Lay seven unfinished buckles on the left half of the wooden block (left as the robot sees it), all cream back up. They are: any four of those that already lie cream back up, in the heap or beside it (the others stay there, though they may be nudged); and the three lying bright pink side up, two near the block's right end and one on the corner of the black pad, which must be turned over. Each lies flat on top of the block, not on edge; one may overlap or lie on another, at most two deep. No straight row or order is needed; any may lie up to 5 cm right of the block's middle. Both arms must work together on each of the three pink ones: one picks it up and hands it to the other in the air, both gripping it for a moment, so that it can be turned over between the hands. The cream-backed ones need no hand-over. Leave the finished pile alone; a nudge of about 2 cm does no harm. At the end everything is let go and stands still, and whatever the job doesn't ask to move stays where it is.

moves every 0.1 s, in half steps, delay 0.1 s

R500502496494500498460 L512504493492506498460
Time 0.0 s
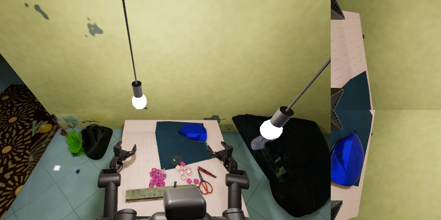C549 R594778416471527592595500530108e594771274 L434777417526526593596500473108e429768273

R500504494488500497460 L525506486482510497460
R497498488486500495460 L543502477482510499460
R495500482486500493471e534488500 L560504470486512499470
R495498486490498495486e534488498 L551508475490508499486
R497506482490498495494 L547510475488506501494
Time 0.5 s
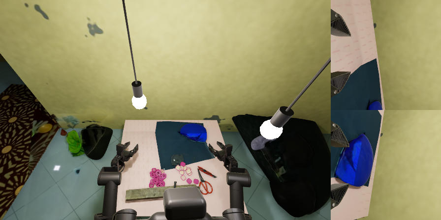C549 R594779413473538588596501529062e598770275 L442779411533538586594494466062e427767274

R495510476490500495500 L558512468488506501500
R492508472490500495500 L568512466488508501500
R495506480492500496500 L547510475492506498500
R497506482492500496500 L545508477492504500500
R497510476490498497500 L554514469488504501500
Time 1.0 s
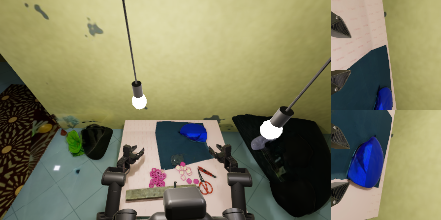C549 R593781408474547584596500529059e601768274 L455782404537546581592491463058e429768274

R496508474490498497500e520492495 L570512464488508501500
R495506482494500498500 L545504479492504500500
R497506482492500496500 L545504479492504500500
R494512474488500497500 L554508471490504503500
R494506474488500495500 L568510466488504501500
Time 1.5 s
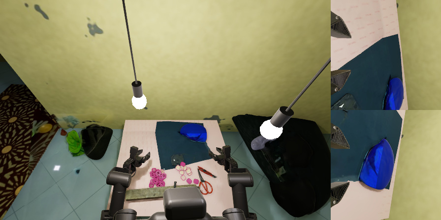C549 R593784402475555580596501529059e604767273 L467786397539555574591488461058e433770275

R492506474488498495500 L570508466488504501500
R493504476490498495500 L568508466488504503500e531506520
R495506478490500495500 L562506470488502503500e529504520
R495506478488500497500 L560508470486500503500
R495504476488498497500 L564508468486500503500
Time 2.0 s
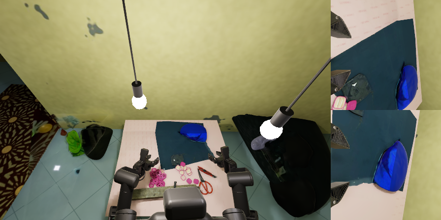C549 R592787395478565573596501529059e606766275 L483789388538565566591486462058e440772279

R495502480490498495500 L555506475490500503500
R493504480488498495500 L547512475486498505500
R493506476486500495500 L556516469484496505500e512496529
R497502484490500497500 L545512477488496503500
R507502484488502495500e567452516 L551514475486496503500
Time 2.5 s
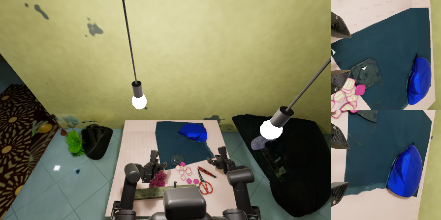C549 R589790389478574564595501531059e610763279 L497792380534573559593484466058e444771285

R513504479484502493500 L556514471482492505500e549502519
R511504485488502495500 L549510477486496501500e517498515
R511506485488500493500 L545512477486494503500
R499510476484500493500e539456524 L548516473484488507500
R503510476482500493500 L568516466480488503500e452478541
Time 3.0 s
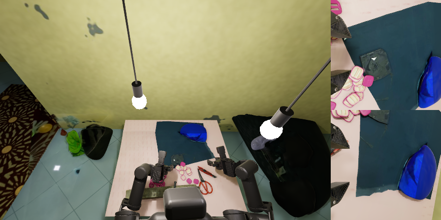C549 R589791384482582555595501530059e622753283 L507795374526582552596484476058e450770290

R505512478480500493500 L562516468480484505500e379444587
R501510482480500493500e526456533 L546522471481482511500e379414619
R503510482482500493500e534444530 L550524467479480511500e424398631
R505510482481500491500 L541524474479476511500e467394626
R503510482479500491500 L533522482481474511500e505402612
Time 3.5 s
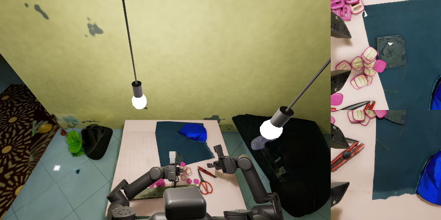C549 R588793378487591540595501530059e629742291 L523798367518591538598482496058e437758309

R503508486482500493500e520444535 L529516490483474511500
R503506488482500493500e518444535 L532514492482474507500
R506502492490500493500 L518508497492486504500
R504502496490500493500 L512508499492484504500e528468530
R501504490486500495500 L516510495484476503500e536466532
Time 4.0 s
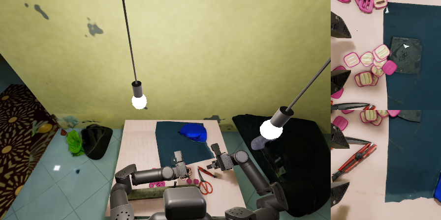C549 R588795374492596526596500530059e632732299 L530802363506596526597489520058e443742326

R502502496490500497500e503468524 L516504499490484503500
R502502496490498497500e501466524 L512506501492482500500
R508500496488498493500 L510510495488478501500e527484514
R504500496488500495500 L512506495488480501500e527478516
R500502496488500495500 L510504501488478501500
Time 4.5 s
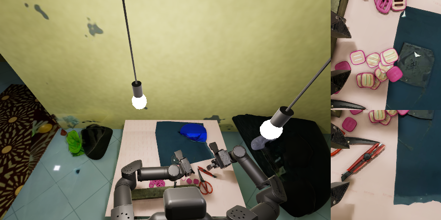C549 R588796372495599514595500530059e631726305 L534804362501599515592493539058e450738331

R500502496484500493500e488468537 L512506499484472499500
R498502498488500497500e494466528 L508504500490480499500
R504498504492500494500 L506502498488480499500e517482511
R506500498488500495500 L506504496482470499500e521480513
R502500498492500496500 L504500506494482500500
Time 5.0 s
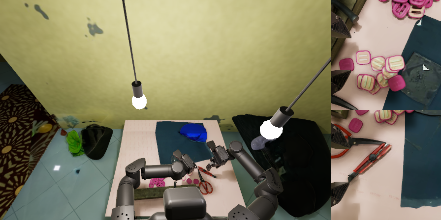C549 R588796370499600502595500530059e628721312 L536805361500600502581499559058e456736333

Re498484508 L502500504
Re502488502
hold
hold
hold
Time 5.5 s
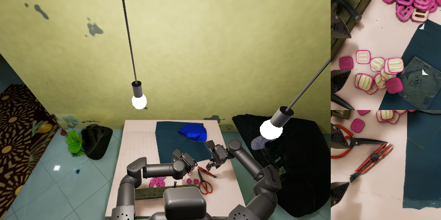C549 R588796370500600500595500530059e627719314 L536805361500600500578500563058e457735333

hold
hold
L500510506500498500484
L501520510500498500484
L501540514498498500488
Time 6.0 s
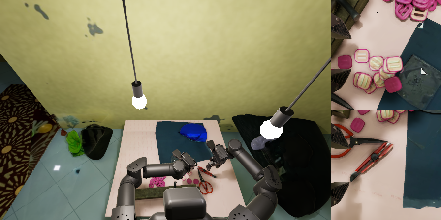C549 R588796370500600500595500530059e627719314 L536806363500600501578499563050e458735333

L501554516e514492505
L498558506e512494503
L496544502
L500530494
L499528490
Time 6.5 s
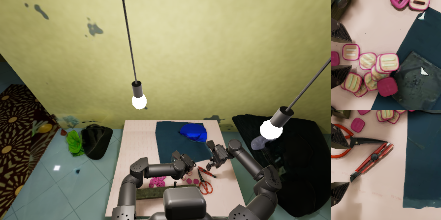C549 R588796370500600500595500530059e627719314 L537817365500600500577499564042e460735333

L502526492
L502526492
L502516494
L500512496
L500514496
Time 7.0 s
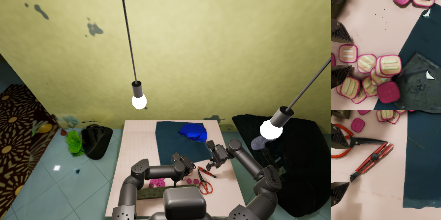C549 R588796370500600500595500530059e627719314 L537822364500600500577500564042e461737332

L500518496
L502514496
L502512496
L502514498
L500510496500498500487
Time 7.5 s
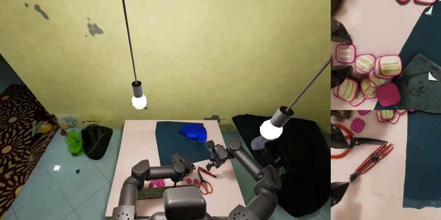C549 R588796370500600500595500530059e627719314 L537825364500600500577500564042e462738331

L500504496500498500487
L502502496500500500490
L500502498498500500494
L500502498498500500494
L500502498500500500494
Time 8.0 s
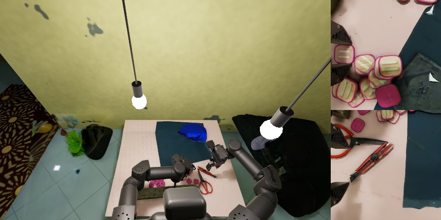C549 R588796370500600500595500530059e627719314 L537826364500600500577499564036e462739331

L500502498500500500504
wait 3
R500494502500496500500 L500488500500500500490
R498488502500494500500 L500474502
R494478504500494500500 L498448508
R492470504500494500500e501464512 L499428516500502500490
R494474506e503462510 L501438518
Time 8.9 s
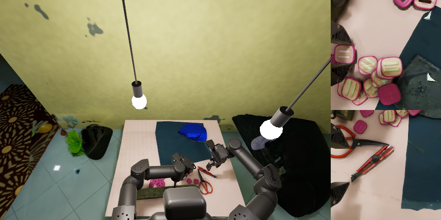C549 R587793370499600500594501534059e627717315 L536820363500600499577501564036e460737332

R486480503502496498500 L493440512504510498490
R470488494 L482434505504520498490
R461490492500494500500 L479428509504522498490
R461494492500494500500e493480512 L462448498504522498490e443456513
R461496492500494500500e493478512 L441470487504522498490e426460504
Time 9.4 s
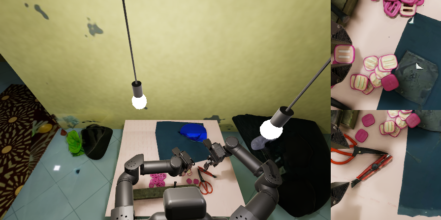C549 R581789369499600500593501537059e626712317 L532805365501600501585498553036e452729335

R465496492502494498500 L429482482504522500490
R476498493 L455488487504514500490
R476500493500496500500 L457492487504516500490
R470500494500496500500 L445496479504522500490
R463500490500494500500e487486515 L431496478504522500490
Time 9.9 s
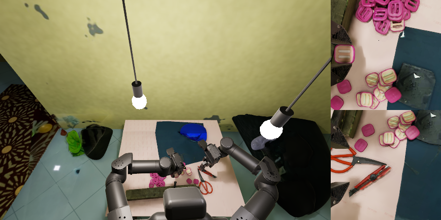C549 R573789368500600501592500540059e625710319 L519802360503600503593496537036e436723334

R478500493e493484510 L457496485502514500490e455472489
R480498495500496498500 L455496487502514500490e457470489
R470500494500496500500 L443494481504522500490
R463500490500494500500 L431498478504524500490
R465504490500494500500 L434496476504524498490
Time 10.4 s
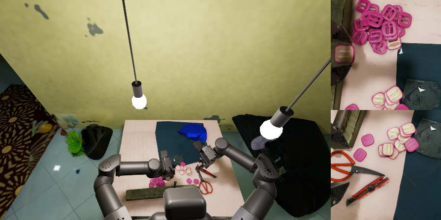C549 R566789366499600500590500543059e622708322 L504802354504600504598495519036e422717329

R465506490500494500500 L433496478504524498490
R469506492500494498500e485492515 L439496482504522500490
R469512490500494498500e483494515 L439496480504524500490
R470514494500494500500 L437496478504528500490
R476514493 L445498483504522500490
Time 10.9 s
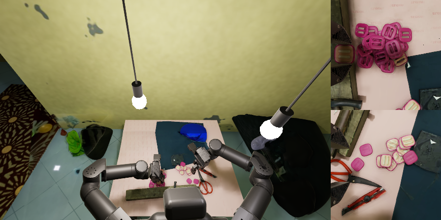C549 R558790364500600501588500548059e619708325 L488802348507600506600493496036e407713319

R478520493500494500500 L447496483504522500490
R478526493500494500500 L439496478504528498490
R479520491 L453496487504520500490
R484522495500496500500 L451496487504522500490
R482528497500492500500 L443496479504532498490
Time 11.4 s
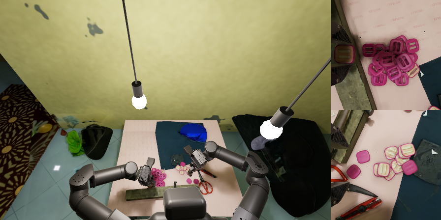C549 R553795362500600501586500551059e616711327 L475802342509599507596493474036e398709309

R486520495 L457498489504518500490
R490520497498496500500 L463496490504520500490
R490526499500496500500 L451498483504532498490
R488530497500494500500 L439498486506534500490
R488530497500492500500 L445496487506534500490
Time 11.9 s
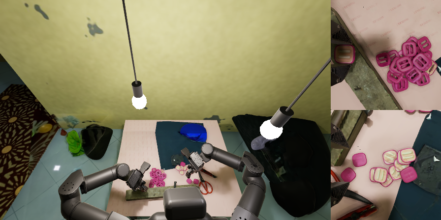C549 R550801362500600501583500556059e612714328 L461803337512599506586492449036e392706299

R488526497498492500500 L453498487506534498490
R490526497498494500500 L455498489508534498490
R492524498500494500500 L457498491506534498490
R492522496500494500500 L461500490506536498490
R490518499500494500500 L467500492506536500490
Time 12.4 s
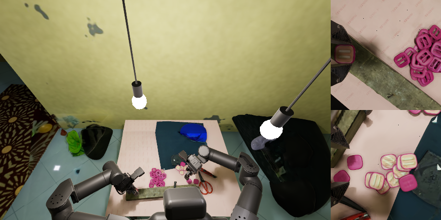C549 R548808361500600501579499561059e609718329 L449804333517598506565493424036e387704287

R492516498498494502500 L475500489504532500490
R494510498 L486498493504520498490
R496510500500496500500 L490498493504518498490
R496510500 L488500495504522498490
R496508498500496500500 L490502493502522498490
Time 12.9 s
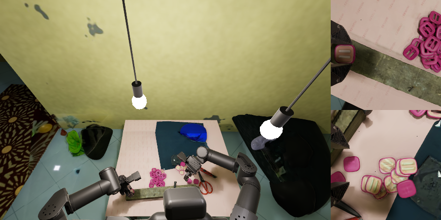C549 R547811361500600500576500565059e608720330 L443804332519598505544496410036e385704277

R496508500500496500500 L489504491502524498490
R494508500500494500500 L490502493504528498490
R496506498e494492506 L492502492502522500490
R496506498500496500500e494490506 L494502492502522500490
R500504502500492500500 L496500496504530498490
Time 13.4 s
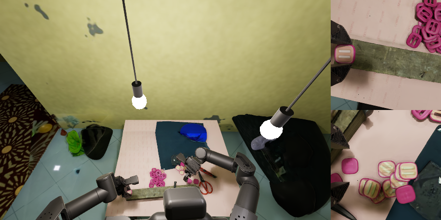C549 R546813360500600500573500568059e607720330 L440804330520598503523498403036e384704269

L494502496502518498490
L496502498
hold
hold
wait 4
R500510498500500500484 L500504500
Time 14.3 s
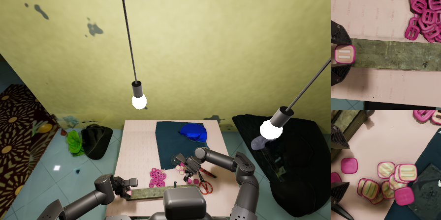C549 R546813360499600500571500570059e606719331 L439805330522598502512499401036e384704266

R500518496500500500484 L500510500
R499530490500502500488 L500518500
R499536488500502500495 L502520500
R499526488 L502514498
R499522488 L502512498
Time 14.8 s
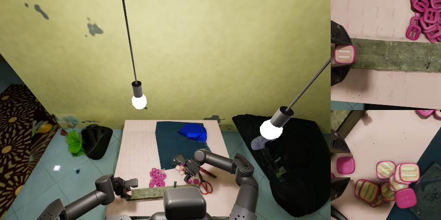C549 R546819360500600501572500570043e606722330 L439807330522598502512499401036e384705268

R500522492 L500512498
R502522492 L500512498
R502514494 L500508500
R502512494 L502506500
R500514496 L502508500
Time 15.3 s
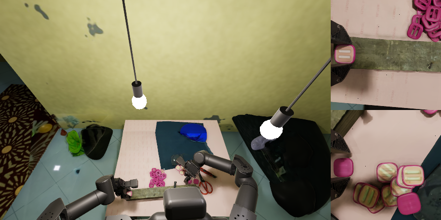C549 R546823359500600501572500570043e606724329 L439810330522598502512499401036e384705269

R500516496 L502508500
R500516496 L500508498
R500514496 L500508498
R502510496498500500486 L500506500500500500514
R502504496498500500486 L502502500500500500511
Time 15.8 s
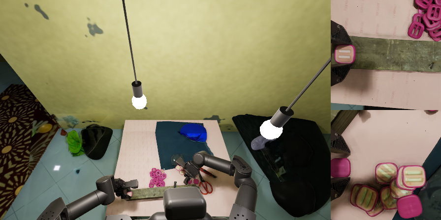C549 R546825359499600501572500570041e605726329 L439811330522598502512499401037e384705269

R502502496500500498490 L502500500500500500508
R502502496500500498494
R500502496500500500494
R500502496500500500494
R500502496498500500504
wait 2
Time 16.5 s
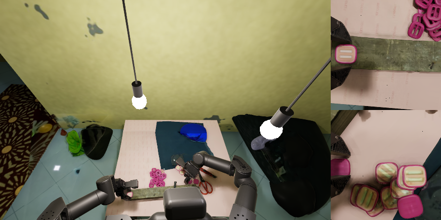C549 R546826359500600501572500570036e605726329 L439811330522598502512499401045e384705269

hold
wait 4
R500490500500498500490 L500486500
R500480502 L500474500500500496500
R497454514 L513448511503502484512
R500434528 L523428519507502476512
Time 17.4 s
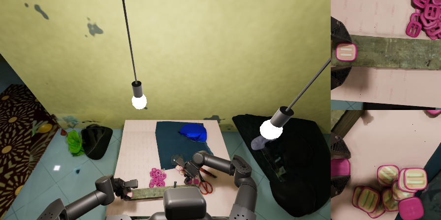C549 R545823358500600499571501570036e605724330 L441808329525597501511498401047e384705268

R496434532500504508490 L536444532507500476509
R494442530499508514490 L550470539505500478500
R498450526499508514490 L552482537505502482500
R487452521497508518490 L552484535505502480500
R477450517493512524490 L558486537505502478500
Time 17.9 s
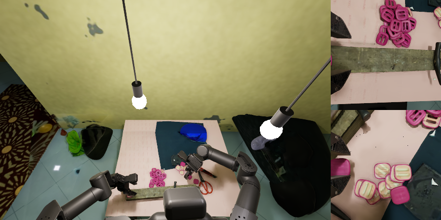C549 R544810362490599496573510567036e608718330 L453798336545589504510499400057e384704267

R479458517495510520490e516476497 L546492531503502482500
R475462514495510520490e516478497 L548492529503504480500
R466464508493510522490 L556490533503502476500
R474472506495508518490 L541496524501502482500
R470474506495510520490 L541496524503502482500
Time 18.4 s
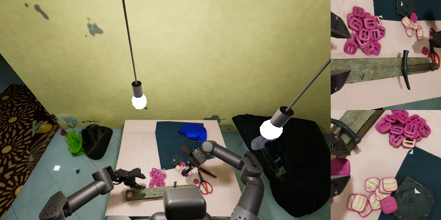C549 R536800363470595491574529560036e612715329 L468794344562578505507501400057e385706276

R460472500492514529490 L554492529502502474500
R474480502495510518490 L535496518501502484500
R476480499493508518490 L531500520501502484500
R462472498492512529490 L548492527502502474500
R462472502490514531490 L552496527502502470500
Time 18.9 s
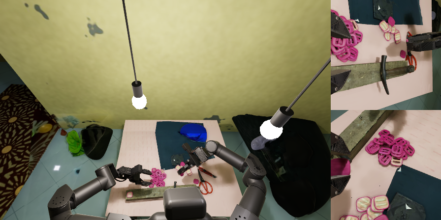C549 R527794363450586488571549551036e615717326 L480791350577564506505502400057e387709285

R466474500490514531490 L548498525502504470500
R466476502490514531490 L543500523502504472500e522544537
R472480500490514531490 L541500524504502472500e524550533
R472484500490514531490 L539496520504502470500
R474488500490514531490 L535498516502502470500
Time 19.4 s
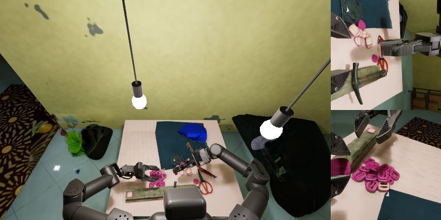C549 R517788362426566487559573536036e619722321 L493789357592539505503505400057e393718296

R476490499490514531490 L531500514502504470500
R480494499490512529490 L527502510502504474500
R490498501493508516490 L516504507501502484500
R492502504495508516490 L512502503501500484500
R488496507493510520490 L514498505503502482500
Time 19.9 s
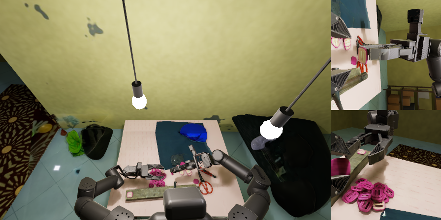C549 R511786362411545490542587525036e621728316 L500787360599517503502506400057e401729303

R492504502493510516490 L514502501503502482500
R492502504493510520490 L512500501503502480500
R494500504491512525490 L512502499503502478500
R496506504493510518490 L510502499503502482500
R496504502493510518490 L508502500503502480500
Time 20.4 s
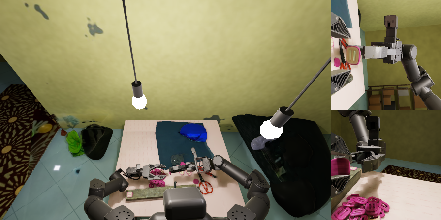C549 R509785362404526495525595515036e621733312 L504786360600498501502508400057e409740306

R494498506491512523490 L506500502503502476500
R498504502493506514490 L506506498501502486500
R502504502e496514492 L500506500
R502500504 L496500504
R500498506
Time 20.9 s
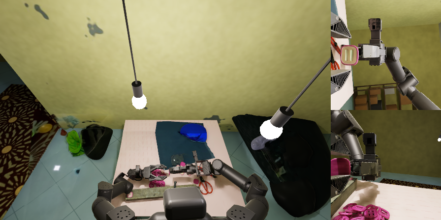C549 R508786362401514499514599510036e621738310 L505787360599486500501509400057e417748306

R500500506
R502500506
R502498504
hold
hold
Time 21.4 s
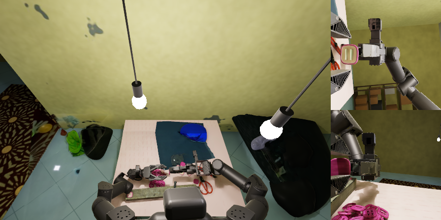C549 R508786363401514500514599510036e620738309 L505786360599486500501510400057e417748306

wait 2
L506498500500500500495
L512498499500500500495
L510498499
L510498499
L514500499
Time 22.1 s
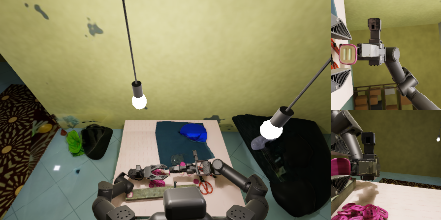C549 R508786363401515500514598510036e621738309 L506786360599485500502510401053e418748306

L514500497
L512500497
L510500497
L508500498500500500460
L504500498500500500460
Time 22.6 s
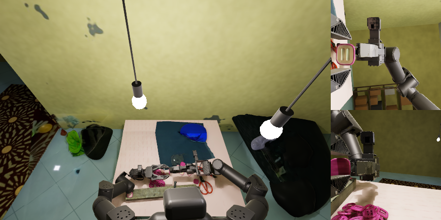C549 R508786363401514500514598510036e621738309 L509786360599485500502510401048e418748307

L502500498500500500460
L502500498500500500462
L502500498500500500462
L502500498500500500462
hold
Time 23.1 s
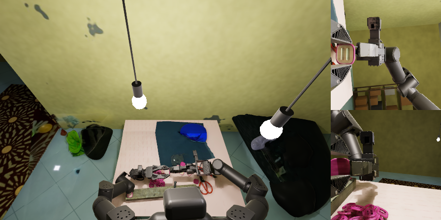C549 R508786363401515500515598510036e621738309 L509786360599486500502510401038e418748307

hold
hold
hold
R498500500500500500514
R498500500500500500511
R500500500500500500508
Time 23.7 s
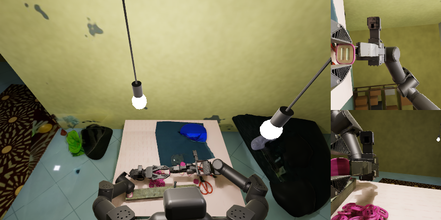C549 R508786363401515500514598510040e621738309 L509786360599485500502510401038e418748307

hold
hold
hold
hold
R508500500500502498512 L488502503500500502490
R514500501500502496512 L478504501498500506490
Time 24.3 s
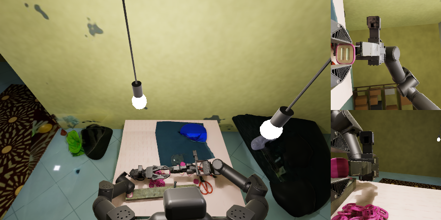C549 R508785363401515500515598510047e621738309 L509786360599485500501510401038e417747306

R528502504495506486509 L458508494497498518490
R541502510493508478500 L443508487498496526490
R543504521495508478500 L433502480498496526490
R538510532495508478500 L436500470497498522490
R530510530495506482500 L446500471497498518490
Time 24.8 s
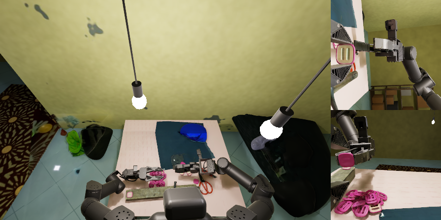C549 R516787366405530505530595504057e625733307 L497788356600504502502508400038e404736302

R530516534495508480500 L446502471497498520490
R530522538493510476500 L442502467497498522490
R524516533495508482500 L450498475497498518490
R524516533495508482500 L452498473497498520490
R526522537493508476500 L444500467497498524490
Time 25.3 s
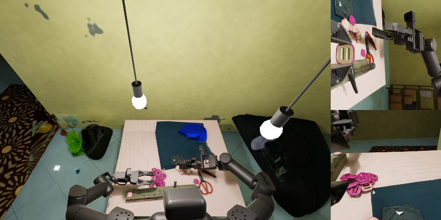C549 R523791374412547509547588496057e625730310 L483789349597523503502505400038e393723292

R520514531495506482500 L455500477499496518490
R518512529495508482500 L459498476499498520490
R524524533490510475500 L448502467498498526490
R513514523495506484500 L463496482499498516490
R512512525495506484500 L467496482499498516490
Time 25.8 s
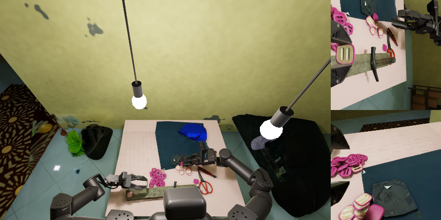C549 R529796382424564511562577487057e623728314 L470790341591542505504504400038e386712278

R522524529491510477500 L454502473498498526490
R520524533492510472500 L444502473498496530490
R518528527492510470500 L452500475498496530490
R513528521490510473500e473510518 L457506477498496530490
R511528517490510473500e471512518 L461508478498498530490
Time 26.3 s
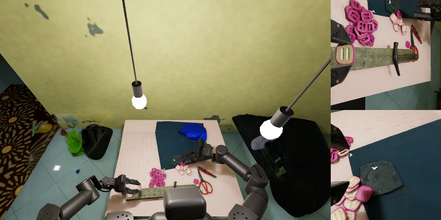C549 R534802388442581512577559475057e618727319 L457793334577563506506501400038e384704266

R505528514490512475500 L469516482498498530490
R500528506492512472500 L475520487498498530490e501476490
R498528500492510472500 L486524493498498528490e500484506
R494522496491508477500 L494528492496498526490
R494514498493504484500 L502518494497500516490
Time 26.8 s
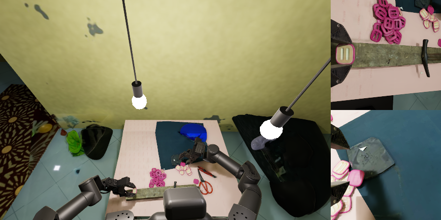C549 R537810391466593509586535463057e611729323 L450799331556582505509500400038e384699261

R498512500495506484500 L506512500499500516490
R502514500495508480500 L500516500497498520490
R496512498495506482500 L506512500499500518490
R498510500493506480500 L504510502499500520490
R502512502493508478500 L504510502497498524490
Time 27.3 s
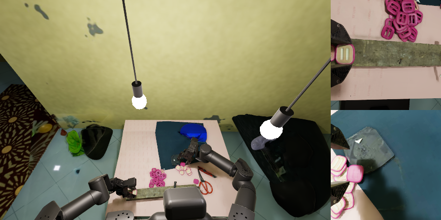C549 R537813390482598506588519456057e604730327 L449803330541591503510499401038e384701266

R498508502495506484500 L506506504499500518490
R500508500495506482500 L506504504499500518490
R504508500493510476500 L498506502497498524490
R496504500495504486500 L506500504501500514490
R496500502 L508498504
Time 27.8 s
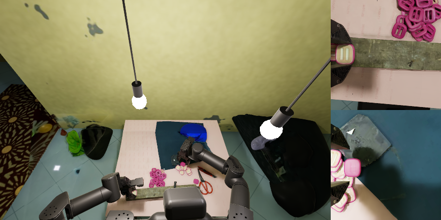C549 R537815390499600500586501449057e595730331 L449806330522597502513499401038e385706275

R504500502
hold
hold
hold
R506508508500498500488 L500506502
R511514517500496500488 L500512502
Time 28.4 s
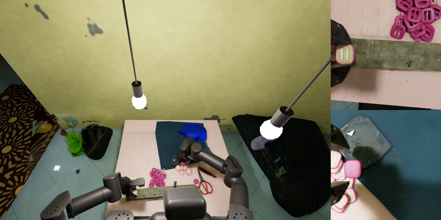C549 R537815390500600500586500450055e593730332 L449806331522598502513500401038e385707276

R509522515500496500491 L498518500
R502526508 L498520496
R500524502 L500520496
R500516500e494490506 L500512496
R500514498500498500500e496490506 L500510496
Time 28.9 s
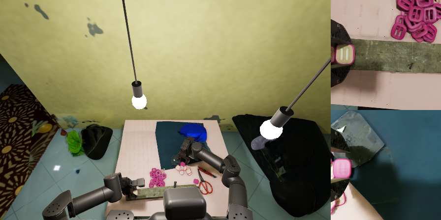C549 R538820393500600500588500452046e591731333 L450809331522598503513500401038e385708277

R502512504 L498510498
R500516502 L498512498
R498514500 L498510498
R498514498 L500510496
R498514498 L500512496
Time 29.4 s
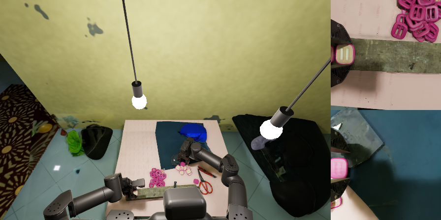C549 R539823393500600500588500452046e589730333 L449811331522598503513500401038e386709278

R498510498500500500486 L500508496498502500514
R498506498500500500486 L498504498498502500511
R498504498500500500490 L498502498500500500509
R498504498500500500494
R498504498500500500494 L500502496
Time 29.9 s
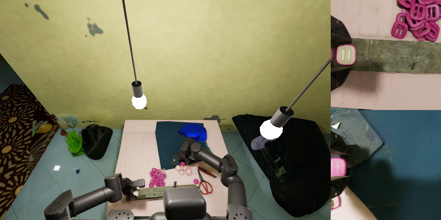C549 R539824393500600500588500452038e589730333 L449812331522598503512500401048e386709278

R498504498500500500494 L500502496
R498504498500500500504
R498504498
R498504498
R498504498
R498504498
R500504498
R500504498
R498504498
R498502498
R500502498
R500504498
R500492498500500502490 L500488500
R498482498 L500476500500500498500
R496458496503496512490 L509450510503502486509
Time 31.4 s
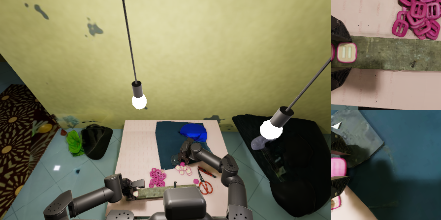C549 R539824393500600500588500452038e591730333 L449811330522598502512499401048e385709277

R492438498507492522490 L517430517505504476509
R490434493510492525490 L532444530506502474507
R481442479510490525490 L547464541507500476500
R481458477505492520490 L540478534503502482500
R478466471505494520490 L544482537505502480500
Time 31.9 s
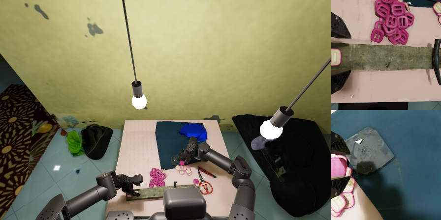C549 R535811390482598506589519459038e604727329 L458800334542591503510499400057e385704272

R470462466507492524490 L555482541505502476500
R480472471505494518490 L540488532503502482500
R480472471505492520490e534510470 L540490532505502480500
R472466464508490526490e540512464 L552486537504502474500
R482476475505494518490 L535494522501502484500
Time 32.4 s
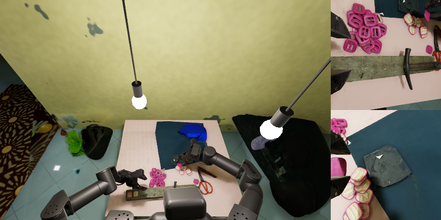C549 R529803382463593509586538467038e614727322 L470795343560580505508501400057e385707278

R482476475505494518490 L533494524503502482500
R474468469508492526490 L548490531504502474500
R476466465510490529490 L552492533502502470500
R478468465510490529490 L550492531502504470500
R480472467508490528490 L544494529504504470500
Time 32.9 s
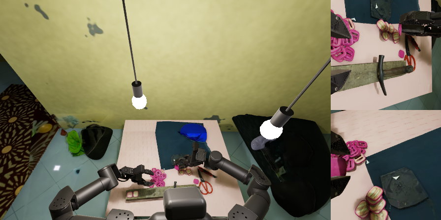C549 R522795375443581512578558476038e622728315 L483792350577564506505502400057e388713284

R480474469508488528490 L544494527504502470500
R480474473510490527490 L539496524502502470500
R482476475510490527490 L537494522502504470500
R480480475508490528490 L533498520502504472500e527558520
R483484481508490528490 L533498518502504472500e531562518
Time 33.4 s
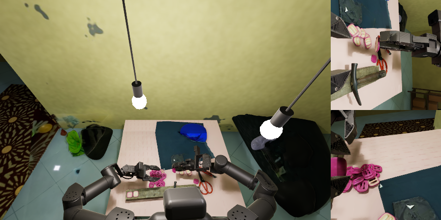C549 R516788367422562511561579489038e627729309 L494789357592540505503505400057e393723292

R483488487508490528490 L531496516502502468500
R485492491508492526490 L527498512502502472500
R490496495505496516490e496520492 L516502507503500484500
R490500497503494514490e490522497 L512498505503502484500
R488496501505494520490 L514496505503502480500
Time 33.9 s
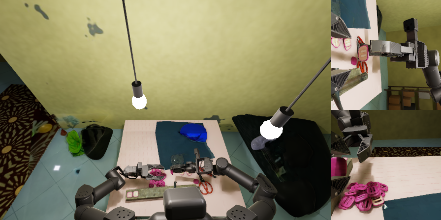C549 R512786364410543507543590499038e627732306 L500788359598517503502507400057e401736296

R490500503505496518490 L516500503503502480500
R490502501505494520490 L514500501503502478500
R488500501508490526490 L512498501502502474500
R492502502505494516490 L510502501501502482500
R494500504505496516490 L508502502503500484500
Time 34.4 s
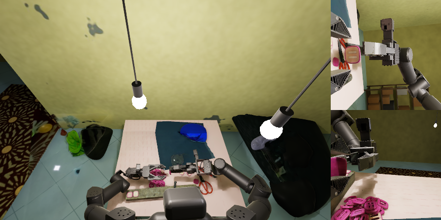C549 R509786363403525503525597506038e623737308 L504787360600497501501509400057e410747298

R494496502507492522490 L506496504505502476500
R498504502503496512490 L506502500501502484500
L504504502
L496498504
L498498504
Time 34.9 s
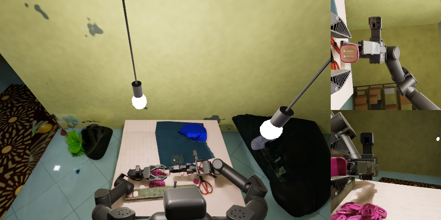C549 R508786364401515500515598510038e620739309 L505787359599485500501510400057e418753299

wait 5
L508500500500500500495
L514500499500500500495
L512498499
L512498499
L514500499
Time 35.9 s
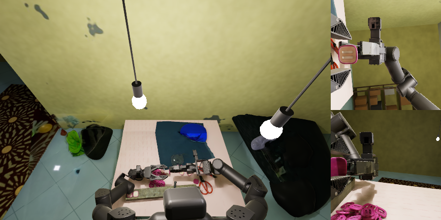C549 R508786364401515500515598510038e620739309 L507786360599485500502510401053e418753299

L516500497
L514500497
L512500497
L508500500500500500460
L504500498500500500460
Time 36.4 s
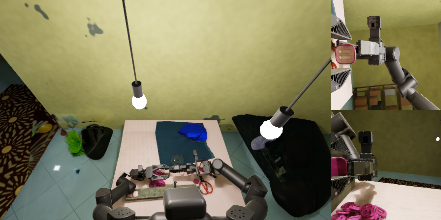C549 R508786364401515500515598510038e620739309 L509786360599485500502510401048e419754300

L502500498500500500460
L502500498500500500465
L502500498500500500465
L502500498500500500465
hold
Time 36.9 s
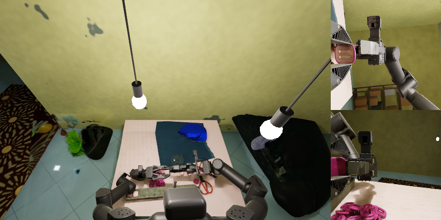C549 R508786364401515500515598510038e620739309 L510786360599485501502510401036e419754300

hold
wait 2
R500500500500500500514
R500500500500500500511
R500500500500500500508
hold
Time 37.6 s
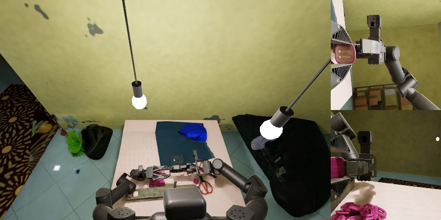C549 R508786364401515500515598510047e620739309 L510786360599485500502510401036e418753300

hold
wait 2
R508498500500498498510 L490502503498500504490
R518496499502498494510 L480504501498500508490
R542500504505496484507 L458506494499498518490
R558502501508492473500 L443508485498498528490
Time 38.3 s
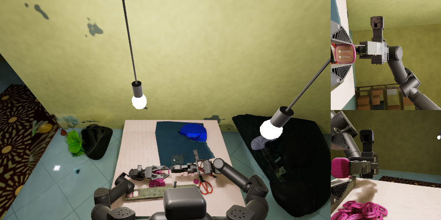C549 R511786363402518499518598511055e621738309 L507787359599490501502509400036e415751299

R564506504508492471500 L434506474498498530490
R564510502509494475500 L438500466500498526490
R554512503507494480500 L452500467497500520490
R554516501507494478500 L452502467497500522490
R560518502508494473500 L446502463498498528490
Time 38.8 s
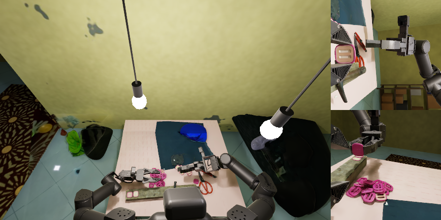C549 R525788363408539494538591518056e627729309 L492789353599513502501508400036e398735291

R548512501507494480500 L456500473499498520490
R546512501507494480500 L460498470499500520490
R558520499506492472500 L450504461498498528490
R542512502505494482500 L461498478499498520490
R538508504507494482500e504494500 L467500476497498520490
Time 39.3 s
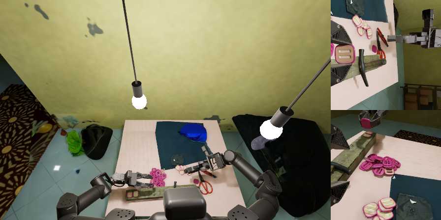C549 R539793362419558492555580525056e629724309 L480790344594535504502506400036e389720281

R552520499508492471500 L456504467498498528490
R554520501508492469500 L446504465498498534490
R550520499508492469500 L452504469498498532490
R546522499510490469500 L458506474500498532490
R540524498510490469500 L460510474498498534490
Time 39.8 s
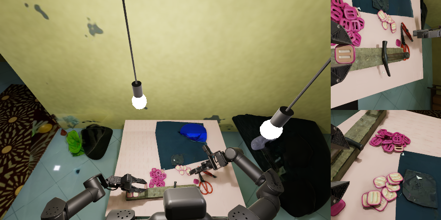C549 R551799362437577491571562534056e630722310 L468793336581559504502503400036e385707272

R532528498508490469500 L469514480498498532490
R522530495506490470500 L475520483500498532490
R510530495508490469500 L485526491498498532490
R502526494508490471500 L496524498498498530490
R498516494505492484500 L504512502501500518490
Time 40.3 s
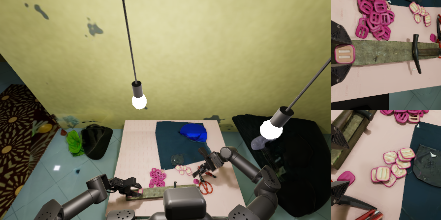C549 R558807361462592493582537544056e627721313 L460799331558581503504501400036e384701268

R498512498505494484500 L504508502501500516490
R504514502505494480500e483490521 L498514502499498522490
R496514496505492482500e483490523 L506510504499500520490
R504512500507492478500 L506510504499500520490
R502512498507492476500 L502510502499500524490
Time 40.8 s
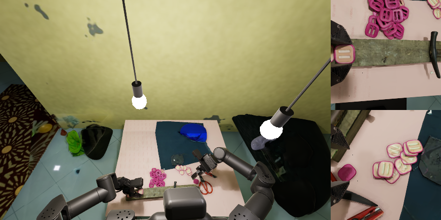C549 R558811360479598496584520550056e623721318 L460804331542591503506500400036e385705273

R498508500505494482500 L504506502499500520490
R498506498505492480500 L506502502499500520490
R502506502506492474500 L502504502500498526490
R498504500505494486500 L508500502501500514490
L510498499e506520506
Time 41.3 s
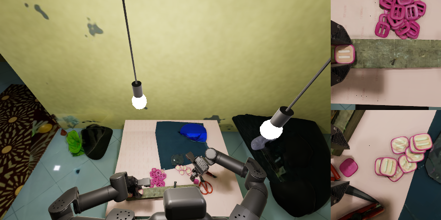C549 R558813360499600500583501556056e617721323 L459806332522597502507501400036e387714283

R504500502 Le502512496
hold
hold
hold
hold
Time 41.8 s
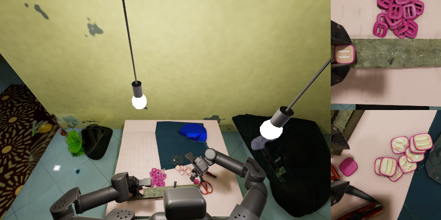C549 R558813360499600501583500556056e617721323 L460806331522598502507501400036e388716283

hold
R496506508500504500491 L500504502
R493512514500508500491 L500508502
R492528506498508498493 L498516502
R496542498498506498500 L498522500498498500490
R500544492 L500522498
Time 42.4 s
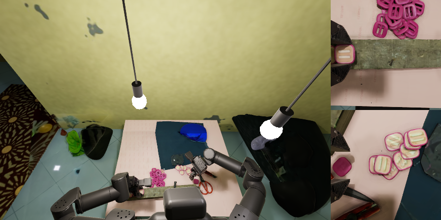C549 R557817362500600501585500553049e615722324 L460807332522598502507501400036e388717283

R501538490 L500520498
R502522492 L498512498
R500518494 L498510498
R500520498 L500512500
R500520496 L500512500
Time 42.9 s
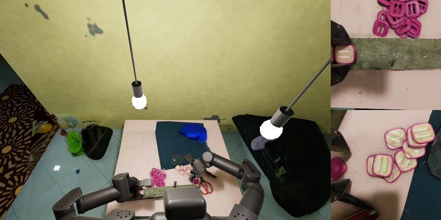C549 R557823361500600501585500552048e614726323 L460811332522598502507500400036e389718284

R502516496 L500510500
R504510492 L498506500
R507506490
R507504490
R507502490
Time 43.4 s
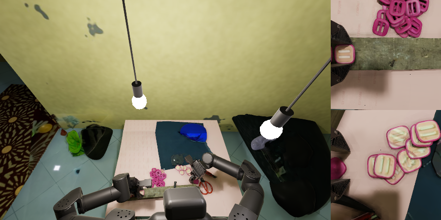C549 R558826360500600500585500552048e614727323 L460812332522598502507500400036e389719284

R509502487
R509502489
R506502494
hold
hold
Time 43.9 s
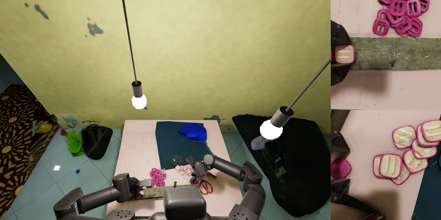C549 R559826358500600500585500552048e616727321 L460812332522598502507500400036e389719284

hold
R504502498 L500500500500500500514
R504502496 L500500500500500500511
R504500496500500500488 L500500500500500500508
R502500498500500500488
R500500498500500500491
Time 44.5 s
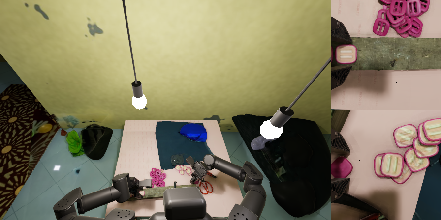C549 R559826358500600500586500552044e616727321 L460812332522598502507500400045e389719284

R500502498500500500493
R500502498500500500493
R500502498500500500494
R500502498500500500504
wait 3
R500490502498500500490 L500490500
R500476504 L500478500
R497450518 L506454504501502486513
R496432532 L513436509505502476513
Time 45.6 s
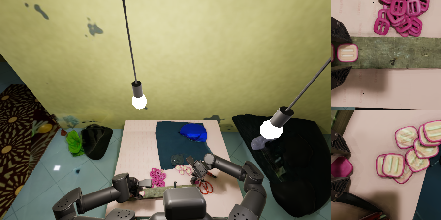C549 R560823357500600499586501552043e617725321 L460809331524597501507499400046e388717283

R490426541501502510490 L518444527507500476509
R484428539499506520490 L536460536504502474500
R490446531499506518490 L530474530503502482500
R473452520499506520490 L530480532503500482500
R453450513496508526490 L546482537502502474500
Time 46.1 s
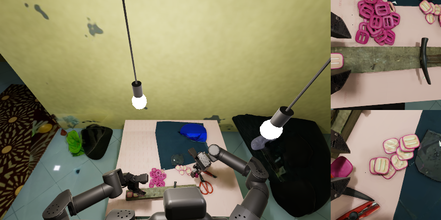C549 R556808363488599497586512549043e618719323 L467799336544590503505501400057e386710278

R461462510497506520490 L534488532503500482500
R456470507497506520490 L534490528503500480500
R440470498494508526490 L546484533502502472500
R458478498495506518490 L527492524501502482500
R460480498495506520490 L527492522501502482500
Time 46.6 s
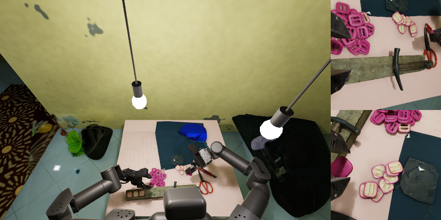C549 R544799364468595494584531544043e619719322 L478795345562578504504502400057e387714281

R444474495494508530490 L542486530502502474500
R440472496494508532490 L544486533502502470500
R442474495494508532490 L542488532502502468500
R446476495494510532490 L538490530502502468500
R450478495494510530490 L536492526502502470500
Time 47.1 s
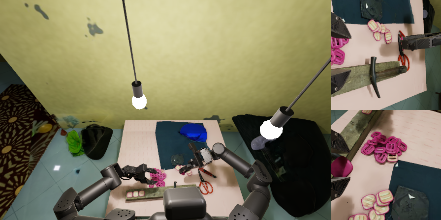C549 R530793363444582492575555535043e621722319 L488791352580560505503504400057e390721285

R454480495492508531490 L535494524502502470500
R456480495492508533490 L533494520502502468500
R462484498492510533490 L529494518500502468500
R466486498492510533490 L529496516500502470500
R468488498494508532490 L527496514502502470500e539564508
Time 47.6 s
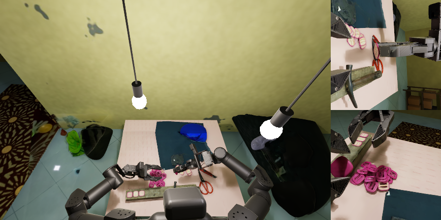C549 R518788362421561492558577525043e622727315 L497789358594535504502506400057e396733289

R472494498494508528490 L523496511502502472500e540560504
R484498499495506516490 L514498507501500482500
R486500501495506516490 L512496505501502482500
R482496505495506522490 L512492505503502478500
R486502501495506520490 L514498503501500480500
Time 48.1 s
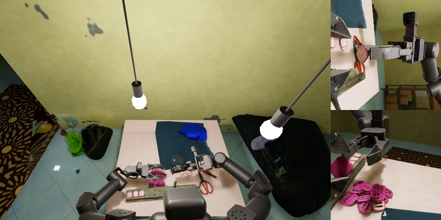C549 R512786361410543495541589519043e623733311 L501787360599514502501508400057e404745290

R486500501493506522490 L512498501501500478500
R486500503494508526490e489536481 L512496501502502474500
R490504503495506518490e491530485 L508500502501502482500
R492502500493506520490 L506500504501500482500
R492496504496508526490 L504494506503500476500
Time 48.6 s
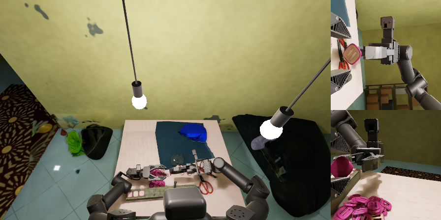C549 R509786361403524497523596513043e621739308 L504787359600495501501509400057e413754292

R496504502497506514490 L508500502501500484500
L502502504
R498496504 L498498504
R498496504 L500496502
R498496504 L500496502
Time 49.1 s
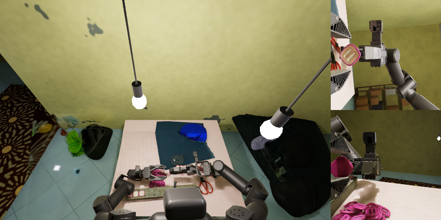C549 R508786361401515500515598510043e620742306 L505787360599486500502510401057e420758293

L500496502
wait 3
L508498500500500500495
L516498497500500500495
L514498497
L512500497
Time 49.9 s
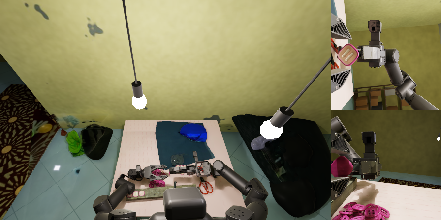C549 R508786361401515500515598510043e620742306 L506786360599485501502510401053e420758293

L514500497
L516500497
L510500497
L510500499
L510500499
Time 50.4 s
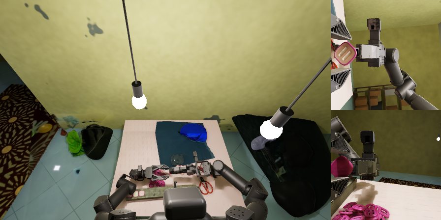C549 R508786361401515500515598510043e620742306 L509786360599485501502510401053e420759293

L508500500500502500460
L504502500500502500460
L502502500500500500460
L502502498500500500460
L502502498500500500460
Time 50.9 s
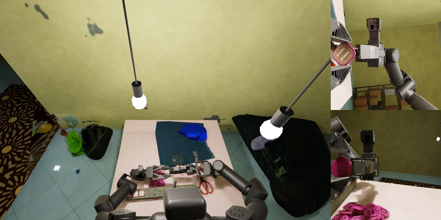C549 R508786362401515500515598510043e620742306 L510786360599485500502510401043e421759293

L502502498500500500460
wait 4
R500500500500500502514
R500500500500500502511
R500500500498500500508
hold
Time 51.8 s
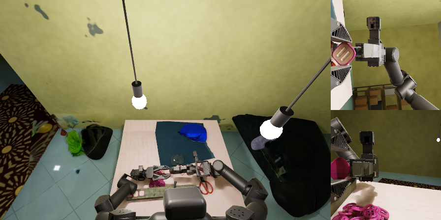C549 R508786362401515500514598510051e620742306 L511786359599485500502510401043e421759293

L496498502
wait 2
R508500500502498498505 L490500501498498504490
R514498499502498496505 L480502501496496508490
R530498502503496488500 L461508492491492519490
R542500504507494478500 L453510485484488529490
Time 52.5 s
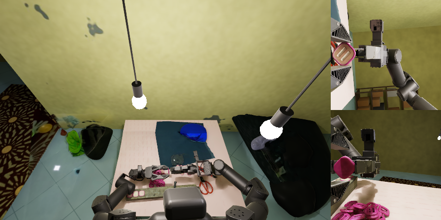C549 R510786362402518499518598511056e621740307 L507786360599490503504508400043e416755291

R553506517508492473500 L444508467482488533490
R557512523508490473500 L445502453484490531490
R558520533510492471500 L449504449484488531490
R554522533510492469500 L451504451484488533490
R550522531508492469500 L455504451484488531490
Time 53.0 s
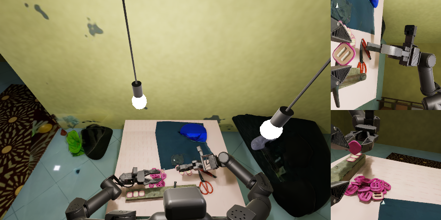C549 R524790366409541493539590520056e623733311 L493789353597521516517495402043e394734280

R546522529508492471500 L455502455484488531490
R544522527508490471500 L459504454482488531490
R542522526508490471500 L461504458482488531490
R536520526508492471500 L464504462484488531490
R533522522508492471500 L466502468486486533490
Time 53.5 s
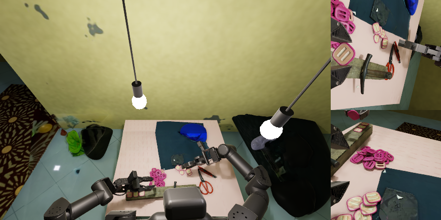C549 R536797372424565490560574530056e620727318 L481791341584551521532486406043e385710273

R529524518508490471500 L470504472486488533490
R527526516508490471500 L472506474486488531490
R521526513508490471500 L477510481486486531490
R517528511508490471500 L479514483484488531490
R508528506508490471500 L489516491486488531490
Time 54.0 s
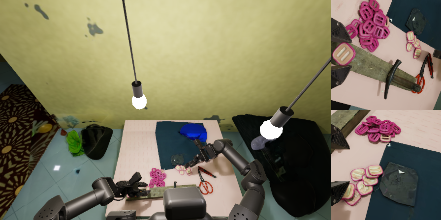C549 R543804377445583491574553541056e614723324 L472796334561577521549484415043e385700271

R504528504508490471500 L496518500488488531490
R500526498506490472500e471484524 L504516504488490529490
R500522498506490474500e473482524 L505514510490490527490
R504514500505492482500 L507506514495494516490
R498510500503494486500 L505504512493492514490e531564546
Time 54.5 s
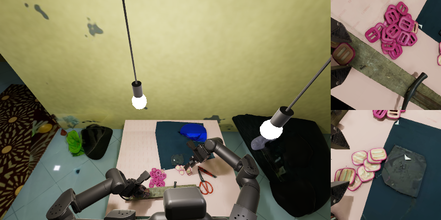C549 R545811377468595493581531550056e608721329 L471802332536592514562488423043e388717282

R500514500505494480500 L498510508489488521490
R498512498505494482500 L505508510491492517490
R500510496505492480500e477484517 L502510508489492523490
R504512498506492474500e467480520 L498512504486488531490
R502508502508490471500 L500512502484488531490e539494582
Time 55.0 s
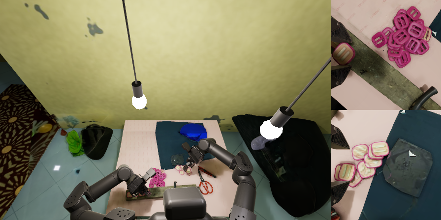C549 R545814377486599497582514556056e602720333 L470804332516598507571494430043e397729295

R502508500507490476500 L496510504486488529490e534478574
R500504500503494488500 L494504506493492516490
L498502506
L498500504
hold
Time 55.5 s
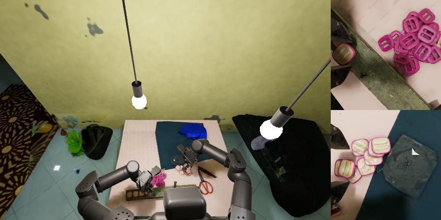C549 R545815377499600500580501560056e596719335 L470805333500600500576500435043e403728307

hold
hold
R502502502500510500488 L500504504500502500490
R502506504500522500488 L498510508
R504518504500528498491 L500518506
R504528500500530498500 L500524504500502500490e503490512
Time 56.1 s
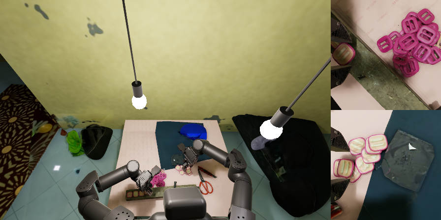C549 R545815379499600501586500552047e596719335 L470807334500600500576500435043e403728308

R502530498498518500500 L502522500e501486512
R504526496498506500500 L496514502
R500520496 L498512500
R496518496 L500512500
R498518496 L500512500
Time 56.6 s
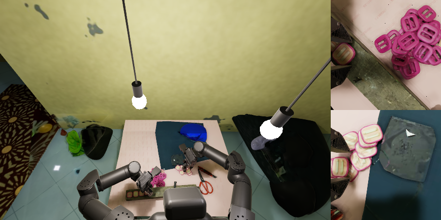C549 R546821379500600501591500542046e596723334 L470811334500600500575500434043e404727309

R498514498 L500510498
R498512496 L502508500e500492506
R498512498 L502508500e500492508
R498508498500502500486 L498504502500502502514
R498504498500502500486 L500502500500500502511
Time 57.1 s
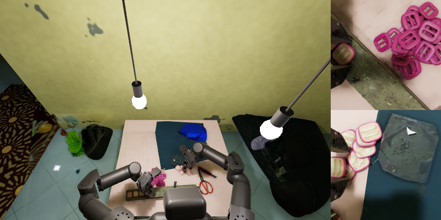C549 R546824379500600501591500542044e595724334 L470814334501600499575499434043e404727309

R498504496500500500490 L500500500502500500508
R498502496498500502494
R498502496498500502494
R500502498500500500494
R500502498500500500504
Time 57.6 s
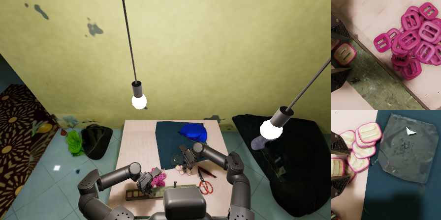C549 R546824379500600500591500541038e595724334 L470814334500600500575500434052e404727309

hold
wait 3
R500488500500500500490 L500494500
R500474500 L500486500
R500442502500504502490 L498468502
R498414504500506504490 L498456504
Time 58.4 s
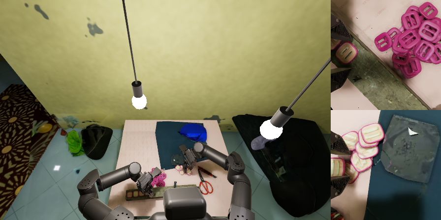C549 R546821377500600499592500540038e597723334 L470811333501600500575499434052e403726309

R480418499502506504490 L483460509
R459434488502506502490 L467466512
R451446479500504502490 L463468514e482462493
R448468473502502502490 L461476518e483466491
R440486467502502502490 L451484519
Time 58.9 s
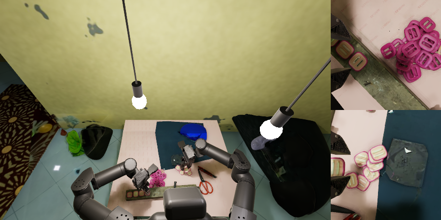C549 R539805374498600499594502534038e600718334 L464803335501600500575499434052e400719308

R436494460498502504490 L447490517
R454498473 L465492516
R454498475500502502490 L465492516
R444496467500504502490 L457492515
R431496458498502502490 L447492519
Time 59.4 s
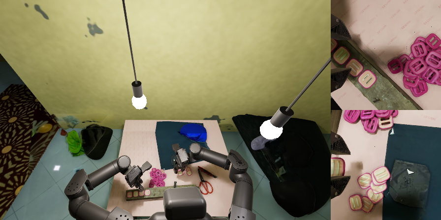C549 R526804367496600500595504531038e597720334 L453800339501600500574500433052e396715304

R452498473e479492509 L465496512e492480492
R452498473500502502490e479488511 L467494512e492478494
R446496471502504502490 L457492515
R434494460500502502490 L447490519
R456496471 L465494514
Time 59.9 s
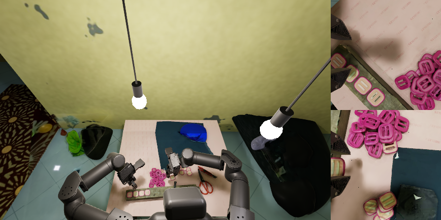C549 R512804359494600500596505527038e591721336 L442799342500600500574500433052e393712300

R454498471498502502490 L469494510
R444498469e467492510 L461494510e491480490
R431496458500502504490e457490511 L453492515e491476486
R463496478 L473494510
R463498476500502502490 L474494508
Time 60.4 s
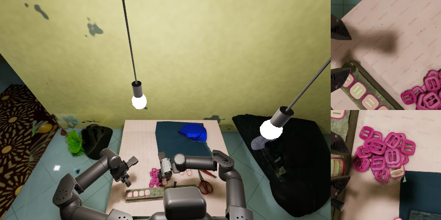C549 R499804351493600499597507524038e583722338 L433798345501600500575500434052e391708296

R446496471500506502490 L467496510
R448496465 L467494512
R448500467498502502490e460500502 L472494508e496480494
R442504467498506502490e454502501 L470494508e496478494
R448516471500506502490 L474494508
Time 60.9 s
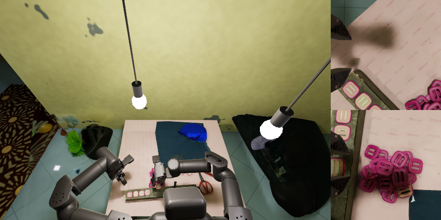C549 R487804344491600499598509519038e575724338 L425797348501600500575499434052e390706294

R461528478500508504490 L484496505
R481534487498508502490 L492498502
R496534492498506502490
R500526500
R502520500
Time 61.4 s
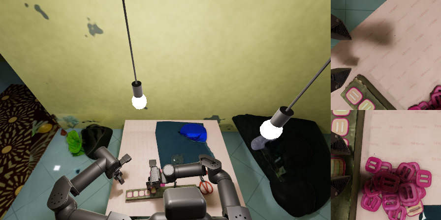C549 R480811340488599499598512513038e569728336 L422796349500600500575500434052e389704292

R500510502500500500514 Le502488506
R500502500500500500511 Le502488506
R498498500500500500508
hold
hold
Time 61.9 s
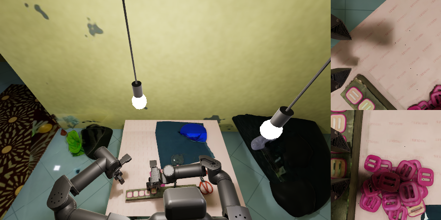C549 R480813340488599499598512513047e569729336 L422796349501600500575500434052e389703293

hold
hold
R500486502
R500474500
R517456511502498500510
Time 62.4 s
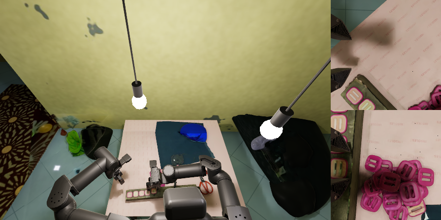C549 R480812340488599499598512513047e570728336 L422796349500600500575500434052e389703293

R535446518502496498510
R527464518502498500508
R535484520500498500500
R556494525500496500500e546476505 Le502488506
R560494533e550474503 Le502486506
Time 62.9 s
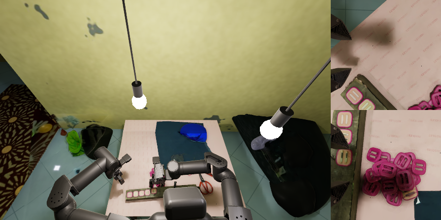C549 R488804343489599499598511515057e577724338 L422796349501600500575500434052e389703293

R564496530502496498500
R566498528
R558498527500498498500
R558498527500496498500
R562498528502496498500
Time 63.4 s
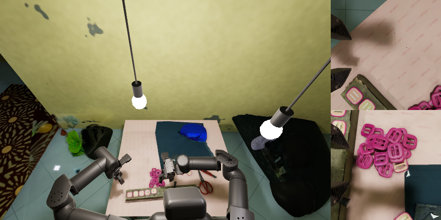C549 R503804351490600499598510519057e589719337 L422796349500600500575500434052e389701293

R552500529
R552500525500498498500 Le502486506
R560500529500496498500 Le502484506
R548500527
R545500523502498498500
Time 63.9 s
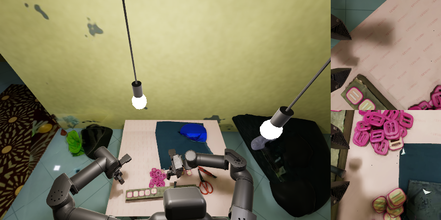C549 R517804357492600499597508521057e598715336 L422796349500600500575500434052e389700293

R556500525502494498500
R566502534502496496500
R562504532
R558510529500498498500
R556514525502496498500
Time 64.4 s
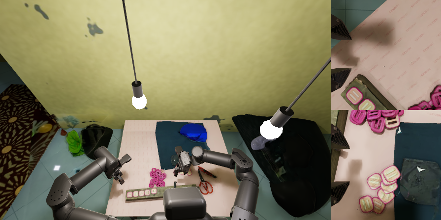C549 R531804363494600499596506526057e604713334 L422796349500600500575500434052e389699293

R547518523502496496500 Le502486506
R541522520500496496500e508512494 Le502484508
R535524518500496498500e506514494
R529526512500496500500
R529524510500496498500
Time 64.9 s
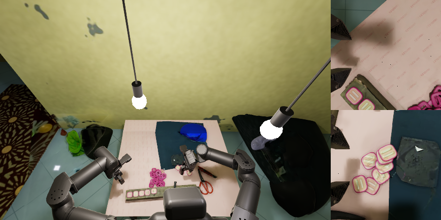C549 R541810368496600500595504530057e606714332 L422796349500600500575500434052e389697293

R525520509500496498500
R516514505
R512512503500498498500
R512512503 Le502486506
R510512503500498498500 Le504486508
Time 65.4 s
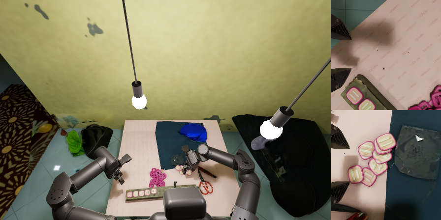C549 R546813371497600500595503533057e606715332 L422796349501600500575500434052e389697293

R510512503500496498500
R510512501500494498500
R508508502
R506508500500498498500
R508508502500496498500
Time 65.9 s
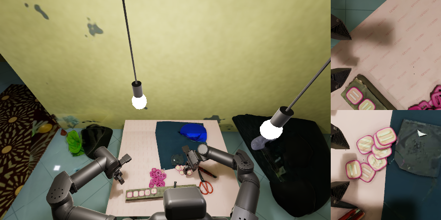C549 R548816372499600500594501535057e606715332 L422796349500600500575500434052e389695294

R504506500
Le502490506
Le502490506
hold
hold
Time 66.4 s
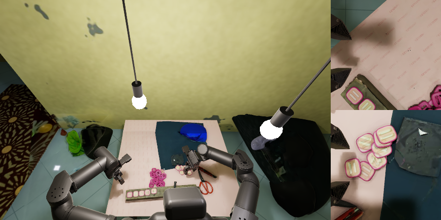C549 R549817372499600500593500537057e605715332 L422796349500600500575500434052e390694294

hold
hold
hold
hold
hold
R502510498500500500490
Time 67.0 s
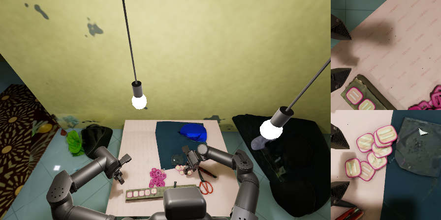C549 R549817372499600500593500537057e605716332 L422796349500600500575500434052e390694294

R502520496500500498490
R500526496500500498492
R498526498
R500522498
R500512498
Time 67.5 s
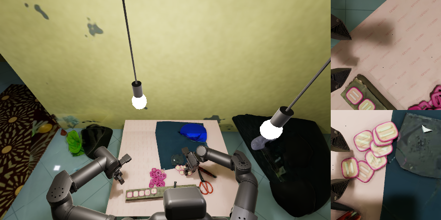C549 R549822371500600500593500537048e604718332 L422796349500600500575500434052e390694294

R500510500
R500514500
R500516500
R500510498
R500508500
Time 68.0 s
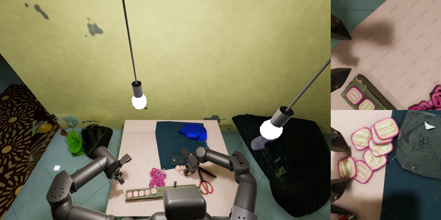C549 R549825371500600500593500537048e603719332 L422796349500600500575500434052e390694294

R500510500
R500508500500500500486
R500504500500500500486
R500500500500500500490
R502500500500500500494
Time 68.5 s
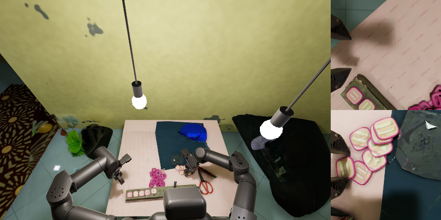C549 R549826371500600500593500538040e602720332 L422796349500600500575500434052e390694294

R502500500500500500494
R502500500500502500494
R502500500500502500504
R502500500
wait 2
R500488500500498500490
R500476500
R496446502502486502490
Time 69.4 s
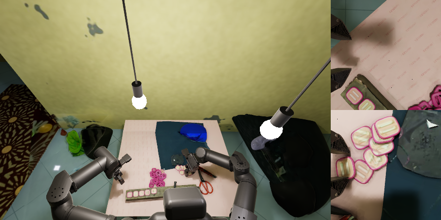C549 R550825371500600500593500538040e603719332 L422796349500600500575500434052e390694294

R496422504502476504490
R478404501504472506490
R463400492504470506490
R445434477502474504490
R438470474504480502490
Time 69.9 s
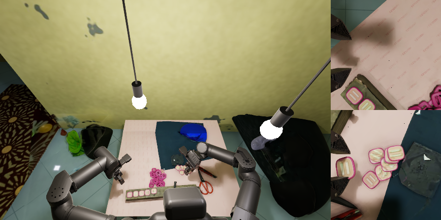C549 R545807368498600500583502556040e605710333 L422796349500600500575500434052e390694294

R432488462502478504490e475510510
R459492476500486502490e484510505
R457496477500488502490
R444498469500484502490
R431498458500480504490
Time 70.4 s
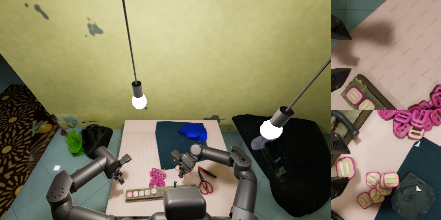C549 R533804361497600502574501568040e600711336 L422796349500600500575500434052e390694294

R456498475500486502490
R456498475500486502490
R444498469502484502490
R434498462502480504490
R458498474500486502490
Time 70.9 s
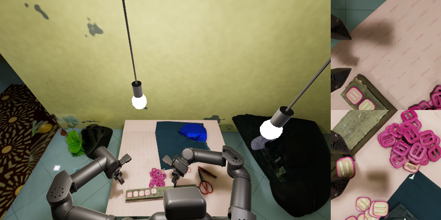C549 R520804353495600502563502578040e592712338 L422796349500600500575500434052e390694294

R456498475500486502490
R444498467500482504490
R440498464500480504490
R440498464500478502490
R436498462500474502490
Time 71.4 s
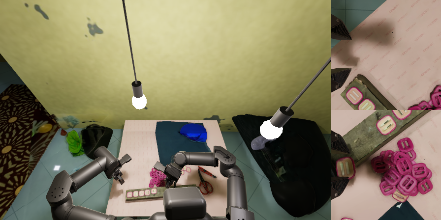C549 R507804345493600501550503586040e582714340 L422796349500600500575500434052e390694294

R450498473500482504490e460516500
R454504475500480504490e464520498
R448510469500474504490
R452520469500470504490
R467530480500472504490
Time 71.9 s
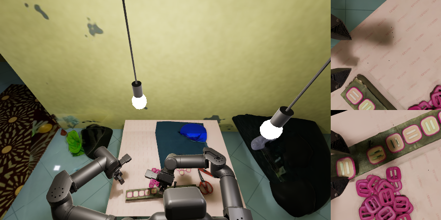C549 R495806338490600501530502595040e571717340 L422796349500600500575500434052e390694294

R483534489500476502490
R492530492500478502490
R496522494500486502490e498492502
R496514492498494502490e498482504
R502504502502496500514
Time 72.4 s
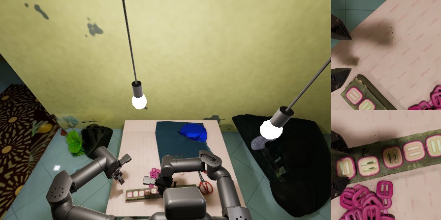C549 R491813336488599499513503599040e567721339 L422796349500600500575500434052e390694294

R500500502500498500511
R498498500500500500508
hold
hold
hold
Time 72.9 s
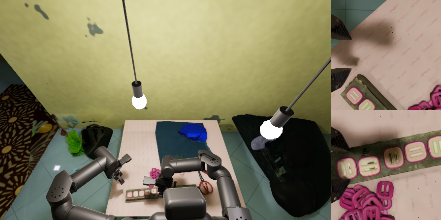C549 R492814336488599499512502599049e567719339 L422796349500600500575500434052e390694294

hold
R500486502
R500472500
R515454515502500500508
R532442528502500500508
R549458543502502498506e541448510
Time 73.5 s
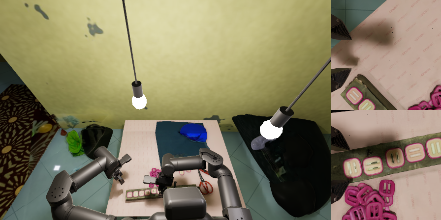C549 R494808337489599499512503599053e569716340 L422796349500600500575500434052e390694294

R555482547e545456507
R557494547
R557496541
R557498541500502498500
R548498535e532470498
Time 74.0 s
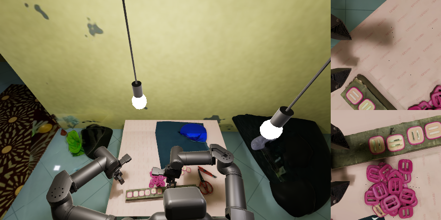C549 R507804348490599499513502599057e580708341 L422796349500600500575500434052e390694294

R548496535e532464498
R559498543502500496500
R548498535
R544500531
R552500537500500498500
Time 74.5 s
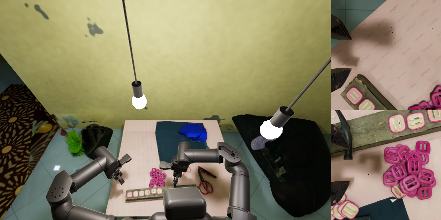C549 R519804357491600499514502599057e588702340 L422796349500600500575500434052e390694294

R540500526
R538500526502502498500
R548502533e522478495
R556506539500502496500e522480493
R554510537
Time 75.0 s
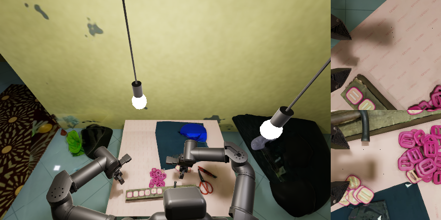C549 R531804366493600499514502599057e594699339 L422796349500600500575500434052e390694294

R544518531500504496500
R544522529
R535524524
R535528520500502496500
R529528516
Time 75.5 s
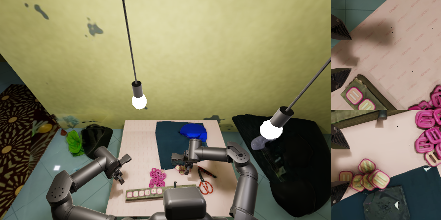C549 R541809374495600500516501599057e597698338 L422796349500600500575500434052e390694294

R521526513500502498500
R514518505
R512514503
R512514505500502498500
R512514505
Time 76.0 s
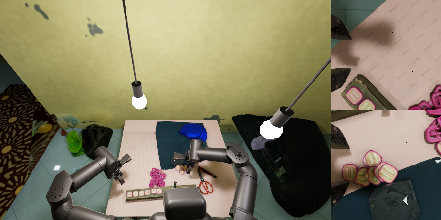C549 R545813377497600500517500599057e598700338 L422796349500600500575500434052e390694294

R510514505
R508512506500500496500
R508510502
R506510502
R508510502500502498500
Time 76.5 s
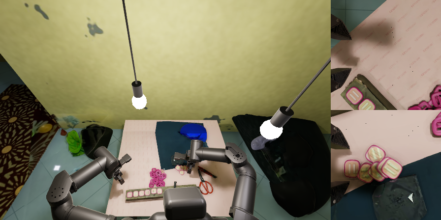C549 R547815379499600501517500598057e597701338 L422796349500600500575500434052e390694294

R506506500
hold
hold
hold
R498512498498500500488
R498522498498502500488
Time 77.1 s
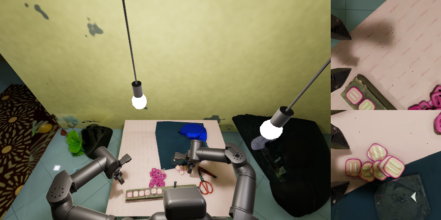C549 R548817379500600500518500598056e596702338 L422796349500600500575500434052e390694294

R500528498500500500491
R502528498
R502524498
R502514498
R500512500
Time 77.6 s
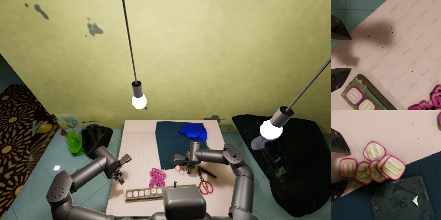C549 R548822379500600500518500598046e595705338 L422796349500600500575500434052e390694294

R500514500
R500516498
R500512500
R500510500
R502510500
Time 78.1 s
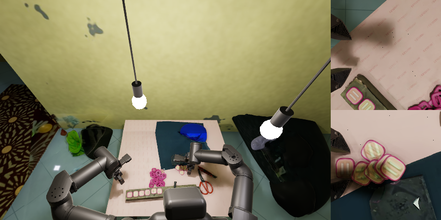C549 R548825379500600500518500598046e594707338 L422796349500600500575500434052e390694294

R502508498500500500486
R500504500500500500486
R500502500500500500490
R500502500500500500494
R500502500500500500494
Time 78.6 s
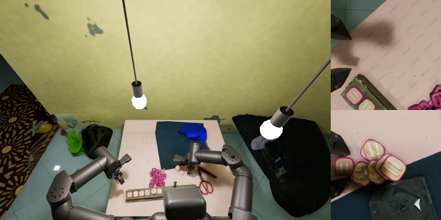C549 R548826379500600500519500598039e594707338 L422796349500600500575500434052e390694294

R500502500500500500494
R500502500500500500504
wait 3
R506492496500500500490
R510484493
R508454496500496502490
R502428500500492502490
R490408497500492502490
R479400489502492504490
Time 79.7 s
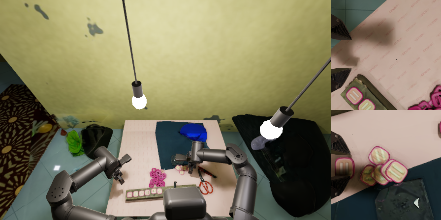C549 R549816377499600499516501599039e598702337 L422796349500600500575500434052e390694294

R458430474502492504490e514474495
R448464463502492504490e498502500
R439484450498492504490
R441492449498494504490
R439496454500494504490
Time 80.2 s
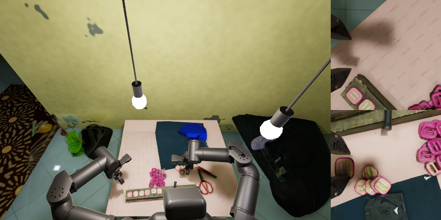C549 R539804369496600500510500599039e598697337 L422796349500600500575500434052e390694294

R441500449500492502490
R462498468500494502490
R462498468498494502490
R454500461500496502490
R439500450500494504490
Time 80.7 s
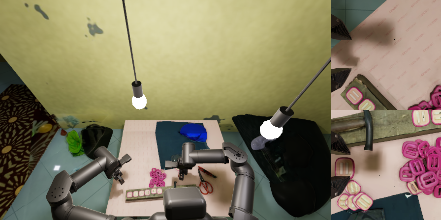C549 R527804359495600500506500600039e593700339 L422796349500600500575500434052e390694294

R462500468e474494508
R462498468498494502490e470488508
R458498466502494500490
R454498463500494502490
R451500459500492502490
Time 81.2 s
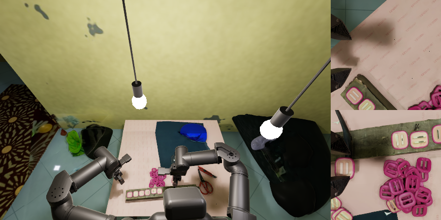C549 R516804349493600500501500600039e585701341 L422796349500600500575500434052e390694294

R447500457500492504490
R458500466498494504490
R464506470500494502490e468498502
R458512466500494502490e462504502
R468526472500492502490
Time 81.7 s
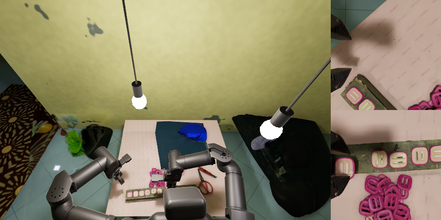C549 R505804340490600499496500600039e577704342 L422796349500600500575500434052e390694294

R479538483500492504490
R493538488498492502490
R499534490498492502490
R502524496
R504518494
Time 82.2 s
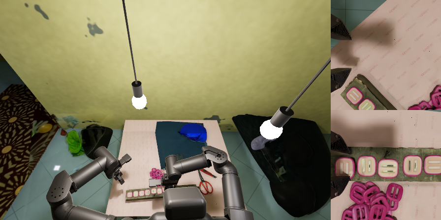C549 R500812338488599499489499599039e573708342 L422796349500600500575500434052e390694294

R502510496500500500514e504516498
R502504498500500500512e504514498
R500500498500500500508
hold
hold
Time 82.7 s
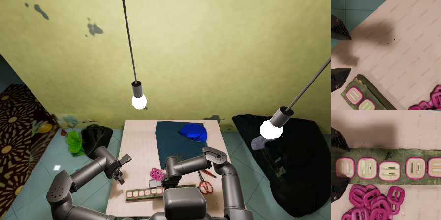C549 R501814337488599499489499599048e574710341 L422796349500600500575500434052e390694294

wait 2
R500490500
R500480500
R502454506
R506434508
R517426519
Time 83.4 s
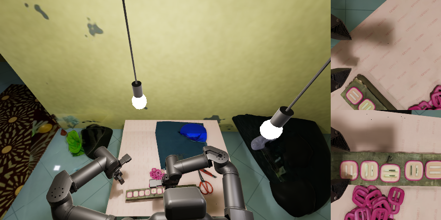C549 R502808336489599498489501599048e575707342 L422796349500600500575500434052e390694294

R530428526
R534440526
R527452522
R521468517
R515476513e514460495
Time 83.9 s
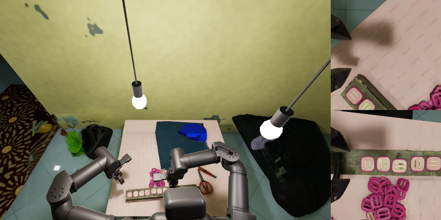C549 R508794341488599499489500599048e583697341 L422796349500600500575500434052e390694294

R506488508e506470498
R506496508
R504500502
hold
hold
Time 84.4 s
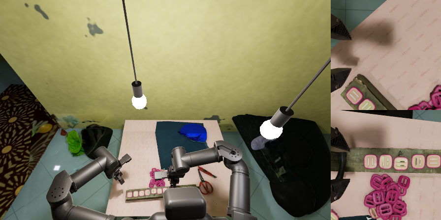C549 R509792342488599499489500599048e584693341 L422796349500600500575500434052e390694294

hold
hold
hold
hold
hold
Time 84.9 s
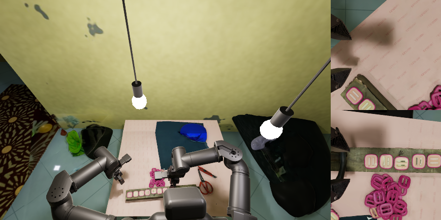C549 R509791342488599499489500599048e584693341 L422796349500600500575500434052e390694294

hold
hold
hold
hold
hold
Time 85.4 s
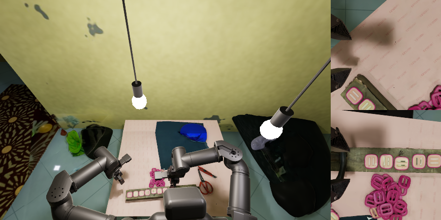C549 R509791342488599499489500599048e584693341 L422796349500600500575500434052e390694294

done
